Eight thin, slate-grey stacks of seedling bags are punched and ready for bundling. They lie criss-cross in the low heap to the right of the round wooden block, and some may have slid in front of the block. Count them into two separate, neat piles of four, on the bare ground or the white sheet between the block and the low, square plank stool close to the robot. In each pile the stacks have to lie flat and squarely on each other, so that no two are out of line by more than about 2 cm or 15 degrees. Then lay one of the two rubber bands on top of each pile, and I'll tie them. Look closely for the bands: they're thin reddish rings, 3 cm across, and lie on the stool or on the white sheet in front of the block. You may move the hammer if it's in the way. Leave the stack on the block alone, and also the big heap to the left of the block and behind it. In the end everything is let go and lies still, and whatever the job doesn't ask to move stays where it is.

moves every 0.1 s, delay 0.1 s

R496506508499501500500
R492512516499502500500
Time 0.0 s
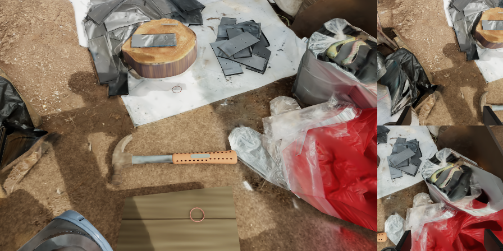C556 R598572346501587549600500498087 L413575343500588547600497504087

R482526534497505500500
R474538550496508500500
R466550565493512501500
R461558576492515501500
R457564582490518502500
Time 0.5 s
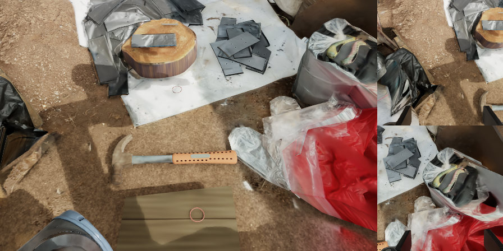C556 R591582359504589545600500490087 L413575343500588547600497504087

R455566586489520502500
R454567588488522503500
R453568589487524503500
R453569589487525504500
R453570589487526505500
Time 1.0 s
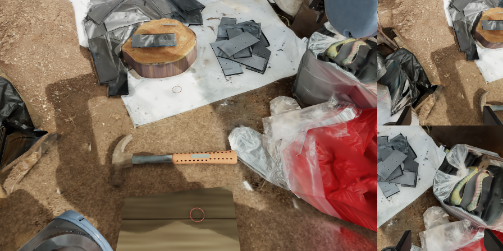C556 R578602384510594532595500468087 L413575343500588547600497504087

R452570589487526506500
R452570589487526507500
R453570589487526508500
R453570589488526508500
R453570589489525508500
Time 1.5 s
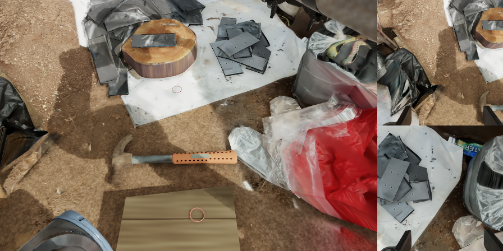C556 R563622411510598516583500444087 L413575343500588547600497504087

R453571589489524508500
R455573587490522508500
R456576585491521508500
R463582572493518508500
R469587559494516507500
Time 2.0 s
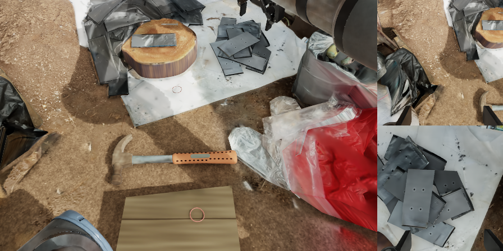C556 R549644437504600504567500426087 L413575343500588547600497504087

R479578540496512505500
R487567525497508503500
R494546514499505502500
R497529507
R499515503
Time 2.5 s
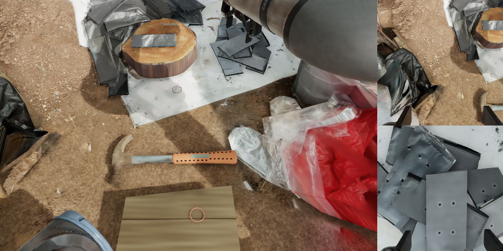C556 R543664447500600500560500420087 L413575343500588547600497504087

R500508502
R500504500
R501502500
hold
hold
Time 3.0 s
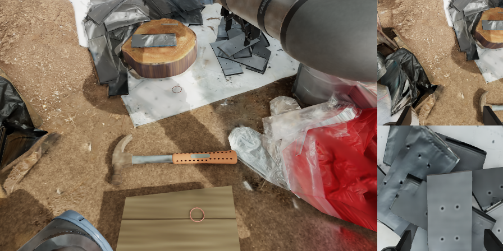C556 R543666447500600500559500419087 L413575343500588547600497504087

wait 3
R500505499
R501511498499500501500
R501514498499501502500
R501515498
R501513499
R500509499
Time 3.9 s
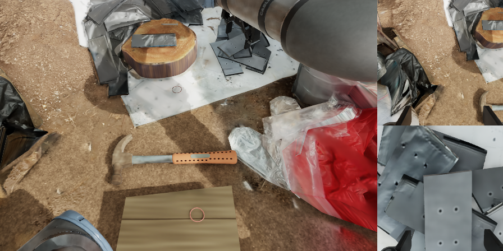C556 R544669447499600499559500419087 L413575343500588547600497504087

R500505500
R500503500
R500502500500500500460
R500502500500500500460
R500501500500500500460
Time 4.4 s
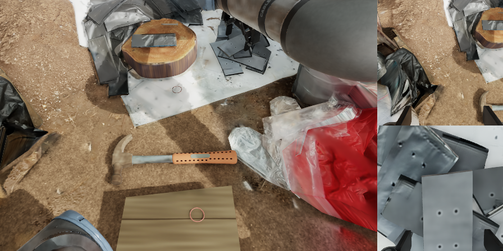C556 R544670447498600499558500419087 L413575343500588547600497504087

hold
R500491500500500500474
R500482500500500500487
R500473500500500500460
R500466501500500500460
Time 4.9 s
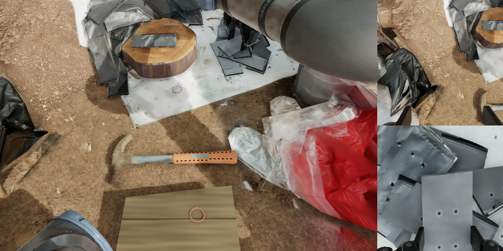C556 R544668446498600499558500419058 L413575343500588547600497504087

R500471501501500500460
R500479501
R500486501
R500491501
R500493501
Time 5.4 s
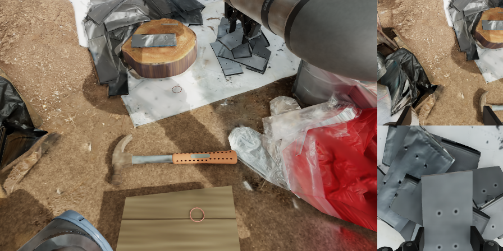C556 R544663446498600499558500419058 L413575343500588547600497504087

R499495501
R499497500
hold
hold
hold
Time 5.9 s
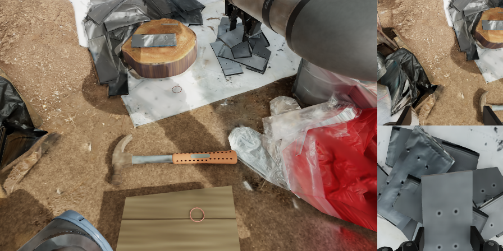C556 R544661447498600500558501419058 L413575343500588547600497504087

R499502499
R500502500
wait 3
R498493497499499500490
R495485493499497500490
R480482475499493500490
R465479458500488500490
R450484439500482500490
R439489426500477500490
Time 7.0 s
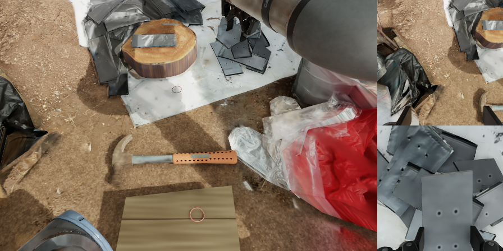C556 R538658440499600499564500423058 L413575343500588547600497504087

R432493418500472500490
R428496413500468499490
R427498411500465499490
R427498410500464499490
R427499409500463499490
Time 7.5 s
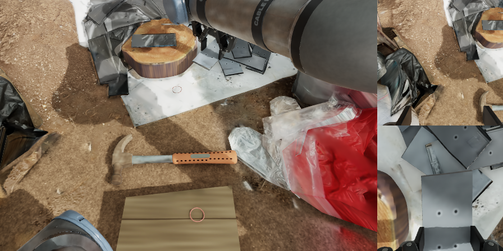C556 R517656415500600498584499446058 L413575343500588547600497504087

R426499409500463499490
R426499409500464499490
R426500409500466499490
R432518416501469499490
R438535423501472500490
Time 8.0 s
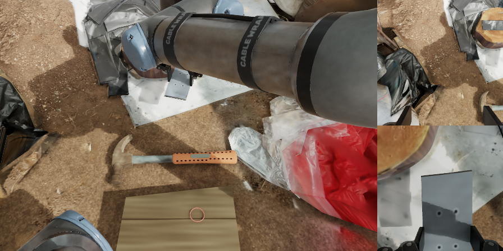C556 R495657388501600498598498481058 L413575343500588547600497504087

R455550443501479500490
R469560461500485500490
R483554477500491500490
R491545488500495500490
R496529494
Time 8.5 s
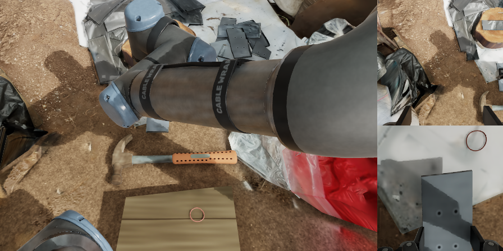C556 R484672374502600499600498499058 L413575343500588547600497504087

R498517497
R500509498500499500529
R500505499500500500529
R500502499500500500529
R500501500500500500529
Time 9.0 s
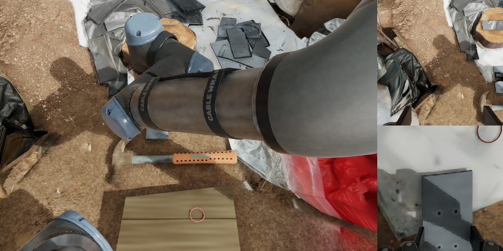C556 R484676373501600499600499500063 L413575343500588547600497504087

R500500500500500500524
R500500500500500500508
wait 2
R501489501
R502479502
R515470518
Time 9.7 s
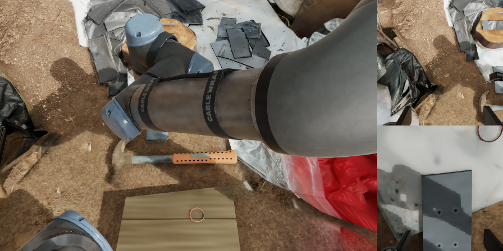C556 R484676373502600499600498500087 L413575343500588547600497504087

R528462534500499500500
R546468555
R559476570500498500500
R568485580500497500500
R574492586501496501500
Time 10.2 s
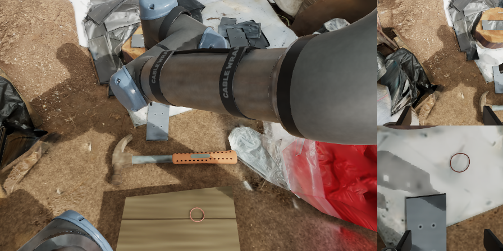C556 R495667386502600499600498501087 L413575343500588547600497504087

R576496589501496501500
R578498590501496501500
R579499591500496501500
R579499591500496501500
R579500590500496500500
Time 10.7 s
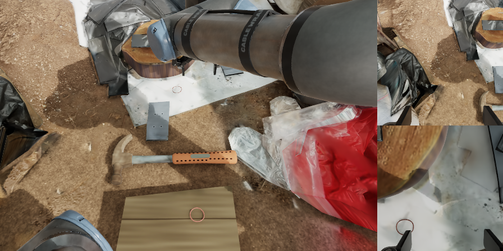C556 R519666416501600499600499506087 L413575343500588547600497504087

R579500590500496501500
R576501586500496500500
R573503582500497500500
R558508565
R545512550
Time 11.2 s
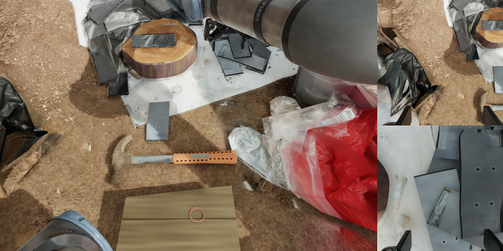C556 R539666439500600499600500509087 L413575343500588547600497504087

R530511532
R518508519
R510505510
R506502505
R503500502
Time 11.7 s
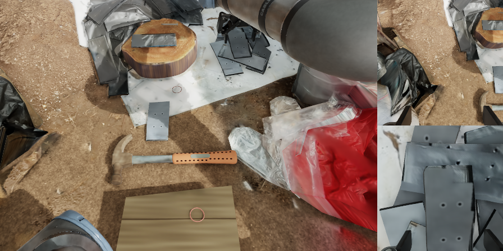C556 R546669447500600499600500510087 L413575343500588547600497504087

hold
hold
R499499499
R499499499
R499499499
R499499499
R499499499
R498499499
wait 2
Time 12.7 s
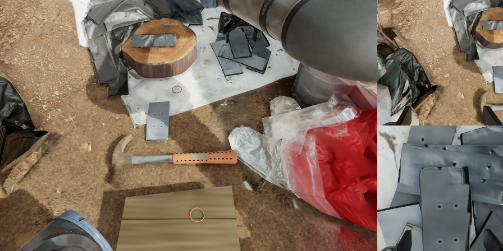C556 R546669447501600499600499510087 L413575343500588547600497504087

hold
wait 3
R502506501502501505500
R502513501504503509500
R502512501503503508500
R503509501503502506500
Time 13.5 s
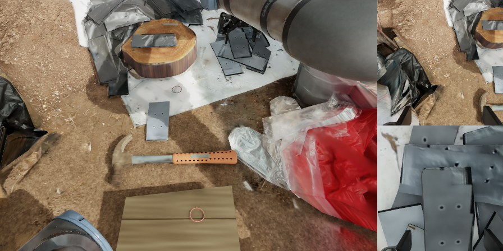C556 R546671448496600501600503509087 L413575343500588547600497504087

R502505500502501504500
R502503500
R502501500500501501464
R502501500500501501464
R501500500500501500464
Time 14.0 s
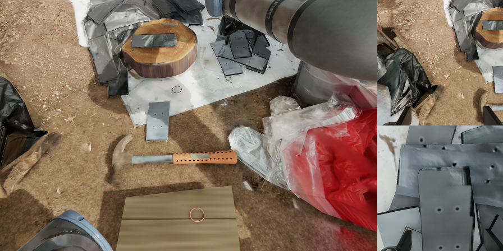C556 R546672448493600503599507508087 L413575343500588547600497504087

hold
R500500500500500500477
R500500500500500500489
R500491500500500500489
R500481500500500500490
R500474500
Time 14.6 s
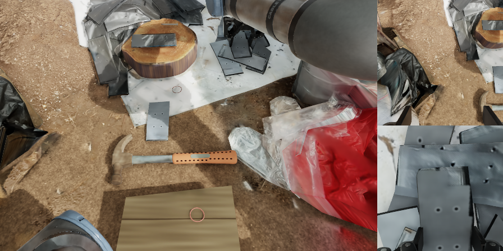C556 R546671448493600503600507507060 L413575343500588547600497504087

R500468500
R500474500
R500481500
R500489500
R500494501
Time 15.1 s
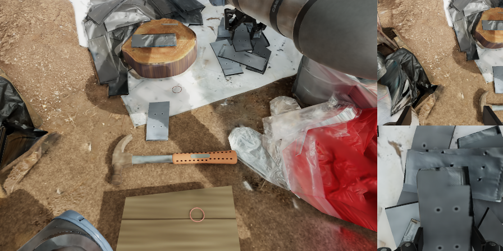C556 R546664447493600503600507507060 L413575343500588547600497504087

R500497501
hold
hold
R499502500
R500502500
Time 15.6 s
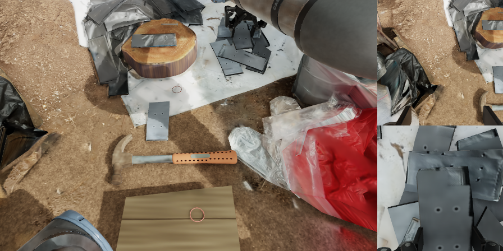C556 R546663448493600503600507507060 L413575343500588547600497504087

R500502500
R500502500
R500502499
R500503499
R500503499
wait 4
R498489498
R496480496
R481474478
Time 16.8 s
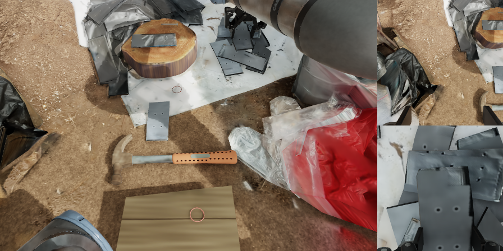C556 R547663447493600503600507507060 L413575343500588547600497504087

R466470462500501499490
R449477442500502499490
R438484427500503498490
R430490418500503498490
R426494413500504498490
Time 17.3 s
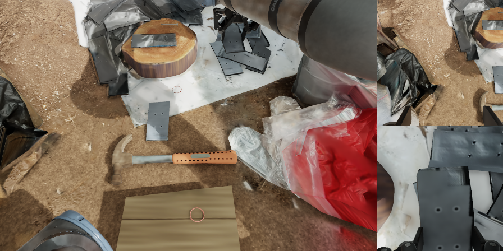C556 R534657433494600502600506505060 L413575343500588547600497504087

R425496410500504498490
R424497409500504498490
R424497409501504498490
R424497408501504498490
R424498408501504498490
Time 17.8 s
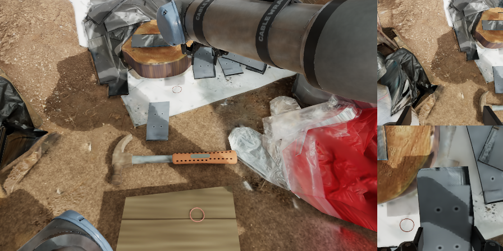C556 R511656405497600502600503501060 L413575343500588547600497504087

R424498408500504498490
R428513413500504498490
R432528419500503498490
R449544439500503499490
R464556457
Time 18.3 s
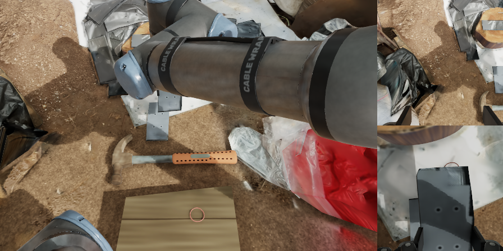C556 R488662378499600502600501497060 L413575343500588547600497504087

R479551474
R489544486
R495529493
R497517497
R499509499500500500527
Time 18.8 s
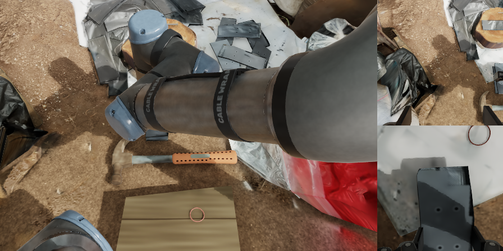C556 R484673373499600502600501496060 L413575343500588547600497504087

R499504500500500500527
R499502500500500500527
R499500500500500500527
R499500500500500500518
hold
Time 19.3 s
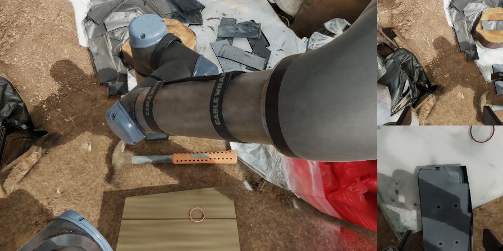C556 R484675373499600502600501497087 L413575343500588547600497504087

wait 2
R500489500
R500479500
R506458508500505500500
R511440517500510500500
R527441539500518500500
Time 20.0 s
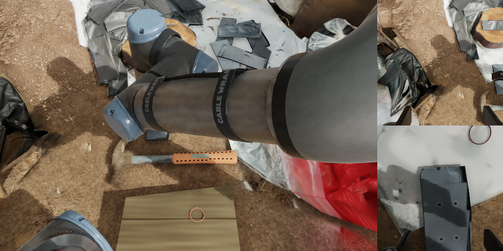C556 R485667374499600502600501493087 L413575343500588547600497504087

R541448560500525500500
R553464577500532500500
R561478588500538500500
R566489594499542500500
R568495597499546500500
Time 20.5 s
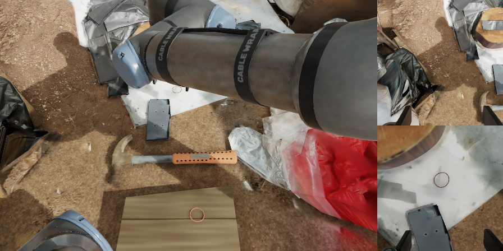C556 R497656394500600502594501465087 L413575343500588547600497504087

R569498598499548500500
R569499598499550500500
R569500598499550500500
R570500598499551500500
R570501599499549501500
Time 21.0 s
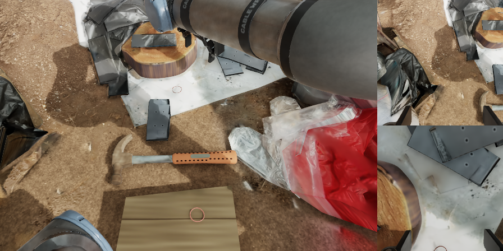C556 R517656424501600501565500424087 L413575343500588547600497504087

R570501599499548501500
R570504598500545501500
R570507597500543501500
R562524585500537500500
R554540573500532500500
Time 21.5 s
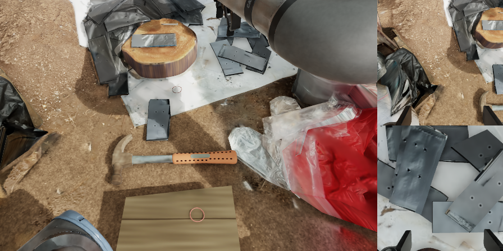C556 R536657454500600501522500403087 L413575343500588547600497504087

R538546550499522500500
R525547531499515500500
R515536517500508500500
R508524508500504500500
R505513504
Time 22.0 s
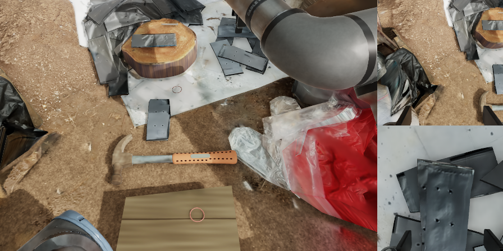C556 R545669466501600500504500400087 L413575343500588547600497504087

R503507502
R502504501
R502503500
R502502500
R502501499
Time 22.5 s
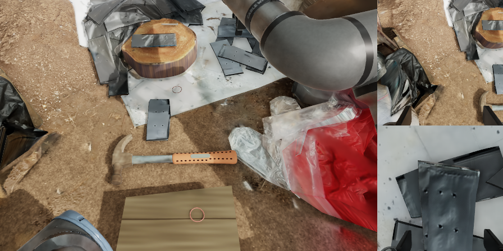C556 R545670467500600500503500400087 L413575343500588547600497504087

hold
hold
hold
R499498500
R499497501
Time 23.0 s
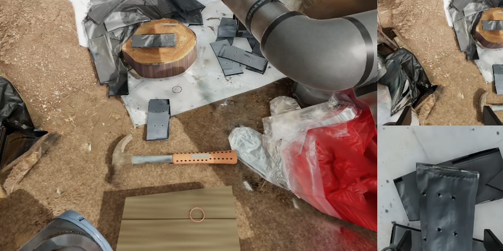C556 R546671466501600500503500400087 L413575343500588547600497504087

R499497501
R499498501
R499498501
hold
hold
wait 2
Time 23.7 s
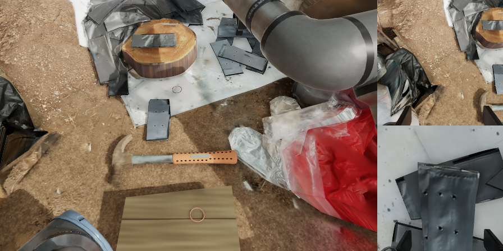C556 R546670467500600500503500400087 L413575343500588547600497504087

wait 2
R500507498500499502500
R500513498500497503500
R500513498500497503500
R501509499500498502500
R502505499
R501502500
R502501500500500501467
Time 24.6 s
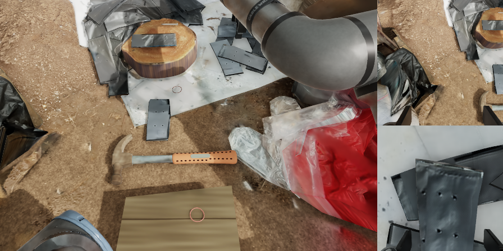C556 R545673466498600500505500400087 L413575343500588547600497504087

R502500500500500501467
R502500500500500501467
hold
R500490500501500500482
R500481500501500500488
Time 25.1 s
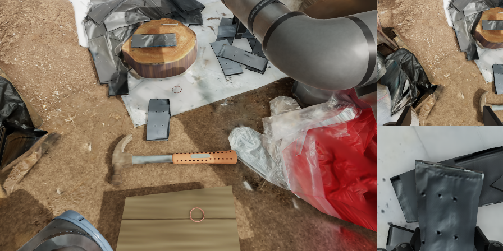C556 R546673466497600500505500400066 L413575343500588547600497504087

R500474500500500500460
R500469500500500500460
R499474500500500499460
R499481500
R499489500
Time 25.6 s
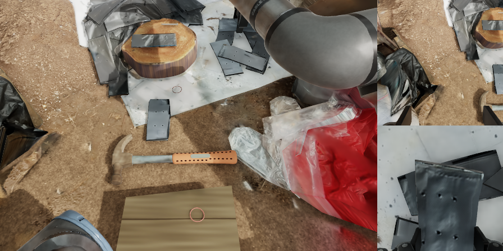C556 R546666466497600500505500400065 L413575343500588547600497504087

R499494500
R499497500
R498498500
hold
hold
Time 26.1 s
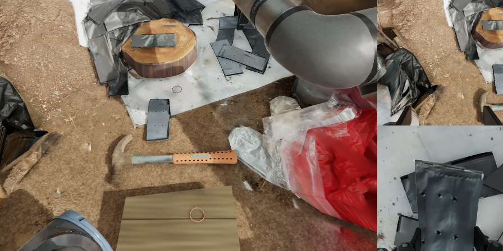C556 R546665466498600500505501400065 L413575343500588547600497504087

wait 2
R500491499500498501490
R499481497500496501490
R486474478500489501490
R473470460500483501490
R458477437499474500490
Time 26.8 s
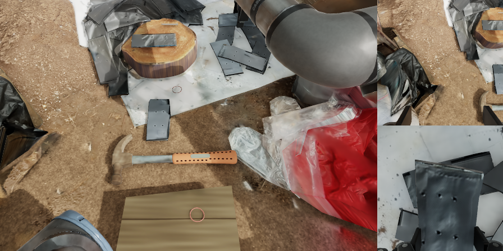C556 R544660464498600501510501401065 L413575343500588547600497504087

R447485421499468500490
R441492410499461500490
R438497403499456500490
R436499400499452500490
R436500399499449500490
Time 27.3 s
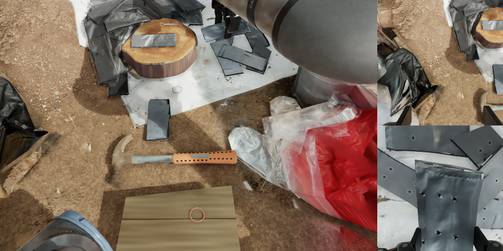C556 R527656439498600499546500411065 L413575343500588547600497504087

R435501398499448500490
R435501398499447500490
R435501398499447500490
R435501399499448500490
R436501399499450500490
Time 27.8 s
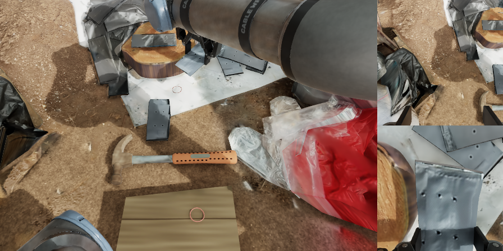C556 R507656408499600497586499449065 L413575343500588547600497504087

R436502399499452500490
R439516404499457500490
R442530409499461500490
R457546431499470500490
R470558451500478500490
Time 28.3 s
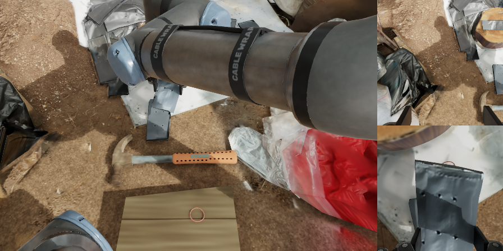C556 R488660380501600496600499492065 L413575343500588547600497504087

R483553471500487500490
R492547484500492500490
R497532492500496499490
R499520496
R500512497500499499522
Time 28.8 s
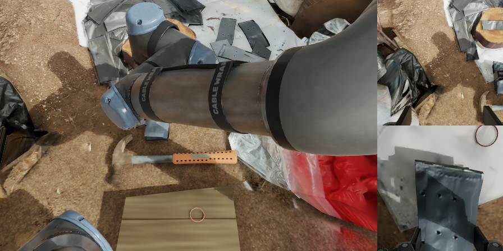C556 R484672373501600497600499503065 L413575343500588547600497504087

R501507498499500500522
R501505499499500500522
R501503499499500500522
R501502500500500500520
hold
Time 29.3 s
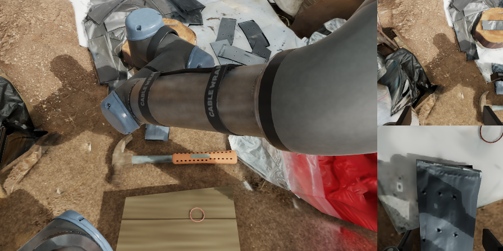C556 R484674372501600496600499504087 L413575343500588547600497504087

hold
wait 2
R502488502
R504478503
R522471520500494500500
R539468536500488500500
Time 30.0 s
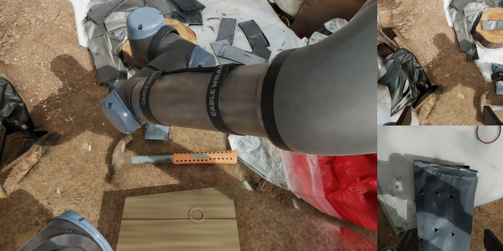C556 R485672373502600496600499504087 L413575343500588547600497504087

R559475554501477501500
R573482567501468501500
R583489575501460501500
R588494580501454501500
R591498582501450501500
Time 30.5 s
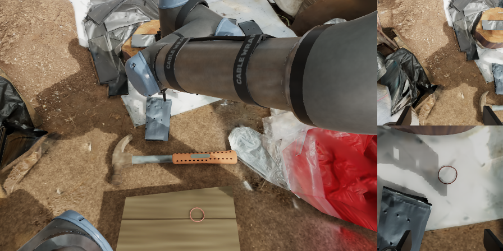C556 R505666391502600498594499533087 L413575343500588547600497504087

R592499583501447501500
R593499583501448501500
R593500583501449501500
R589503580501455501500
R586506576501461501500
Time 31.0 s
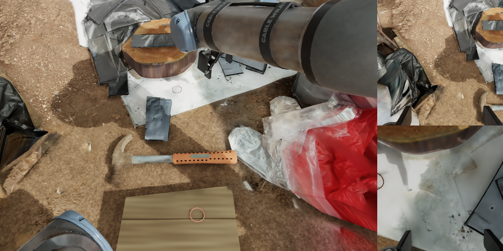C556 R532666417501600499564500577087 L413575343500588547600497504087

R568513560500472501500
R551519544500481501500
R532517528500489501500
R517512515500494501500
R508507508
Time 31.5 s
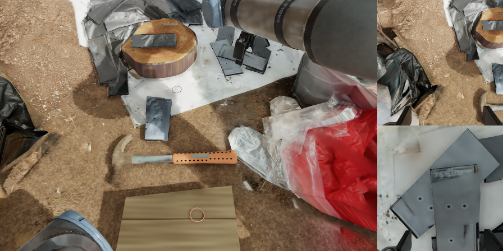C556 R549670432500600500544500590087 L413575343500588547600497504087

R503503504
R501501502
hold
hold
hold
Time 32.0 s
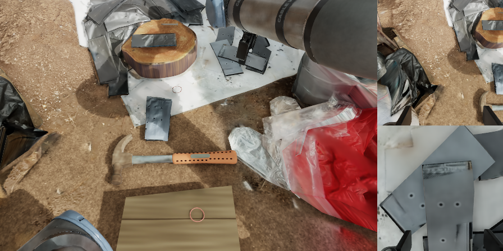C556 R550671433500600500543500590087 L413575343500588547600497504087

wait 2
R500505502503499504500
R500510504506497508500
R500510504506498508500
R501508503505498506500
R501504501503499504500
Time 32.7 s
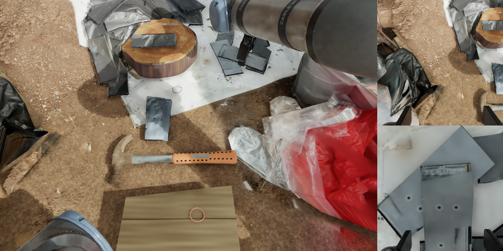C556 R550673434494600504542499591087 L413575343500588547600497504087

R501501500
R500500500501500501460
R500499500500500500460
R500499500500500500460
hold
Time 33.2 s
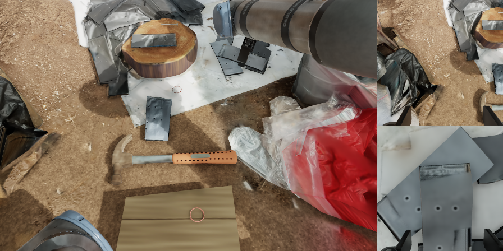C556 R550674434492600505541498591073 L413575343500588547600497504087

R500490500500500500472
R500481500500500500485
R500473500500500500460
R500468500500500500460
R500475500500500500460
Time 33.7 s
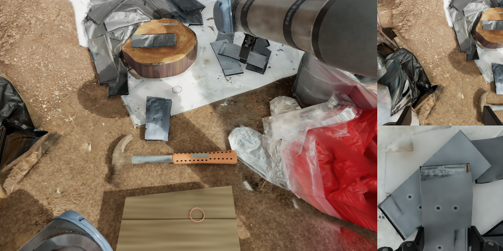C556 R550668434492600505541498591058 L413575343500588547600497504087

R500482500
R500490500
R500495501
R500497501
hold
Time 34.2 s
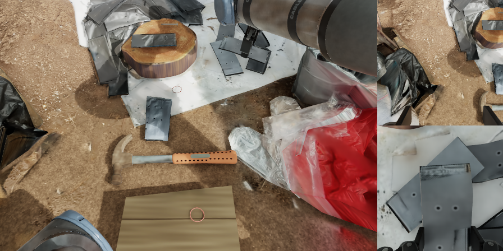C556 R550665434492600505541499591058 L413575343500588547600497504087

hold
R491500493500503500490
R483500485500505500490
R463501467500514499490
R446502451499522499490
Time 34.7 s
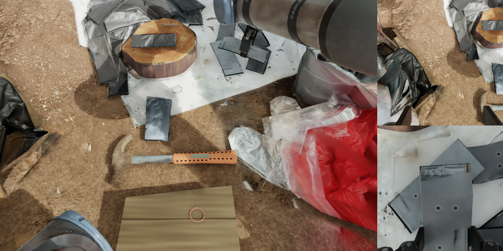C556 R547664432493600505544499590058 L413575343500588547600497504087

R430503436499534499490
R419503426498543499490
R413503419498550499490
R410503416498555499490
R408503414498557500490
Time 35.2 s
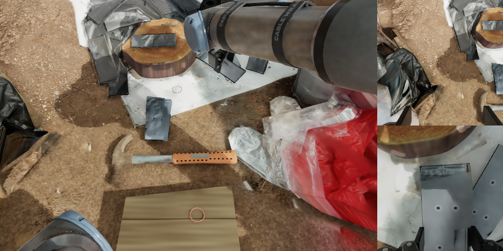C556 R525665412496600506576499565058 L413575343500588547600497504087

R408503413498558500490
R407504413499554500490
R408504413499551500490
R417510421499539500490
R426516430499529500490
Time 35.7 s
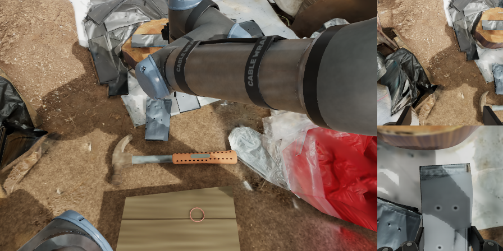C556 R495666384499600505599500511058 L413575343500588547600497504087

R447521449499518500490
R465524466500510500490
R481520480500505500490
R491515489
R496510494500502500529
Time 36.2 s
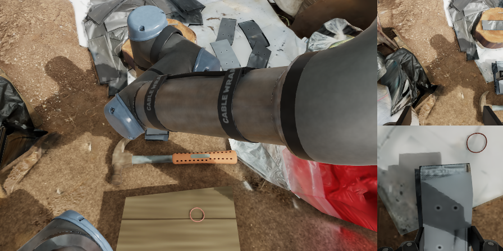C556 R484670374500600505600500499058 L413575343500588547600497504087

R498506497500501499529
R499505498500501499529
R500503499500500499529
R500502499500500500525
R501501500500500500508
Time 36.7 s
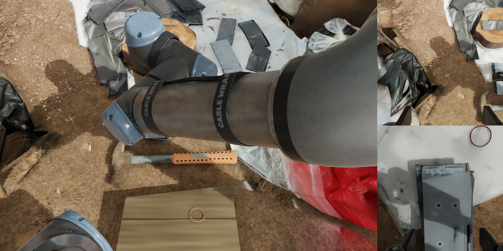C556 R484672373500600505600500498087 L413575343500588547600497504087

hold
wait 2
R504490505
R507481509
R525477529499498500500
R541476548499496500500
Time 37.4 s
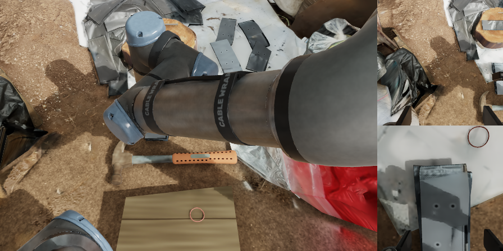C556 R486669375500600505600500498087 L413575343500588547600497504087

R558482567498492500500
R570488580498490500500
R578494588497487500500
R582497593497485500500
R585498595497485500500
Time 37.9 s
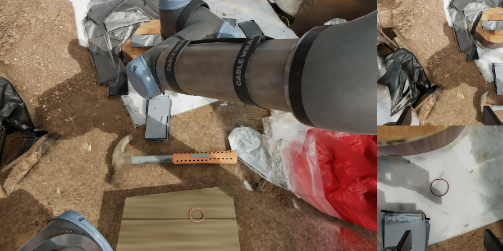C556 R504666396500600503600500508087 L413575343500588547600497504087

R586499596497484500500
R583503592498486500500
R581506589498487500500
R564514570498491500500
R548521552499494500500
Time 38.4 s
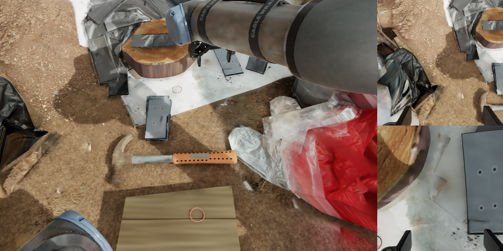C556 R529667426500600500597500523087 L413575343500588547600497504087

R530519532499497500500
R517514518
R509508509
R504504505
R502502502
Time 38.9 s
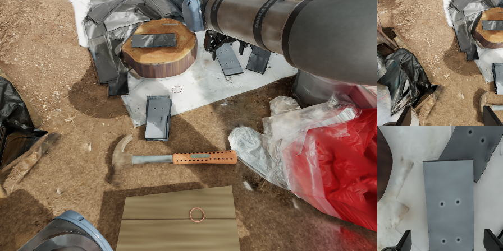C556 R535671432500600500597500525087 L413575343500588547600497504087

hold
hold
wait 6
R500504501504497498500
R501509502508495496500
R501509503508495496500
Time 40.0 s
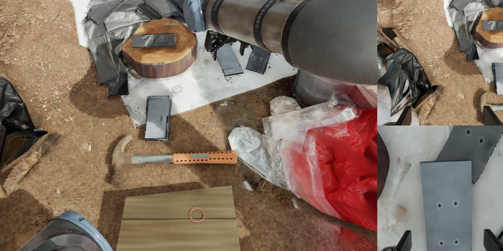C556 R535672432501600501597499526087 L413575343500588547600497504087

R501507502506496497500
R501504502504497498500
R500502501
R500501501501499500460
R500500501500500500460
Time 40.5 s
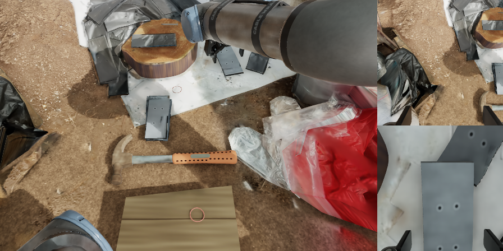C556 R536674433503600506596495529087 L413575343500588547600497504087

R500500501500500500460
hold
R500490501500500500474
R500481500500500500488
R500474500500500500460
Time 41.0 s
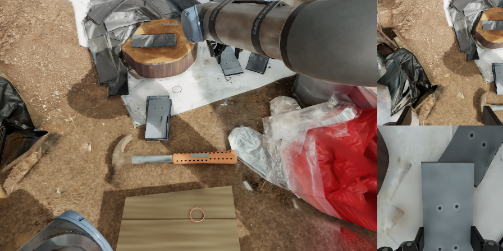C556 R536672433503600506596495529058 L413575343500588547600497504087

R500468500500500500460
R500474500500500500460
R500482500
R500489500
R500494500
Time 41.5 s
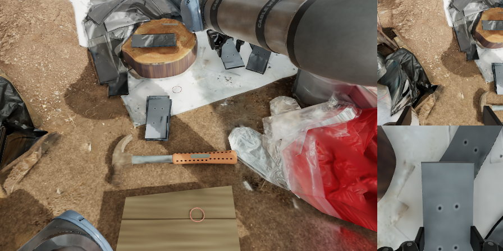C556 R536666433503600506596495529058 L413575343500588547600497504087

R500497500
hold
hold
hold
R500502500
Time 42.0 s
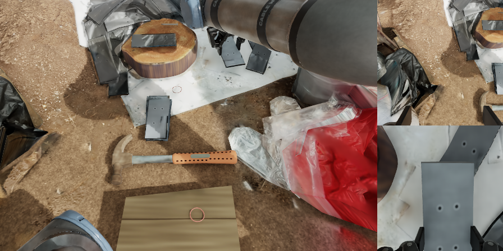C556 R536665433503600506596495529058 L413575343500588547600497504087

R500502500
hold
R500502500
R500502499
R501502499
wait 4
R496500491500501500490
R493500482
R484499459499505501490
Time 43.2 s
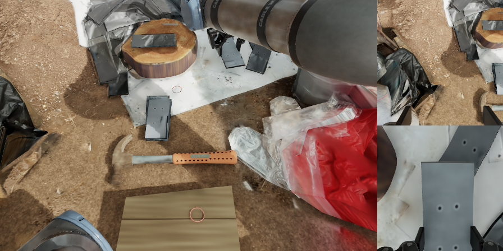C556 R536666432503600506596495529058 L413575343500588547600497504087

R476497440499507501490
R469498420498511502490
R464498407498514502490
R461498398497516502490
R459498393497517502490
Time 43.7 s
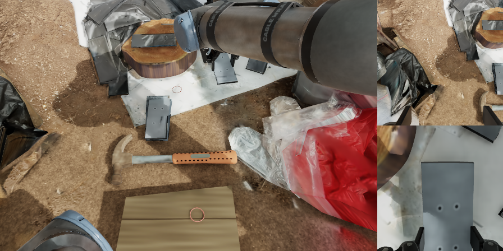C556 R528666410503600504598497519058 L413575343500588547600497504087

R459502391497516502490
R459505391497515503490
R466519409498512502490
R473530427499509502490
R482532452499505501490
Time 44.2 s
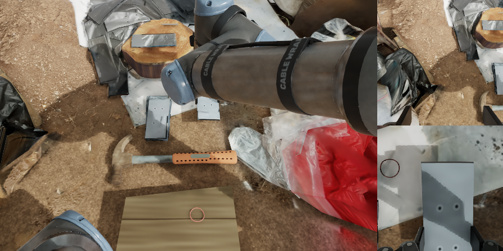C556 R516669380501600500600499504058 L413575343500588547600497504087

R489530471500503501490
R494521485
R497514492
R498508496500500500530
R499504498500500500530
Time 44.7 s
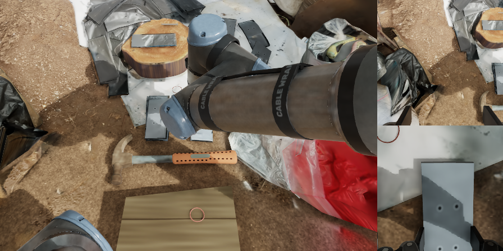C556 R514676373500600500600500501058 L413575343500588547600497504087

R499501499500500500530
R499500500500500500530
R499500500500500500525
R499500500500500500508
hold
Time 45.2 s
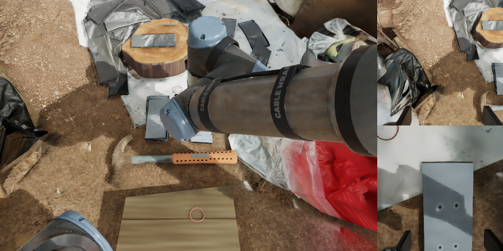C556 R514676372500600500600500501087 L413575343500588547600497504087

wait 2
R500490501
R501480502
R513470516500502500500
R525461531500504500500
R542467552500508500500
R555475567500512500500
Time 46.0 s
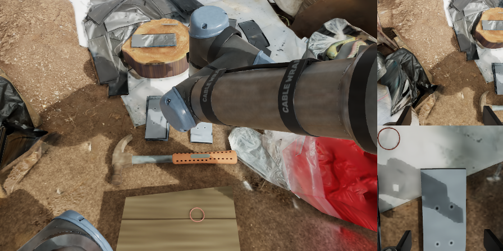C556 R518668379500600500600500498087 L413575343500588547600497504087

R564484578500515500500
R570492584500518500500
R572496587500519500500
R574499589500520500500
R574500589500519500500
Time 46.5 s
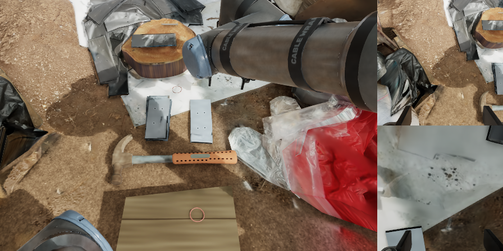C556 R535665401500600500598500482087 L413575343500588547600497504087

R575501589500519500500
R571506584500517500500
R567511580500515500500
R552518560500510500500
R538524543500507500500
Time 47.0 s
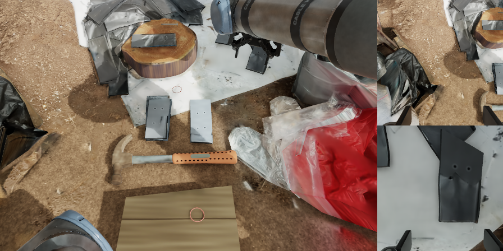C556 R555667427500600500594500465087 L413575343500588547600497504087

R524520525500503500500
R514515513
R507509507
R504504503
R503502502
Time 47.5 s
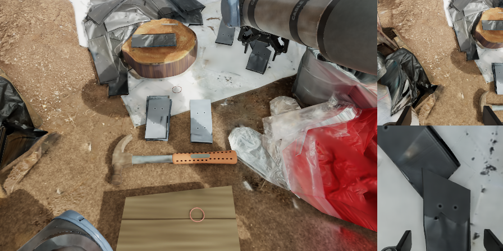C556 R561672433500600500593500463087 L413575343500588547600497504087

R502501501
hold
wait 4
R500504501502498503500
R500509502505495507500
R500509501504495507500
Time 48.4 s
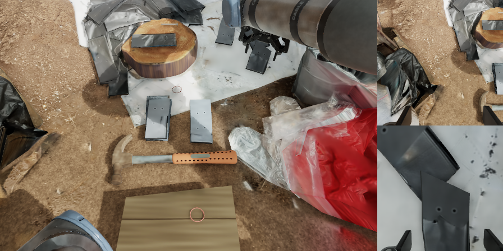C556 R561673434499600501593501463087 L413575343500588547600497504087

R500507501503496505500
R500503500502498503500
hold
R500500500501500501460
R500499500500500501460
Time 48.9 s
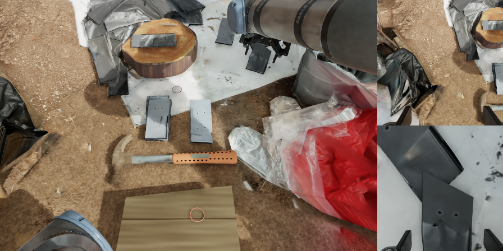C556 R561675434495600504594506466087 L413575343500588547600497504087

R500499500500500500460
hold
R500499500500500500474
R500499500500500500489
R500490500500500500489
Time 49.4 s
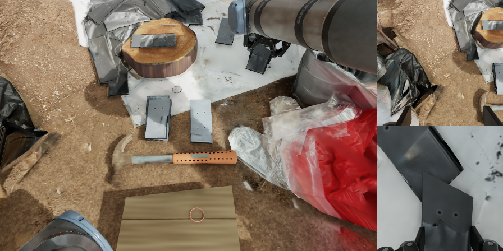C556 R561674434494600504594507466057 L413575343500588547600497504087

R500481500500500500489
R500474500
R500469500
R500475500
R500483500
R500490500
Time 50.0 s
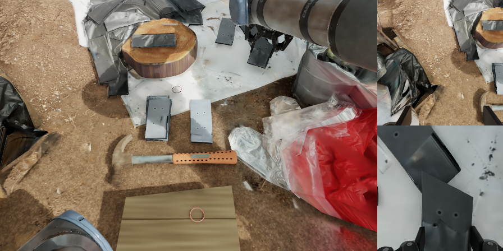C556 R561667434494600504594507466057 L413575343500588547600497504087

R500495501
R500498501
hold
hold
hold
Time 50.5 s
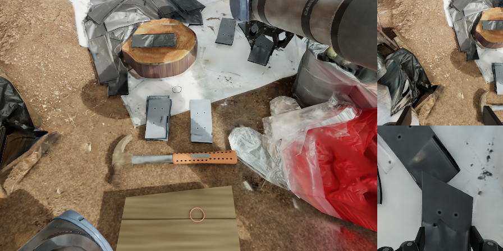C556 R561665434494600504594507466057 L413575343500588547600497504087

R494501492
R488501484500499500490
R473501466499496499490
R460501451499493499490
R448500435499489498490
R439500423498486497490
R434501415498483497490
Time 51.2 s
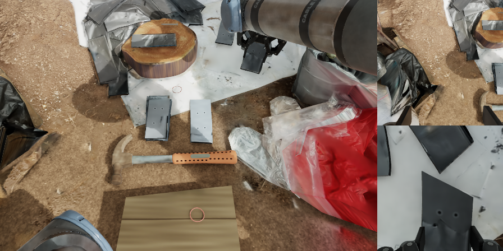C556 R551665421495600503596506473057 L413575343500588547600497504087

R431501411498482497490
R430501409498481497490
R430501408498481496490
R430503408498482496490
R431505409498484497490
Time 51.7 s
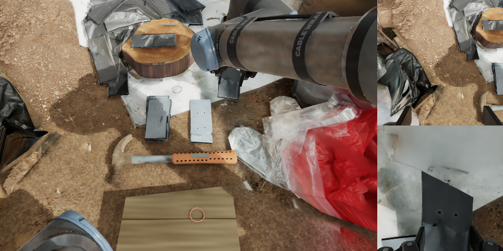C556 R530665395498600500600502491057 L413575343500588547600497504087

R441515422499488498490
R451525435499491498490
R467528456500495499490
R480527472500497499490
R489520484
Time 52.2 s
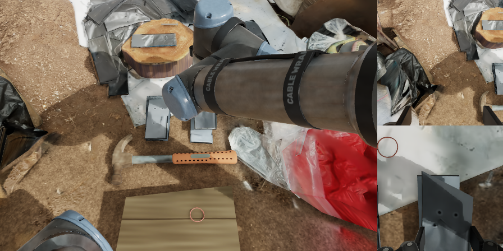C556 R515670375500600499600500502057 L413575343500588547600497504087

R495514491
R498509495500500500530
R499506497500500500530
R500503499500500500530
R500502499500500500530
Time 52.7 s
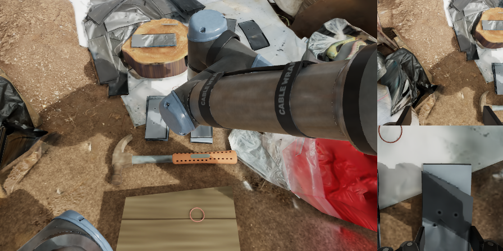C556 R514674373500600499600500502067 L413575343500588547600497504087

R501500500500500500520
R501499500500500500505
hold
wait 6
R500490503
R502480505
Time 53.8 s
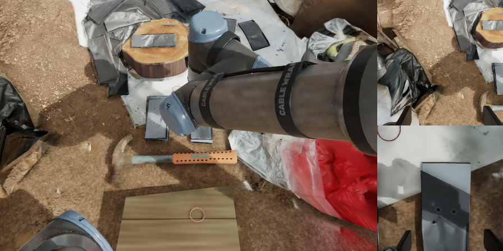C556 R514674372500600499600500502087 L413575343500588547600497504087

R513474526500499500500
R524471546500498500500
R537478569500496500500
R546485586500494500500
R553493596500492500500
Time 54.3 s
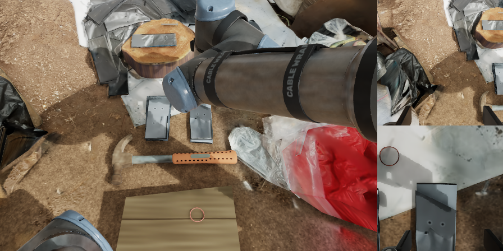C556 R520666385500600499600500505087 L413575343500588547600497504087

R556497602500491500500
R558500605500490500500
R559502606500490500500
R560502606500489500500
R560503606500489500500
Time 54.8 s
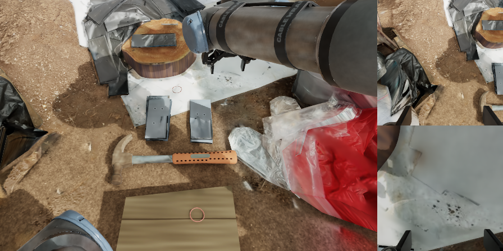C556 R536665416500600499599500514087 L413575343500588547600497504087

R560503606500490500500
R560503606500490500500
R557508601500492500500
R555513597500493500500
R543521574500495500500
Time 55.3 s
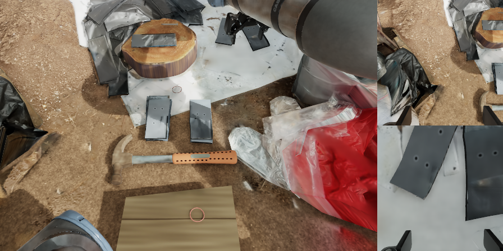C556 R553665449500600500597500524087 L413575343500588547600497504087

R531528552500496500500
R519524531
R510519516
R505512508
R502508503
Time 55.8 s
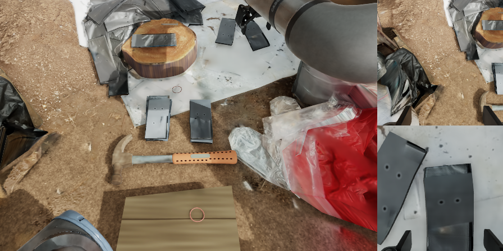C556 R561671462500600500596500528087 L413575343500588547600497504087

R501505501
R500504500
R500503500
R500502500
hold
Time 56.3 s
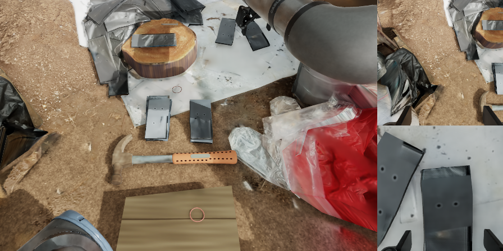C556 R561672462500600500596500528087 L413575343500588547600497504087

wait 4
R500505500502501501500
R500511500504502501500
R500511500504502501500
R500507500503501501500
R500503500
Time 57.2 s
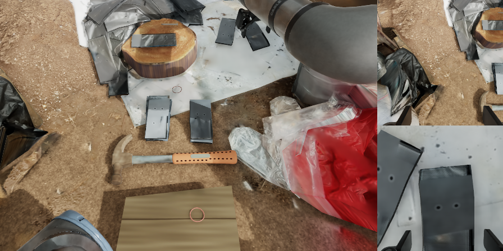C556 R561675462499600502596500527087 L413575343500588547600497504087

hold
R500499500501500501464
R499499500501501501464
R499499500500501501464
R499499500
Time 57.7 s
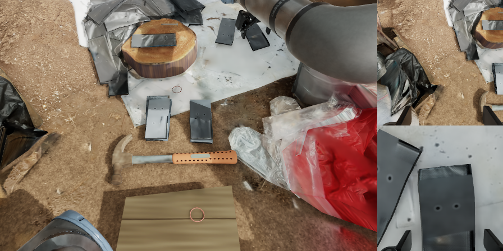C556 R561675462499600503596501527073 L413575343500588547600497504087

R500489500500500500478
R500480500500500500489
R500471501500500500460
R500466501500500500460
R500473501500500500460
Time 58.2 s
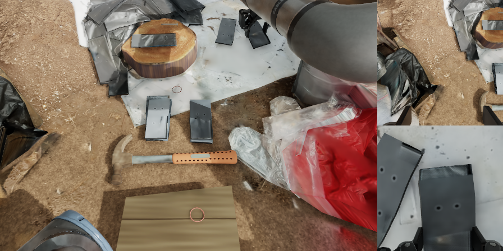C556 R561671462498600503597501526061 L413575343500588547600497504087

R500481500
R500489500
R500494500
R500497500
hold
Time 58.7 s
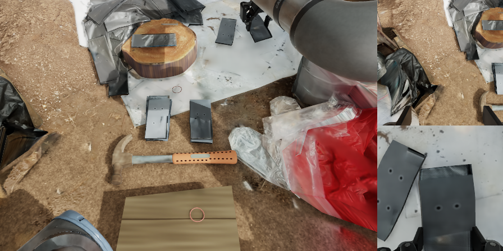C556 R561666462498600503597501526061 L413575343500588547600497504087

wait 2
R495500491
R490500481500501499490
R477501458500503499490
R466501439499504500490
R456501420499507500490
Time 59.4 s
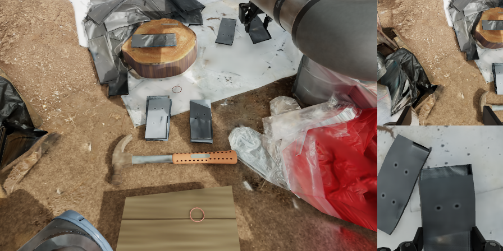C556 R558665456499600503597501525061 L413575343500588547600497504087

R449502406499508500490
R445502397499510500490
R442502392498511500490
R442502390498512500490
R442502389498513500490
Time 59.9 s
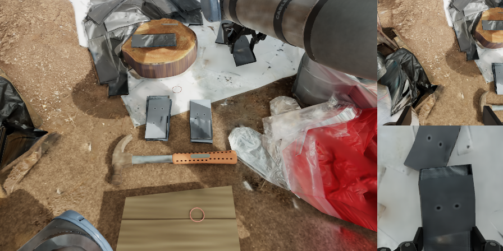C556 R542665427499600502599501515061 L413575343500588547600497504087

R442502389498513501490
R442502389499512501490
R442503389499511501490
R442504389499510501490
R449514403499508500490
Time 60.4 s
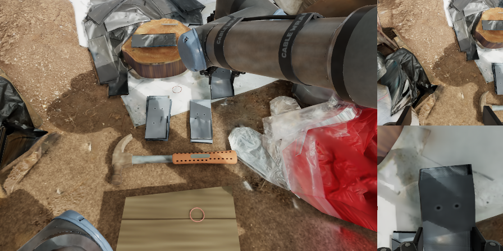C556 R524665394498600501600502502061 L413575343500588547600497504087

R456524416499506500490
R470528441499504500490
R481529462
R490522479
R495515489
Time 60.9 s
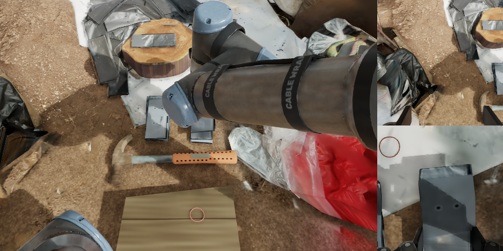C556 R514671374498600500600502497061 L413575343500588547600497504087

R498510494500500500527
R499506496500500500527
R500504498500500500527
R500502499500500500527
R501500500500500500524
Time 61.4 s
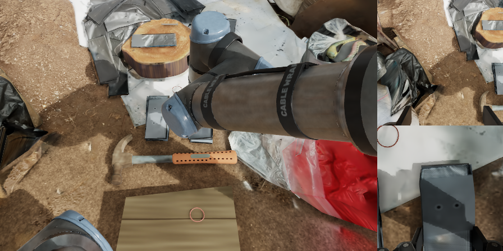C556 R513674373498600500600502497080 L413575343500588547600497504087

R501499500500500500507
hold
R500498501
R500498501
R500498501
R500498501
hold
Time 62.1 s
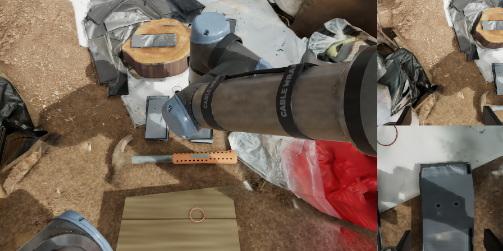C556 R513674373498600500600502497087 L413575343500588547600497504087

hold
hold
R500491502
R501482504
R507475525
R512472546500501500500
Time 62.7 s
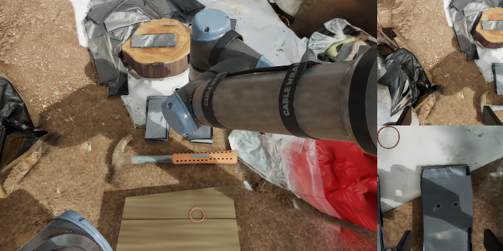C556 R514671374498600500600502497087 L413575343500588547600497504087

R519478571500503500500
R524485589499504499500
R527493600499506499500
R529497607499506499500
R531500610499507499500
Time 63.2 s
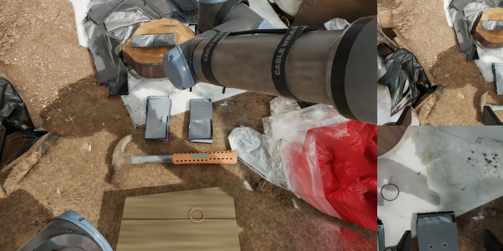C556 R519665398498600500600502493087 L413575343500588547600497504087

R532502612500507499500
R532503612500508499500
R532503612500508499500
R532503612500507499500
R532504612499507499500
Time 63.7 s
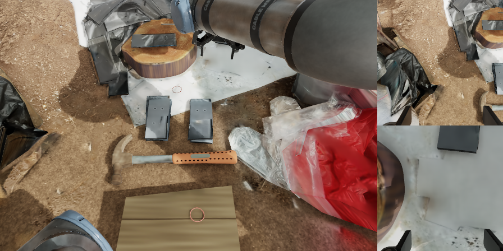C556 R528665432499600500599501485087 L413575343500588547600497504087

R531509606499506499500
R529514600499505499500
R523522575500504499500
R517529552
R510525530
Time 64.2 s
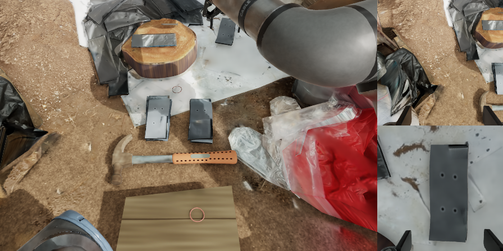C556 R535668461500600500598500480087 L413575343500588547600497504087

R506519515
R503513507
R502508503
R501506501
R500504500
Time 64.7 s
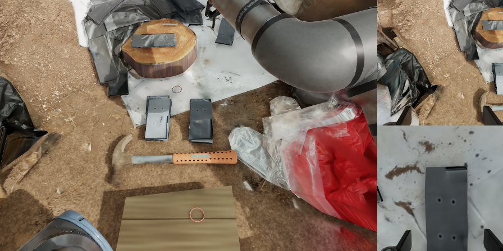C556 R537672465500600500598500479087 L413575343500588547600497504087

R500503500
R500502499
hold
hold
hold
hold
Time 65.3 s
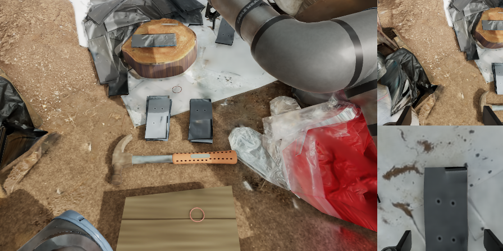C556 R537673465500600500598500479087 L413575343500588547600497504087

hold
R499498501
R499498501
R499498501
R499498501
R499498501
R499502500502498500500
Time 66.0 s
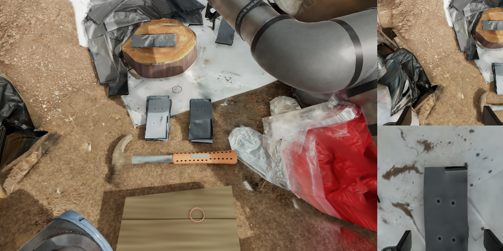C556 R537673465500600500598500479087 L413575343500588547600497504087

R499507500503497499500
R500508500503497499500
R501508500503497499500
R501505500
R501504499
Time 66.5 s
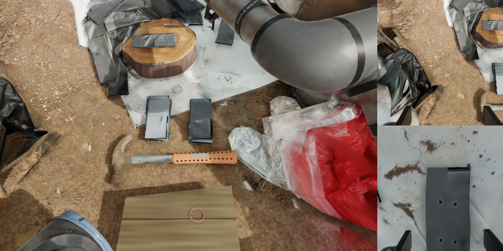C556 R537674466501600503598500481087 L413575343500588547600497504087

R501502499
R501502499
hold
hold
hold
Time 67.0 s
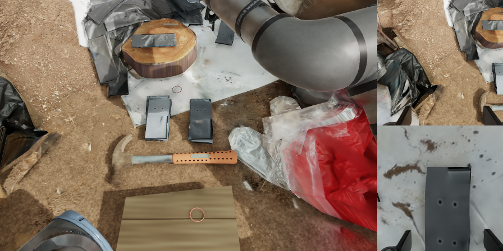C556 R537674465501600504598500482087 L413575343500588547600497504087

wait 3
R500500500
R499501500
R499501501500501500460
R499501500500501500460
R500501500499501500460
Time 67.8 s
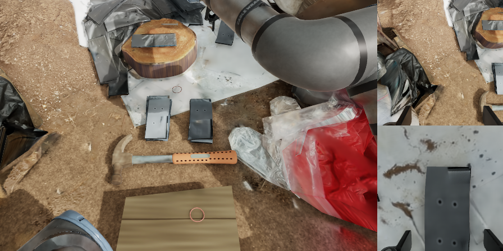C556 R537674465501600504598500482087 L413575343500588547600497504087

R500502500
R500502500499500500470
R500502500500500500485
R501492499
R501482499
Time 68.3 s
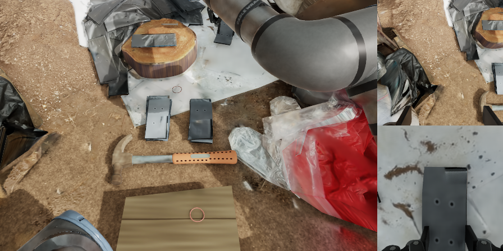C556 R537674466501600503598500481044 L413575343500588547600497504087

R501474498500500500460
R500467499500500500460
R500471500500500500460
R500479500500500500460
R500487500500500500471
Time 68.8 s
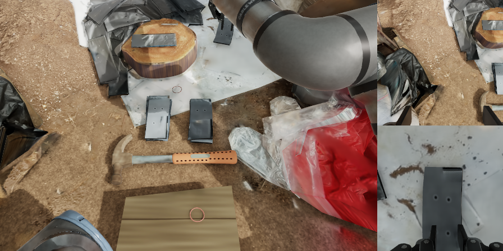C556 R537667465501600503598499481014 L413575343500588547600497504087

R500492500500500500486
R500495500
R500496500
R500497501
hold
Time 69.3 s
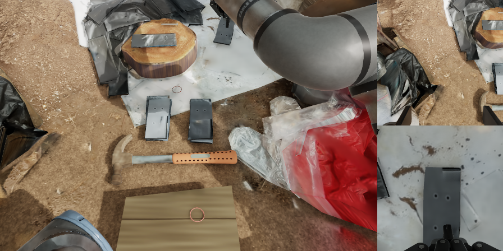C556 R537665465501600503598499481000 L413575343500588547600497504087

hold
hold
hold
hold
hold
R500501499500500500540
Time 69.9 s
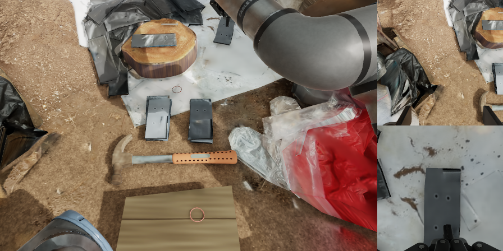C556 R537665465501600503598500481000 L413575343500588547600497504087

R500501499500500500540
R500501500500500500540
R500501499500500500540
R500500500500500500540
R500500500500500500540
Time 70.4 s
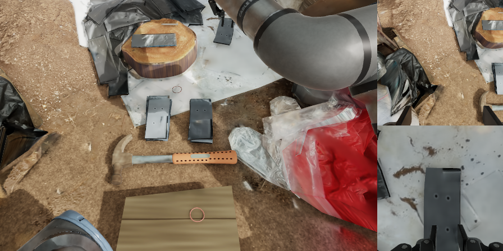C556 R537665465501600503598499481040 L413575343500588547600497504087

R500499500500500500540
R500499500500500500540
R498509505499500501536
R497518509498500501521
R496525510497500501510
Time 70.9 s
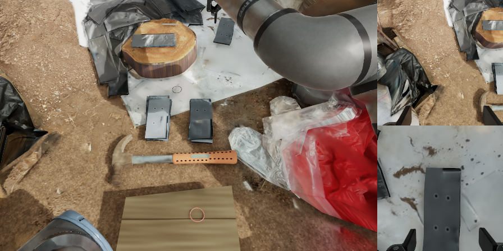C556 R536665466501600503598500481080 L413575343500588547600497504087

R498530509496501501508
R499528506
R499525504
R500518502
R500513501
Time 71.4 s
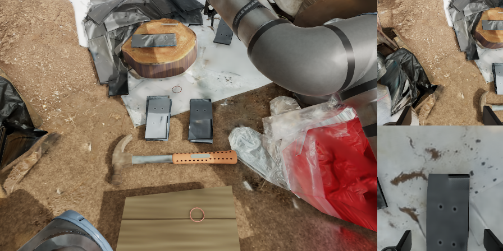C556 R536673468500600500598500481087 L413575343500588547600497504087

R501508500
R501505500
R501504500
R501503500
R501503500
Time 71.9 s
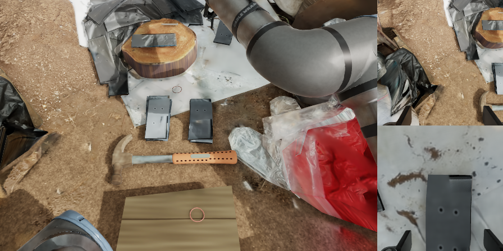C556 R536675468500600499598500481087 L413575343500588547600497504087

hold
hold
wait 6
R499498500
R499498500
R499498500500500500460
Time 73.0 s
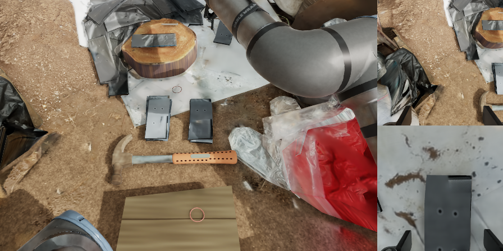C556 R536675468500600499598500480087 L413575343500588547600497504087

R499499500500500500460
R499499500500500500460
hold
R499500500500500500470
R500500500500500500485
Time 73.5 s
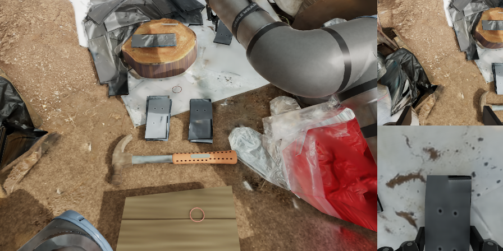C556 R536675468500600499598500480054 L413575343500588547600497504087

R500491499500500500489
R500481499500500500489
R500473500500500500460
R500465500501500500460
R500472500501500500460
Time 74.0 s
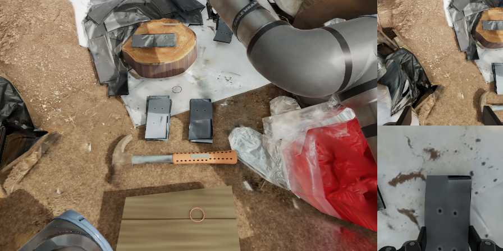C556 R536671468500600499598500480054 L413575343500588547600497504087

R500480500
R500487500
R500493501
R500496501
R500497501
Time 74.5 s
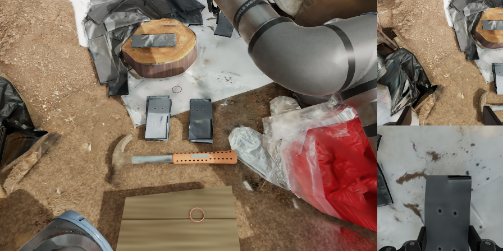C556 R536666468500600500598500480054 L413575343500588547600497504087

hold
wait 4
R500490498
R499481497500499500490
R494472477500498500490
R489466458500497500490
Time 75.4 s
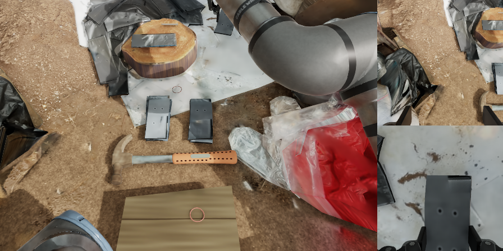C556 R536663468500600500598500481054 L413575343500588547600497504087

R483473432500495500490
R479481413500494500490
R476490399500493500490
R475496390500492500490
R475499386500492500490
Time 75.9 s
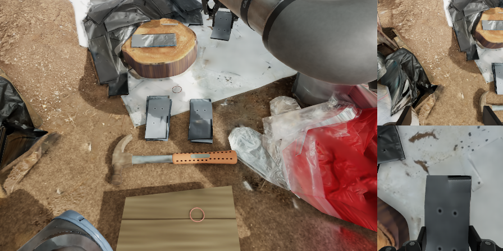C556 R529655445500600500599500486054 L413575343500588547600497504087

R474501384500492500490
R474501384500492500490
R474502384500491500490
R474502384500491500490
R474502384500492500490
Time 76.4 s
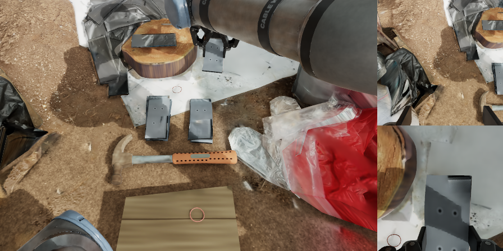C556 R521655411500600500600500495054 L413575343500588547600497504087

R475513389500493500490
R476524393500493500490
R482539417500495500490
R488551440500496500490
R494548464
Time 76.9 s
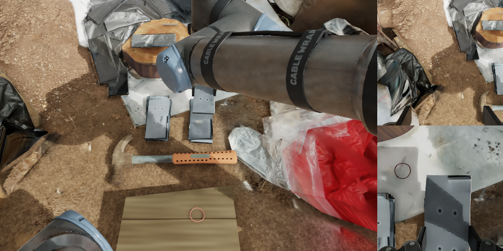C556 R514661380500600500600500502054 L413575343500588547600497504087

R497541480
R499529489
R500519494
R501511497499500500534
R501507498499501500534
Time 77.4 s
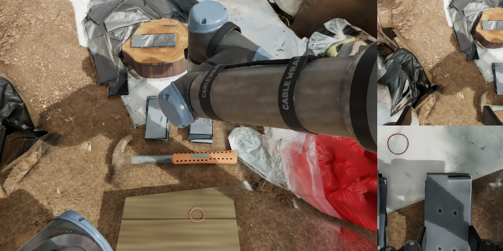C556 R513670376499600501600501503054 L413575343500588547600497504087

R501504499499501500534
R501503499499501500534
R501503499500500500529
R501502500500500500513
hold
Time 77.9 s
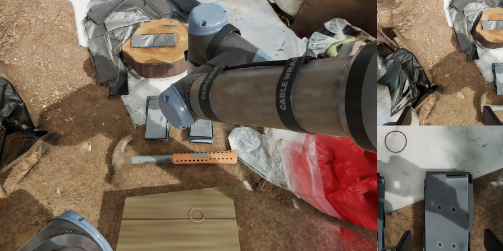C556 R513672375499600500600501503087 L413575343500588547600497504087

hold
hold
R500490500500500500467
R500481500500500500467
R495463508500497500467
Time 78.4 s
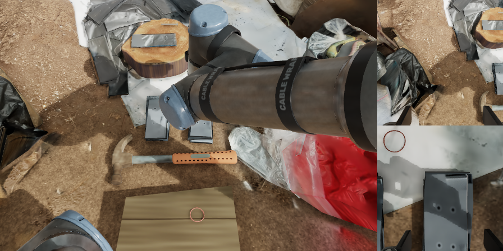C556 R514671375500600500600500503087 L413575343500588547600497504087

R489447518500494500490
R476449539500488500482
R464455558500483500500
R456477572500479500500
R451499581500477499500
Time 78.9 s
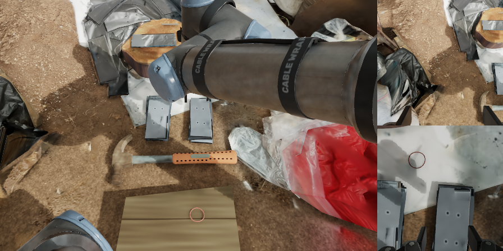C556 R506658388500600500599500516055 L413575343500588547600497504087

R458526569500478500500
R467547555500480500500
R479551536500486500500
R487549521500491500500
R493535511500495500500
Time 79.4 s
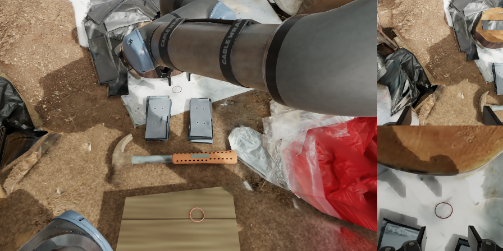C556 R497669403500600499594500533055 L413575343500588547600497504087

R496522506
R498511503
R499505502
R499502501
hold
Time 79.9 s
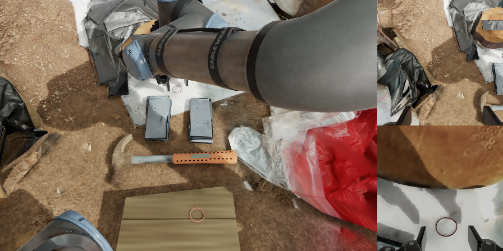C556 R496674404500600499594500535055 L413575343500588547600497504087

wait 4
R500499500
R500504500
R500510499
R500510499
R501509499
R501506499
R501504499
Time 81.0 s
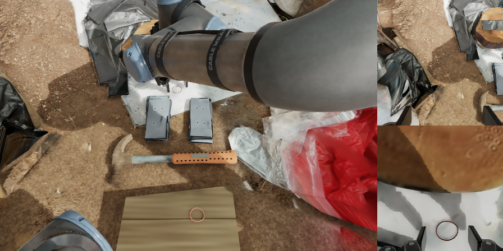C556 R496676404500600500594500535055 L413575343500588547600497504087

R501502499
hold
hold
hold
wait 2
R500499500500500500461
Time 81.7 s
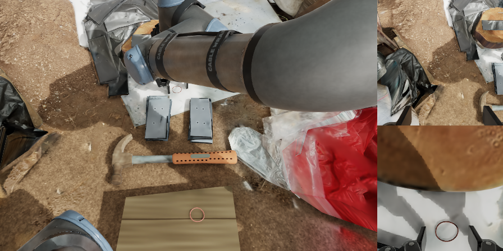C556 R496676404500600499594500535055 L413575343500588547600497504087

R500499500500500500461
R499499500501500500461
hold
R499499501501500500475
R499499500500500500488
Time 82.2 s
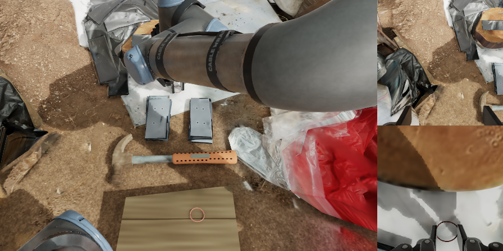C556 R496676404500600500594500535028 L413575343500588547600497504087

R499489500500501500488
R500479500500501500488
R500470500
R500464500
R500472500
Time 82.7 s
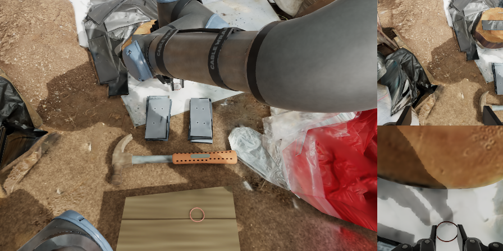C556 R496671404500600500594500534028 L413575343500588547600497504087

R500480500
R500489500
R500494500
R500497501
hold
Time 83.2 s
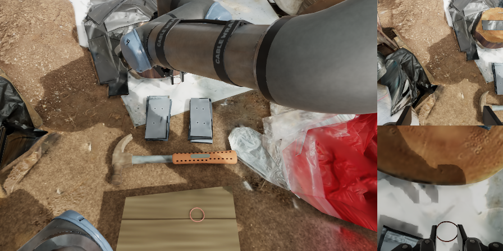C556 R496666403500600500594500534028 L413575343500588547600497504087

hold
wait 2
R505501492
R509501485
R520501467
R528500452
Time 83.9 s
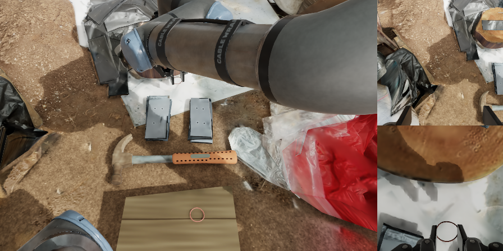C556 R498666402500600500594500534028 L413575343500588547600497504087

R537500437
R544501426
R542507430
R538514436
R527517454
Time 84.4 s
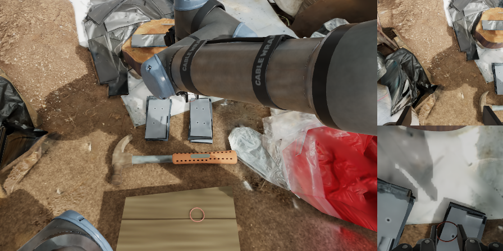C556 R509667383500600500594500534028 L413575343500588547600497504087

R517519470
R509514483
R504510491
R502506496500500500527
R501503498500500500527
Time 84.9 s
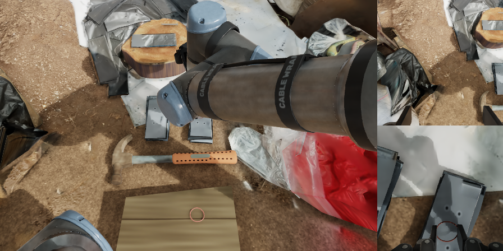C556 R513671376500600500594500534028 L413575343500588547600497504087

R500502499500500500527
R500501499500500500527
R500501499500500500518
hold
hold
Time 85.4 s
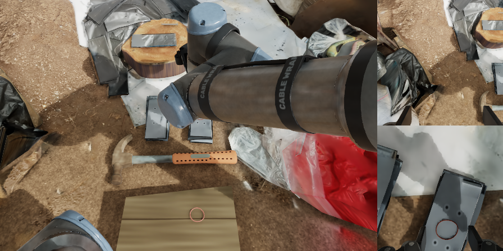C556 R513671376500600500594500534055 L413575343500588547600497504087

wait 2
R500490500
R500480500
R499459491500502500500
R498441483500503500500
R496441456500507500500
R495447433500510500500
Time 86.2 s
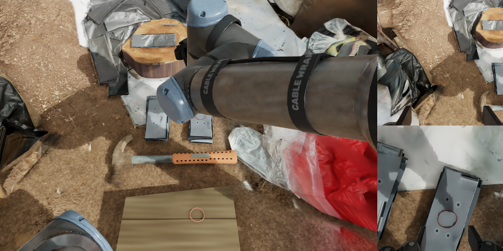C556 R513662373500600500595500532055 L413575343500588547600497504087

R494463412500513500500
R494478398500515500500
R494488390500516500500
R494495386500517500500
R494498385500517500500
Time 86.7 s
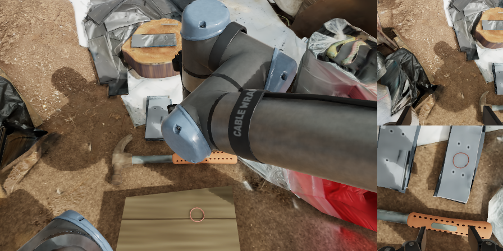C556 R511652344501600500598500518055 L413575343500588547600497504087

R493499385500516500500
R494502390500514500500
R495505395500512500500
R496510417500509500500
R498515438500506500500
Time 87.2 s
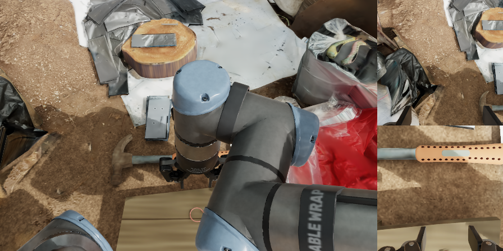C556 R509653311501600500600499503055 L413575343500588547600497504087

R499513461500503500500
R499510478
R500506489
R500503495
R500501498
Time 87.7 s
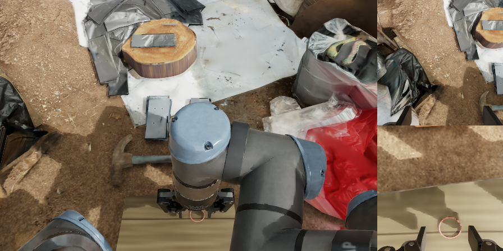C556 R509656302501600500600499501055 L413575343500588547600497504087

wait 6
R502504502
R505508503
R504508503
R504507503
R503505502
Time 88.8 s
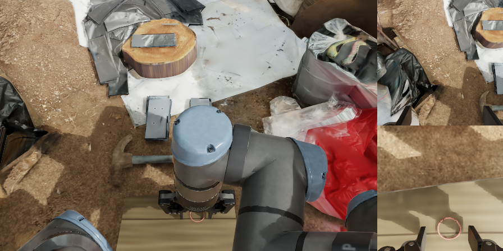C556 R509658302500600500600500501055 L413575343500588547600497504087

R502503501
R501502501
hold
hold
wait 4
R500499499500500500461
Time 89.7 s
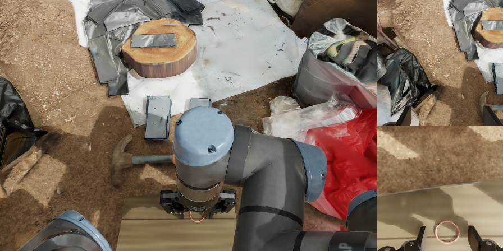C556 R510658302501600500600499501055 L413575343500588547600497504087

R500499499500500500461
R500499499500501500461
hold
R500500500500500500475
R500500500500500500488
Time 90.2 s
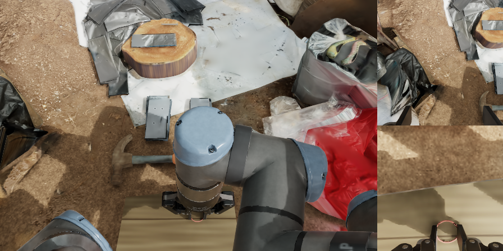C556 R510658302501600500600499500028 L413575343500588547600497504087

R500490500500500500488
R500479500500500500488
R499470500
R499464500
R499471500
R500480500
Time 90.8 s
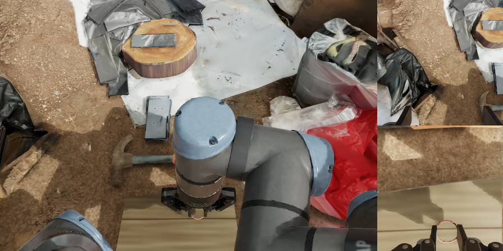C556 R510651302501600500600499500028 L413575343500588547600497504087

R500488500
R500494501
R499497501
hold
hold
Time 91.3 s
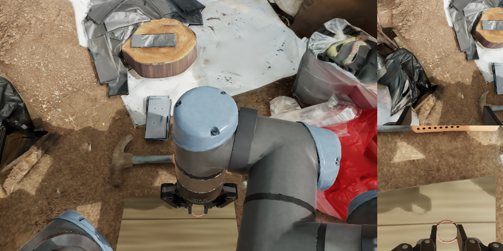C556 R510648302501600500600499500028 L413575343500588547600497504087

hold
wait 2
R497501510
R493502521
R485503545
R478504565
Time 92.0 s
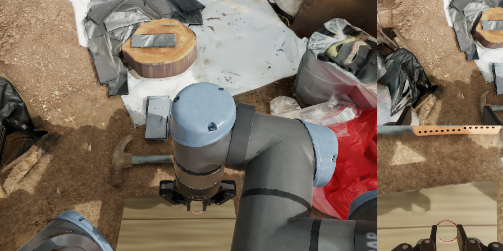C556 R509648305501600500600499500028 L413575343500588547600497504087

R471505586
R466505600
R463506609
R462507615
R461508617
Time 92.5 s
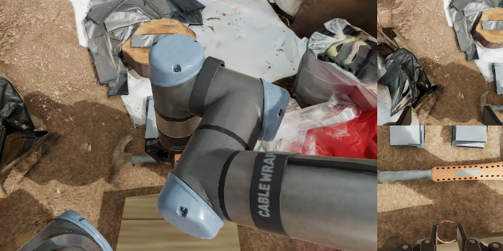C556 R499650332501600500600499500028 L413575343500588547600497504087

R461508618
R463520614
R465531610
R473547585
R481560561
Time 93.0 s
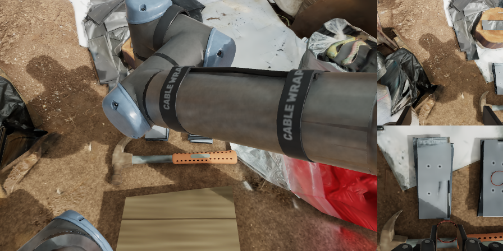C556 R487655366501600500600499500028 L413575343500588547600497504087

R489556537
R494548520
R497532510
R499519505
R500510502500500501527
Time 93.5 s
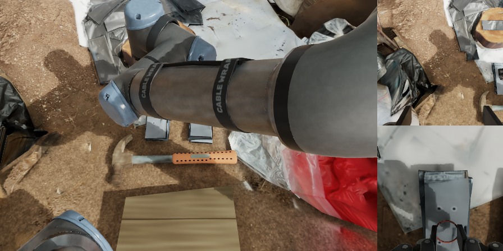C556 R484669375500600500600500500028 L413575343500588547600497504087

R500505501500500501527
R501503500500500500527
R500502499500500500527
R500501499500500500518
hold
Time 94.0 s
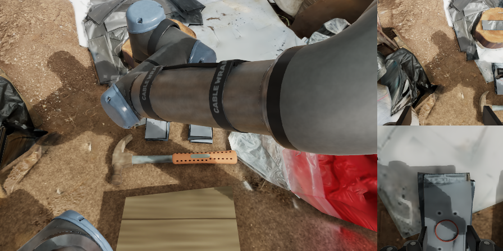C556 R484670376500600500600500500054 L413575343500588547600497504087

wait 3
R500488500
R500478500
R510456499
R519437498
R545433495500500500533
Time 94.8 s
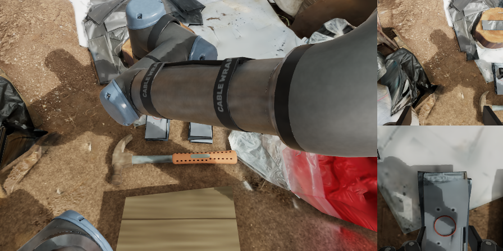C556 R485664375500600500600500500054 L413575343500588547600497504087

R568434493500500500533
R588444491500500500533
R602453489500500500533
R610460488500500500519
R614464487
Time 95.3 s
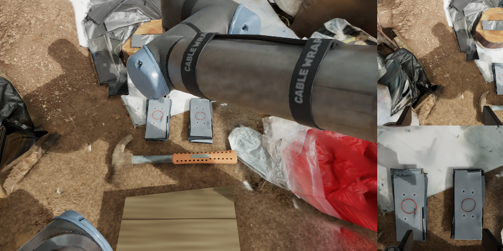C556 R511645373500600500600500500087 L413575343500588547600497504087

R615467486
R616468486
R611470486
R607471487
R588476489
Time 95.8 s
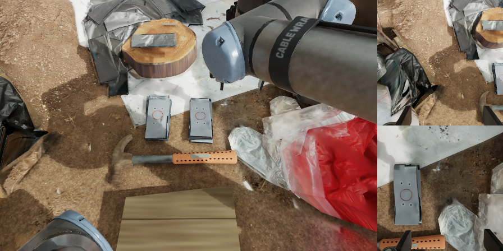C556 R542637370500600500600500500087 L413575343500588547600497504087

R571480491
R548487493
R529492496
R516496498
R508498499
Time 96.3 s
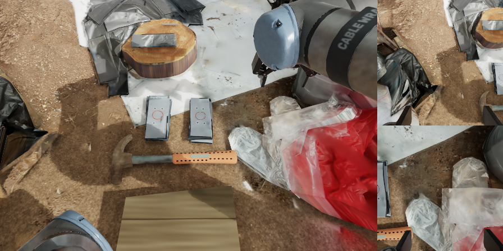C556 R559632368500600500600500500087 L413575343500588547600497504087

R505499499
R503499500
hold
hold
hold
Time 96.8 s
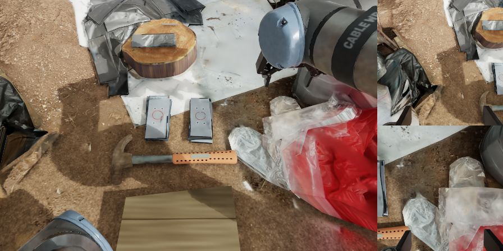C556 R560632368500600500600500500087 L413575343500588547600497504087

hold
hold
hold
hold
hold
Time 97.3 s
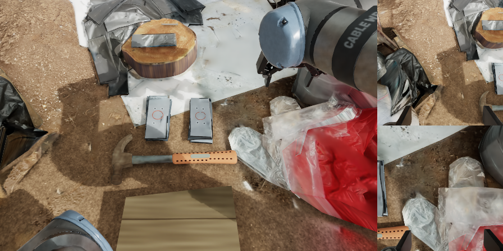C556 R560632368500600500600500500087 L413575343500588547600497504087

hold
hold
hold
hold
hold
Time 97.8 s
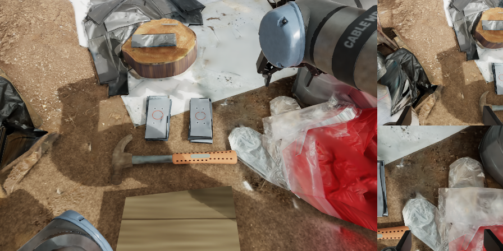C556 R560632368500600500600500500087 L413575343500588547600497504087

hold
hold
hold
hold
hold
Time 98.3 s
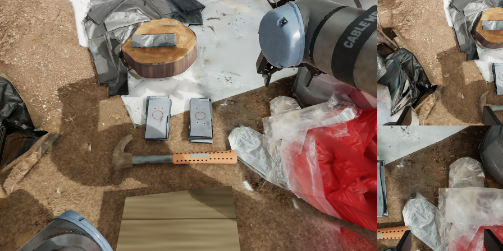C556 R560632368500600500600500500087 L413575343500588547600497504087

done
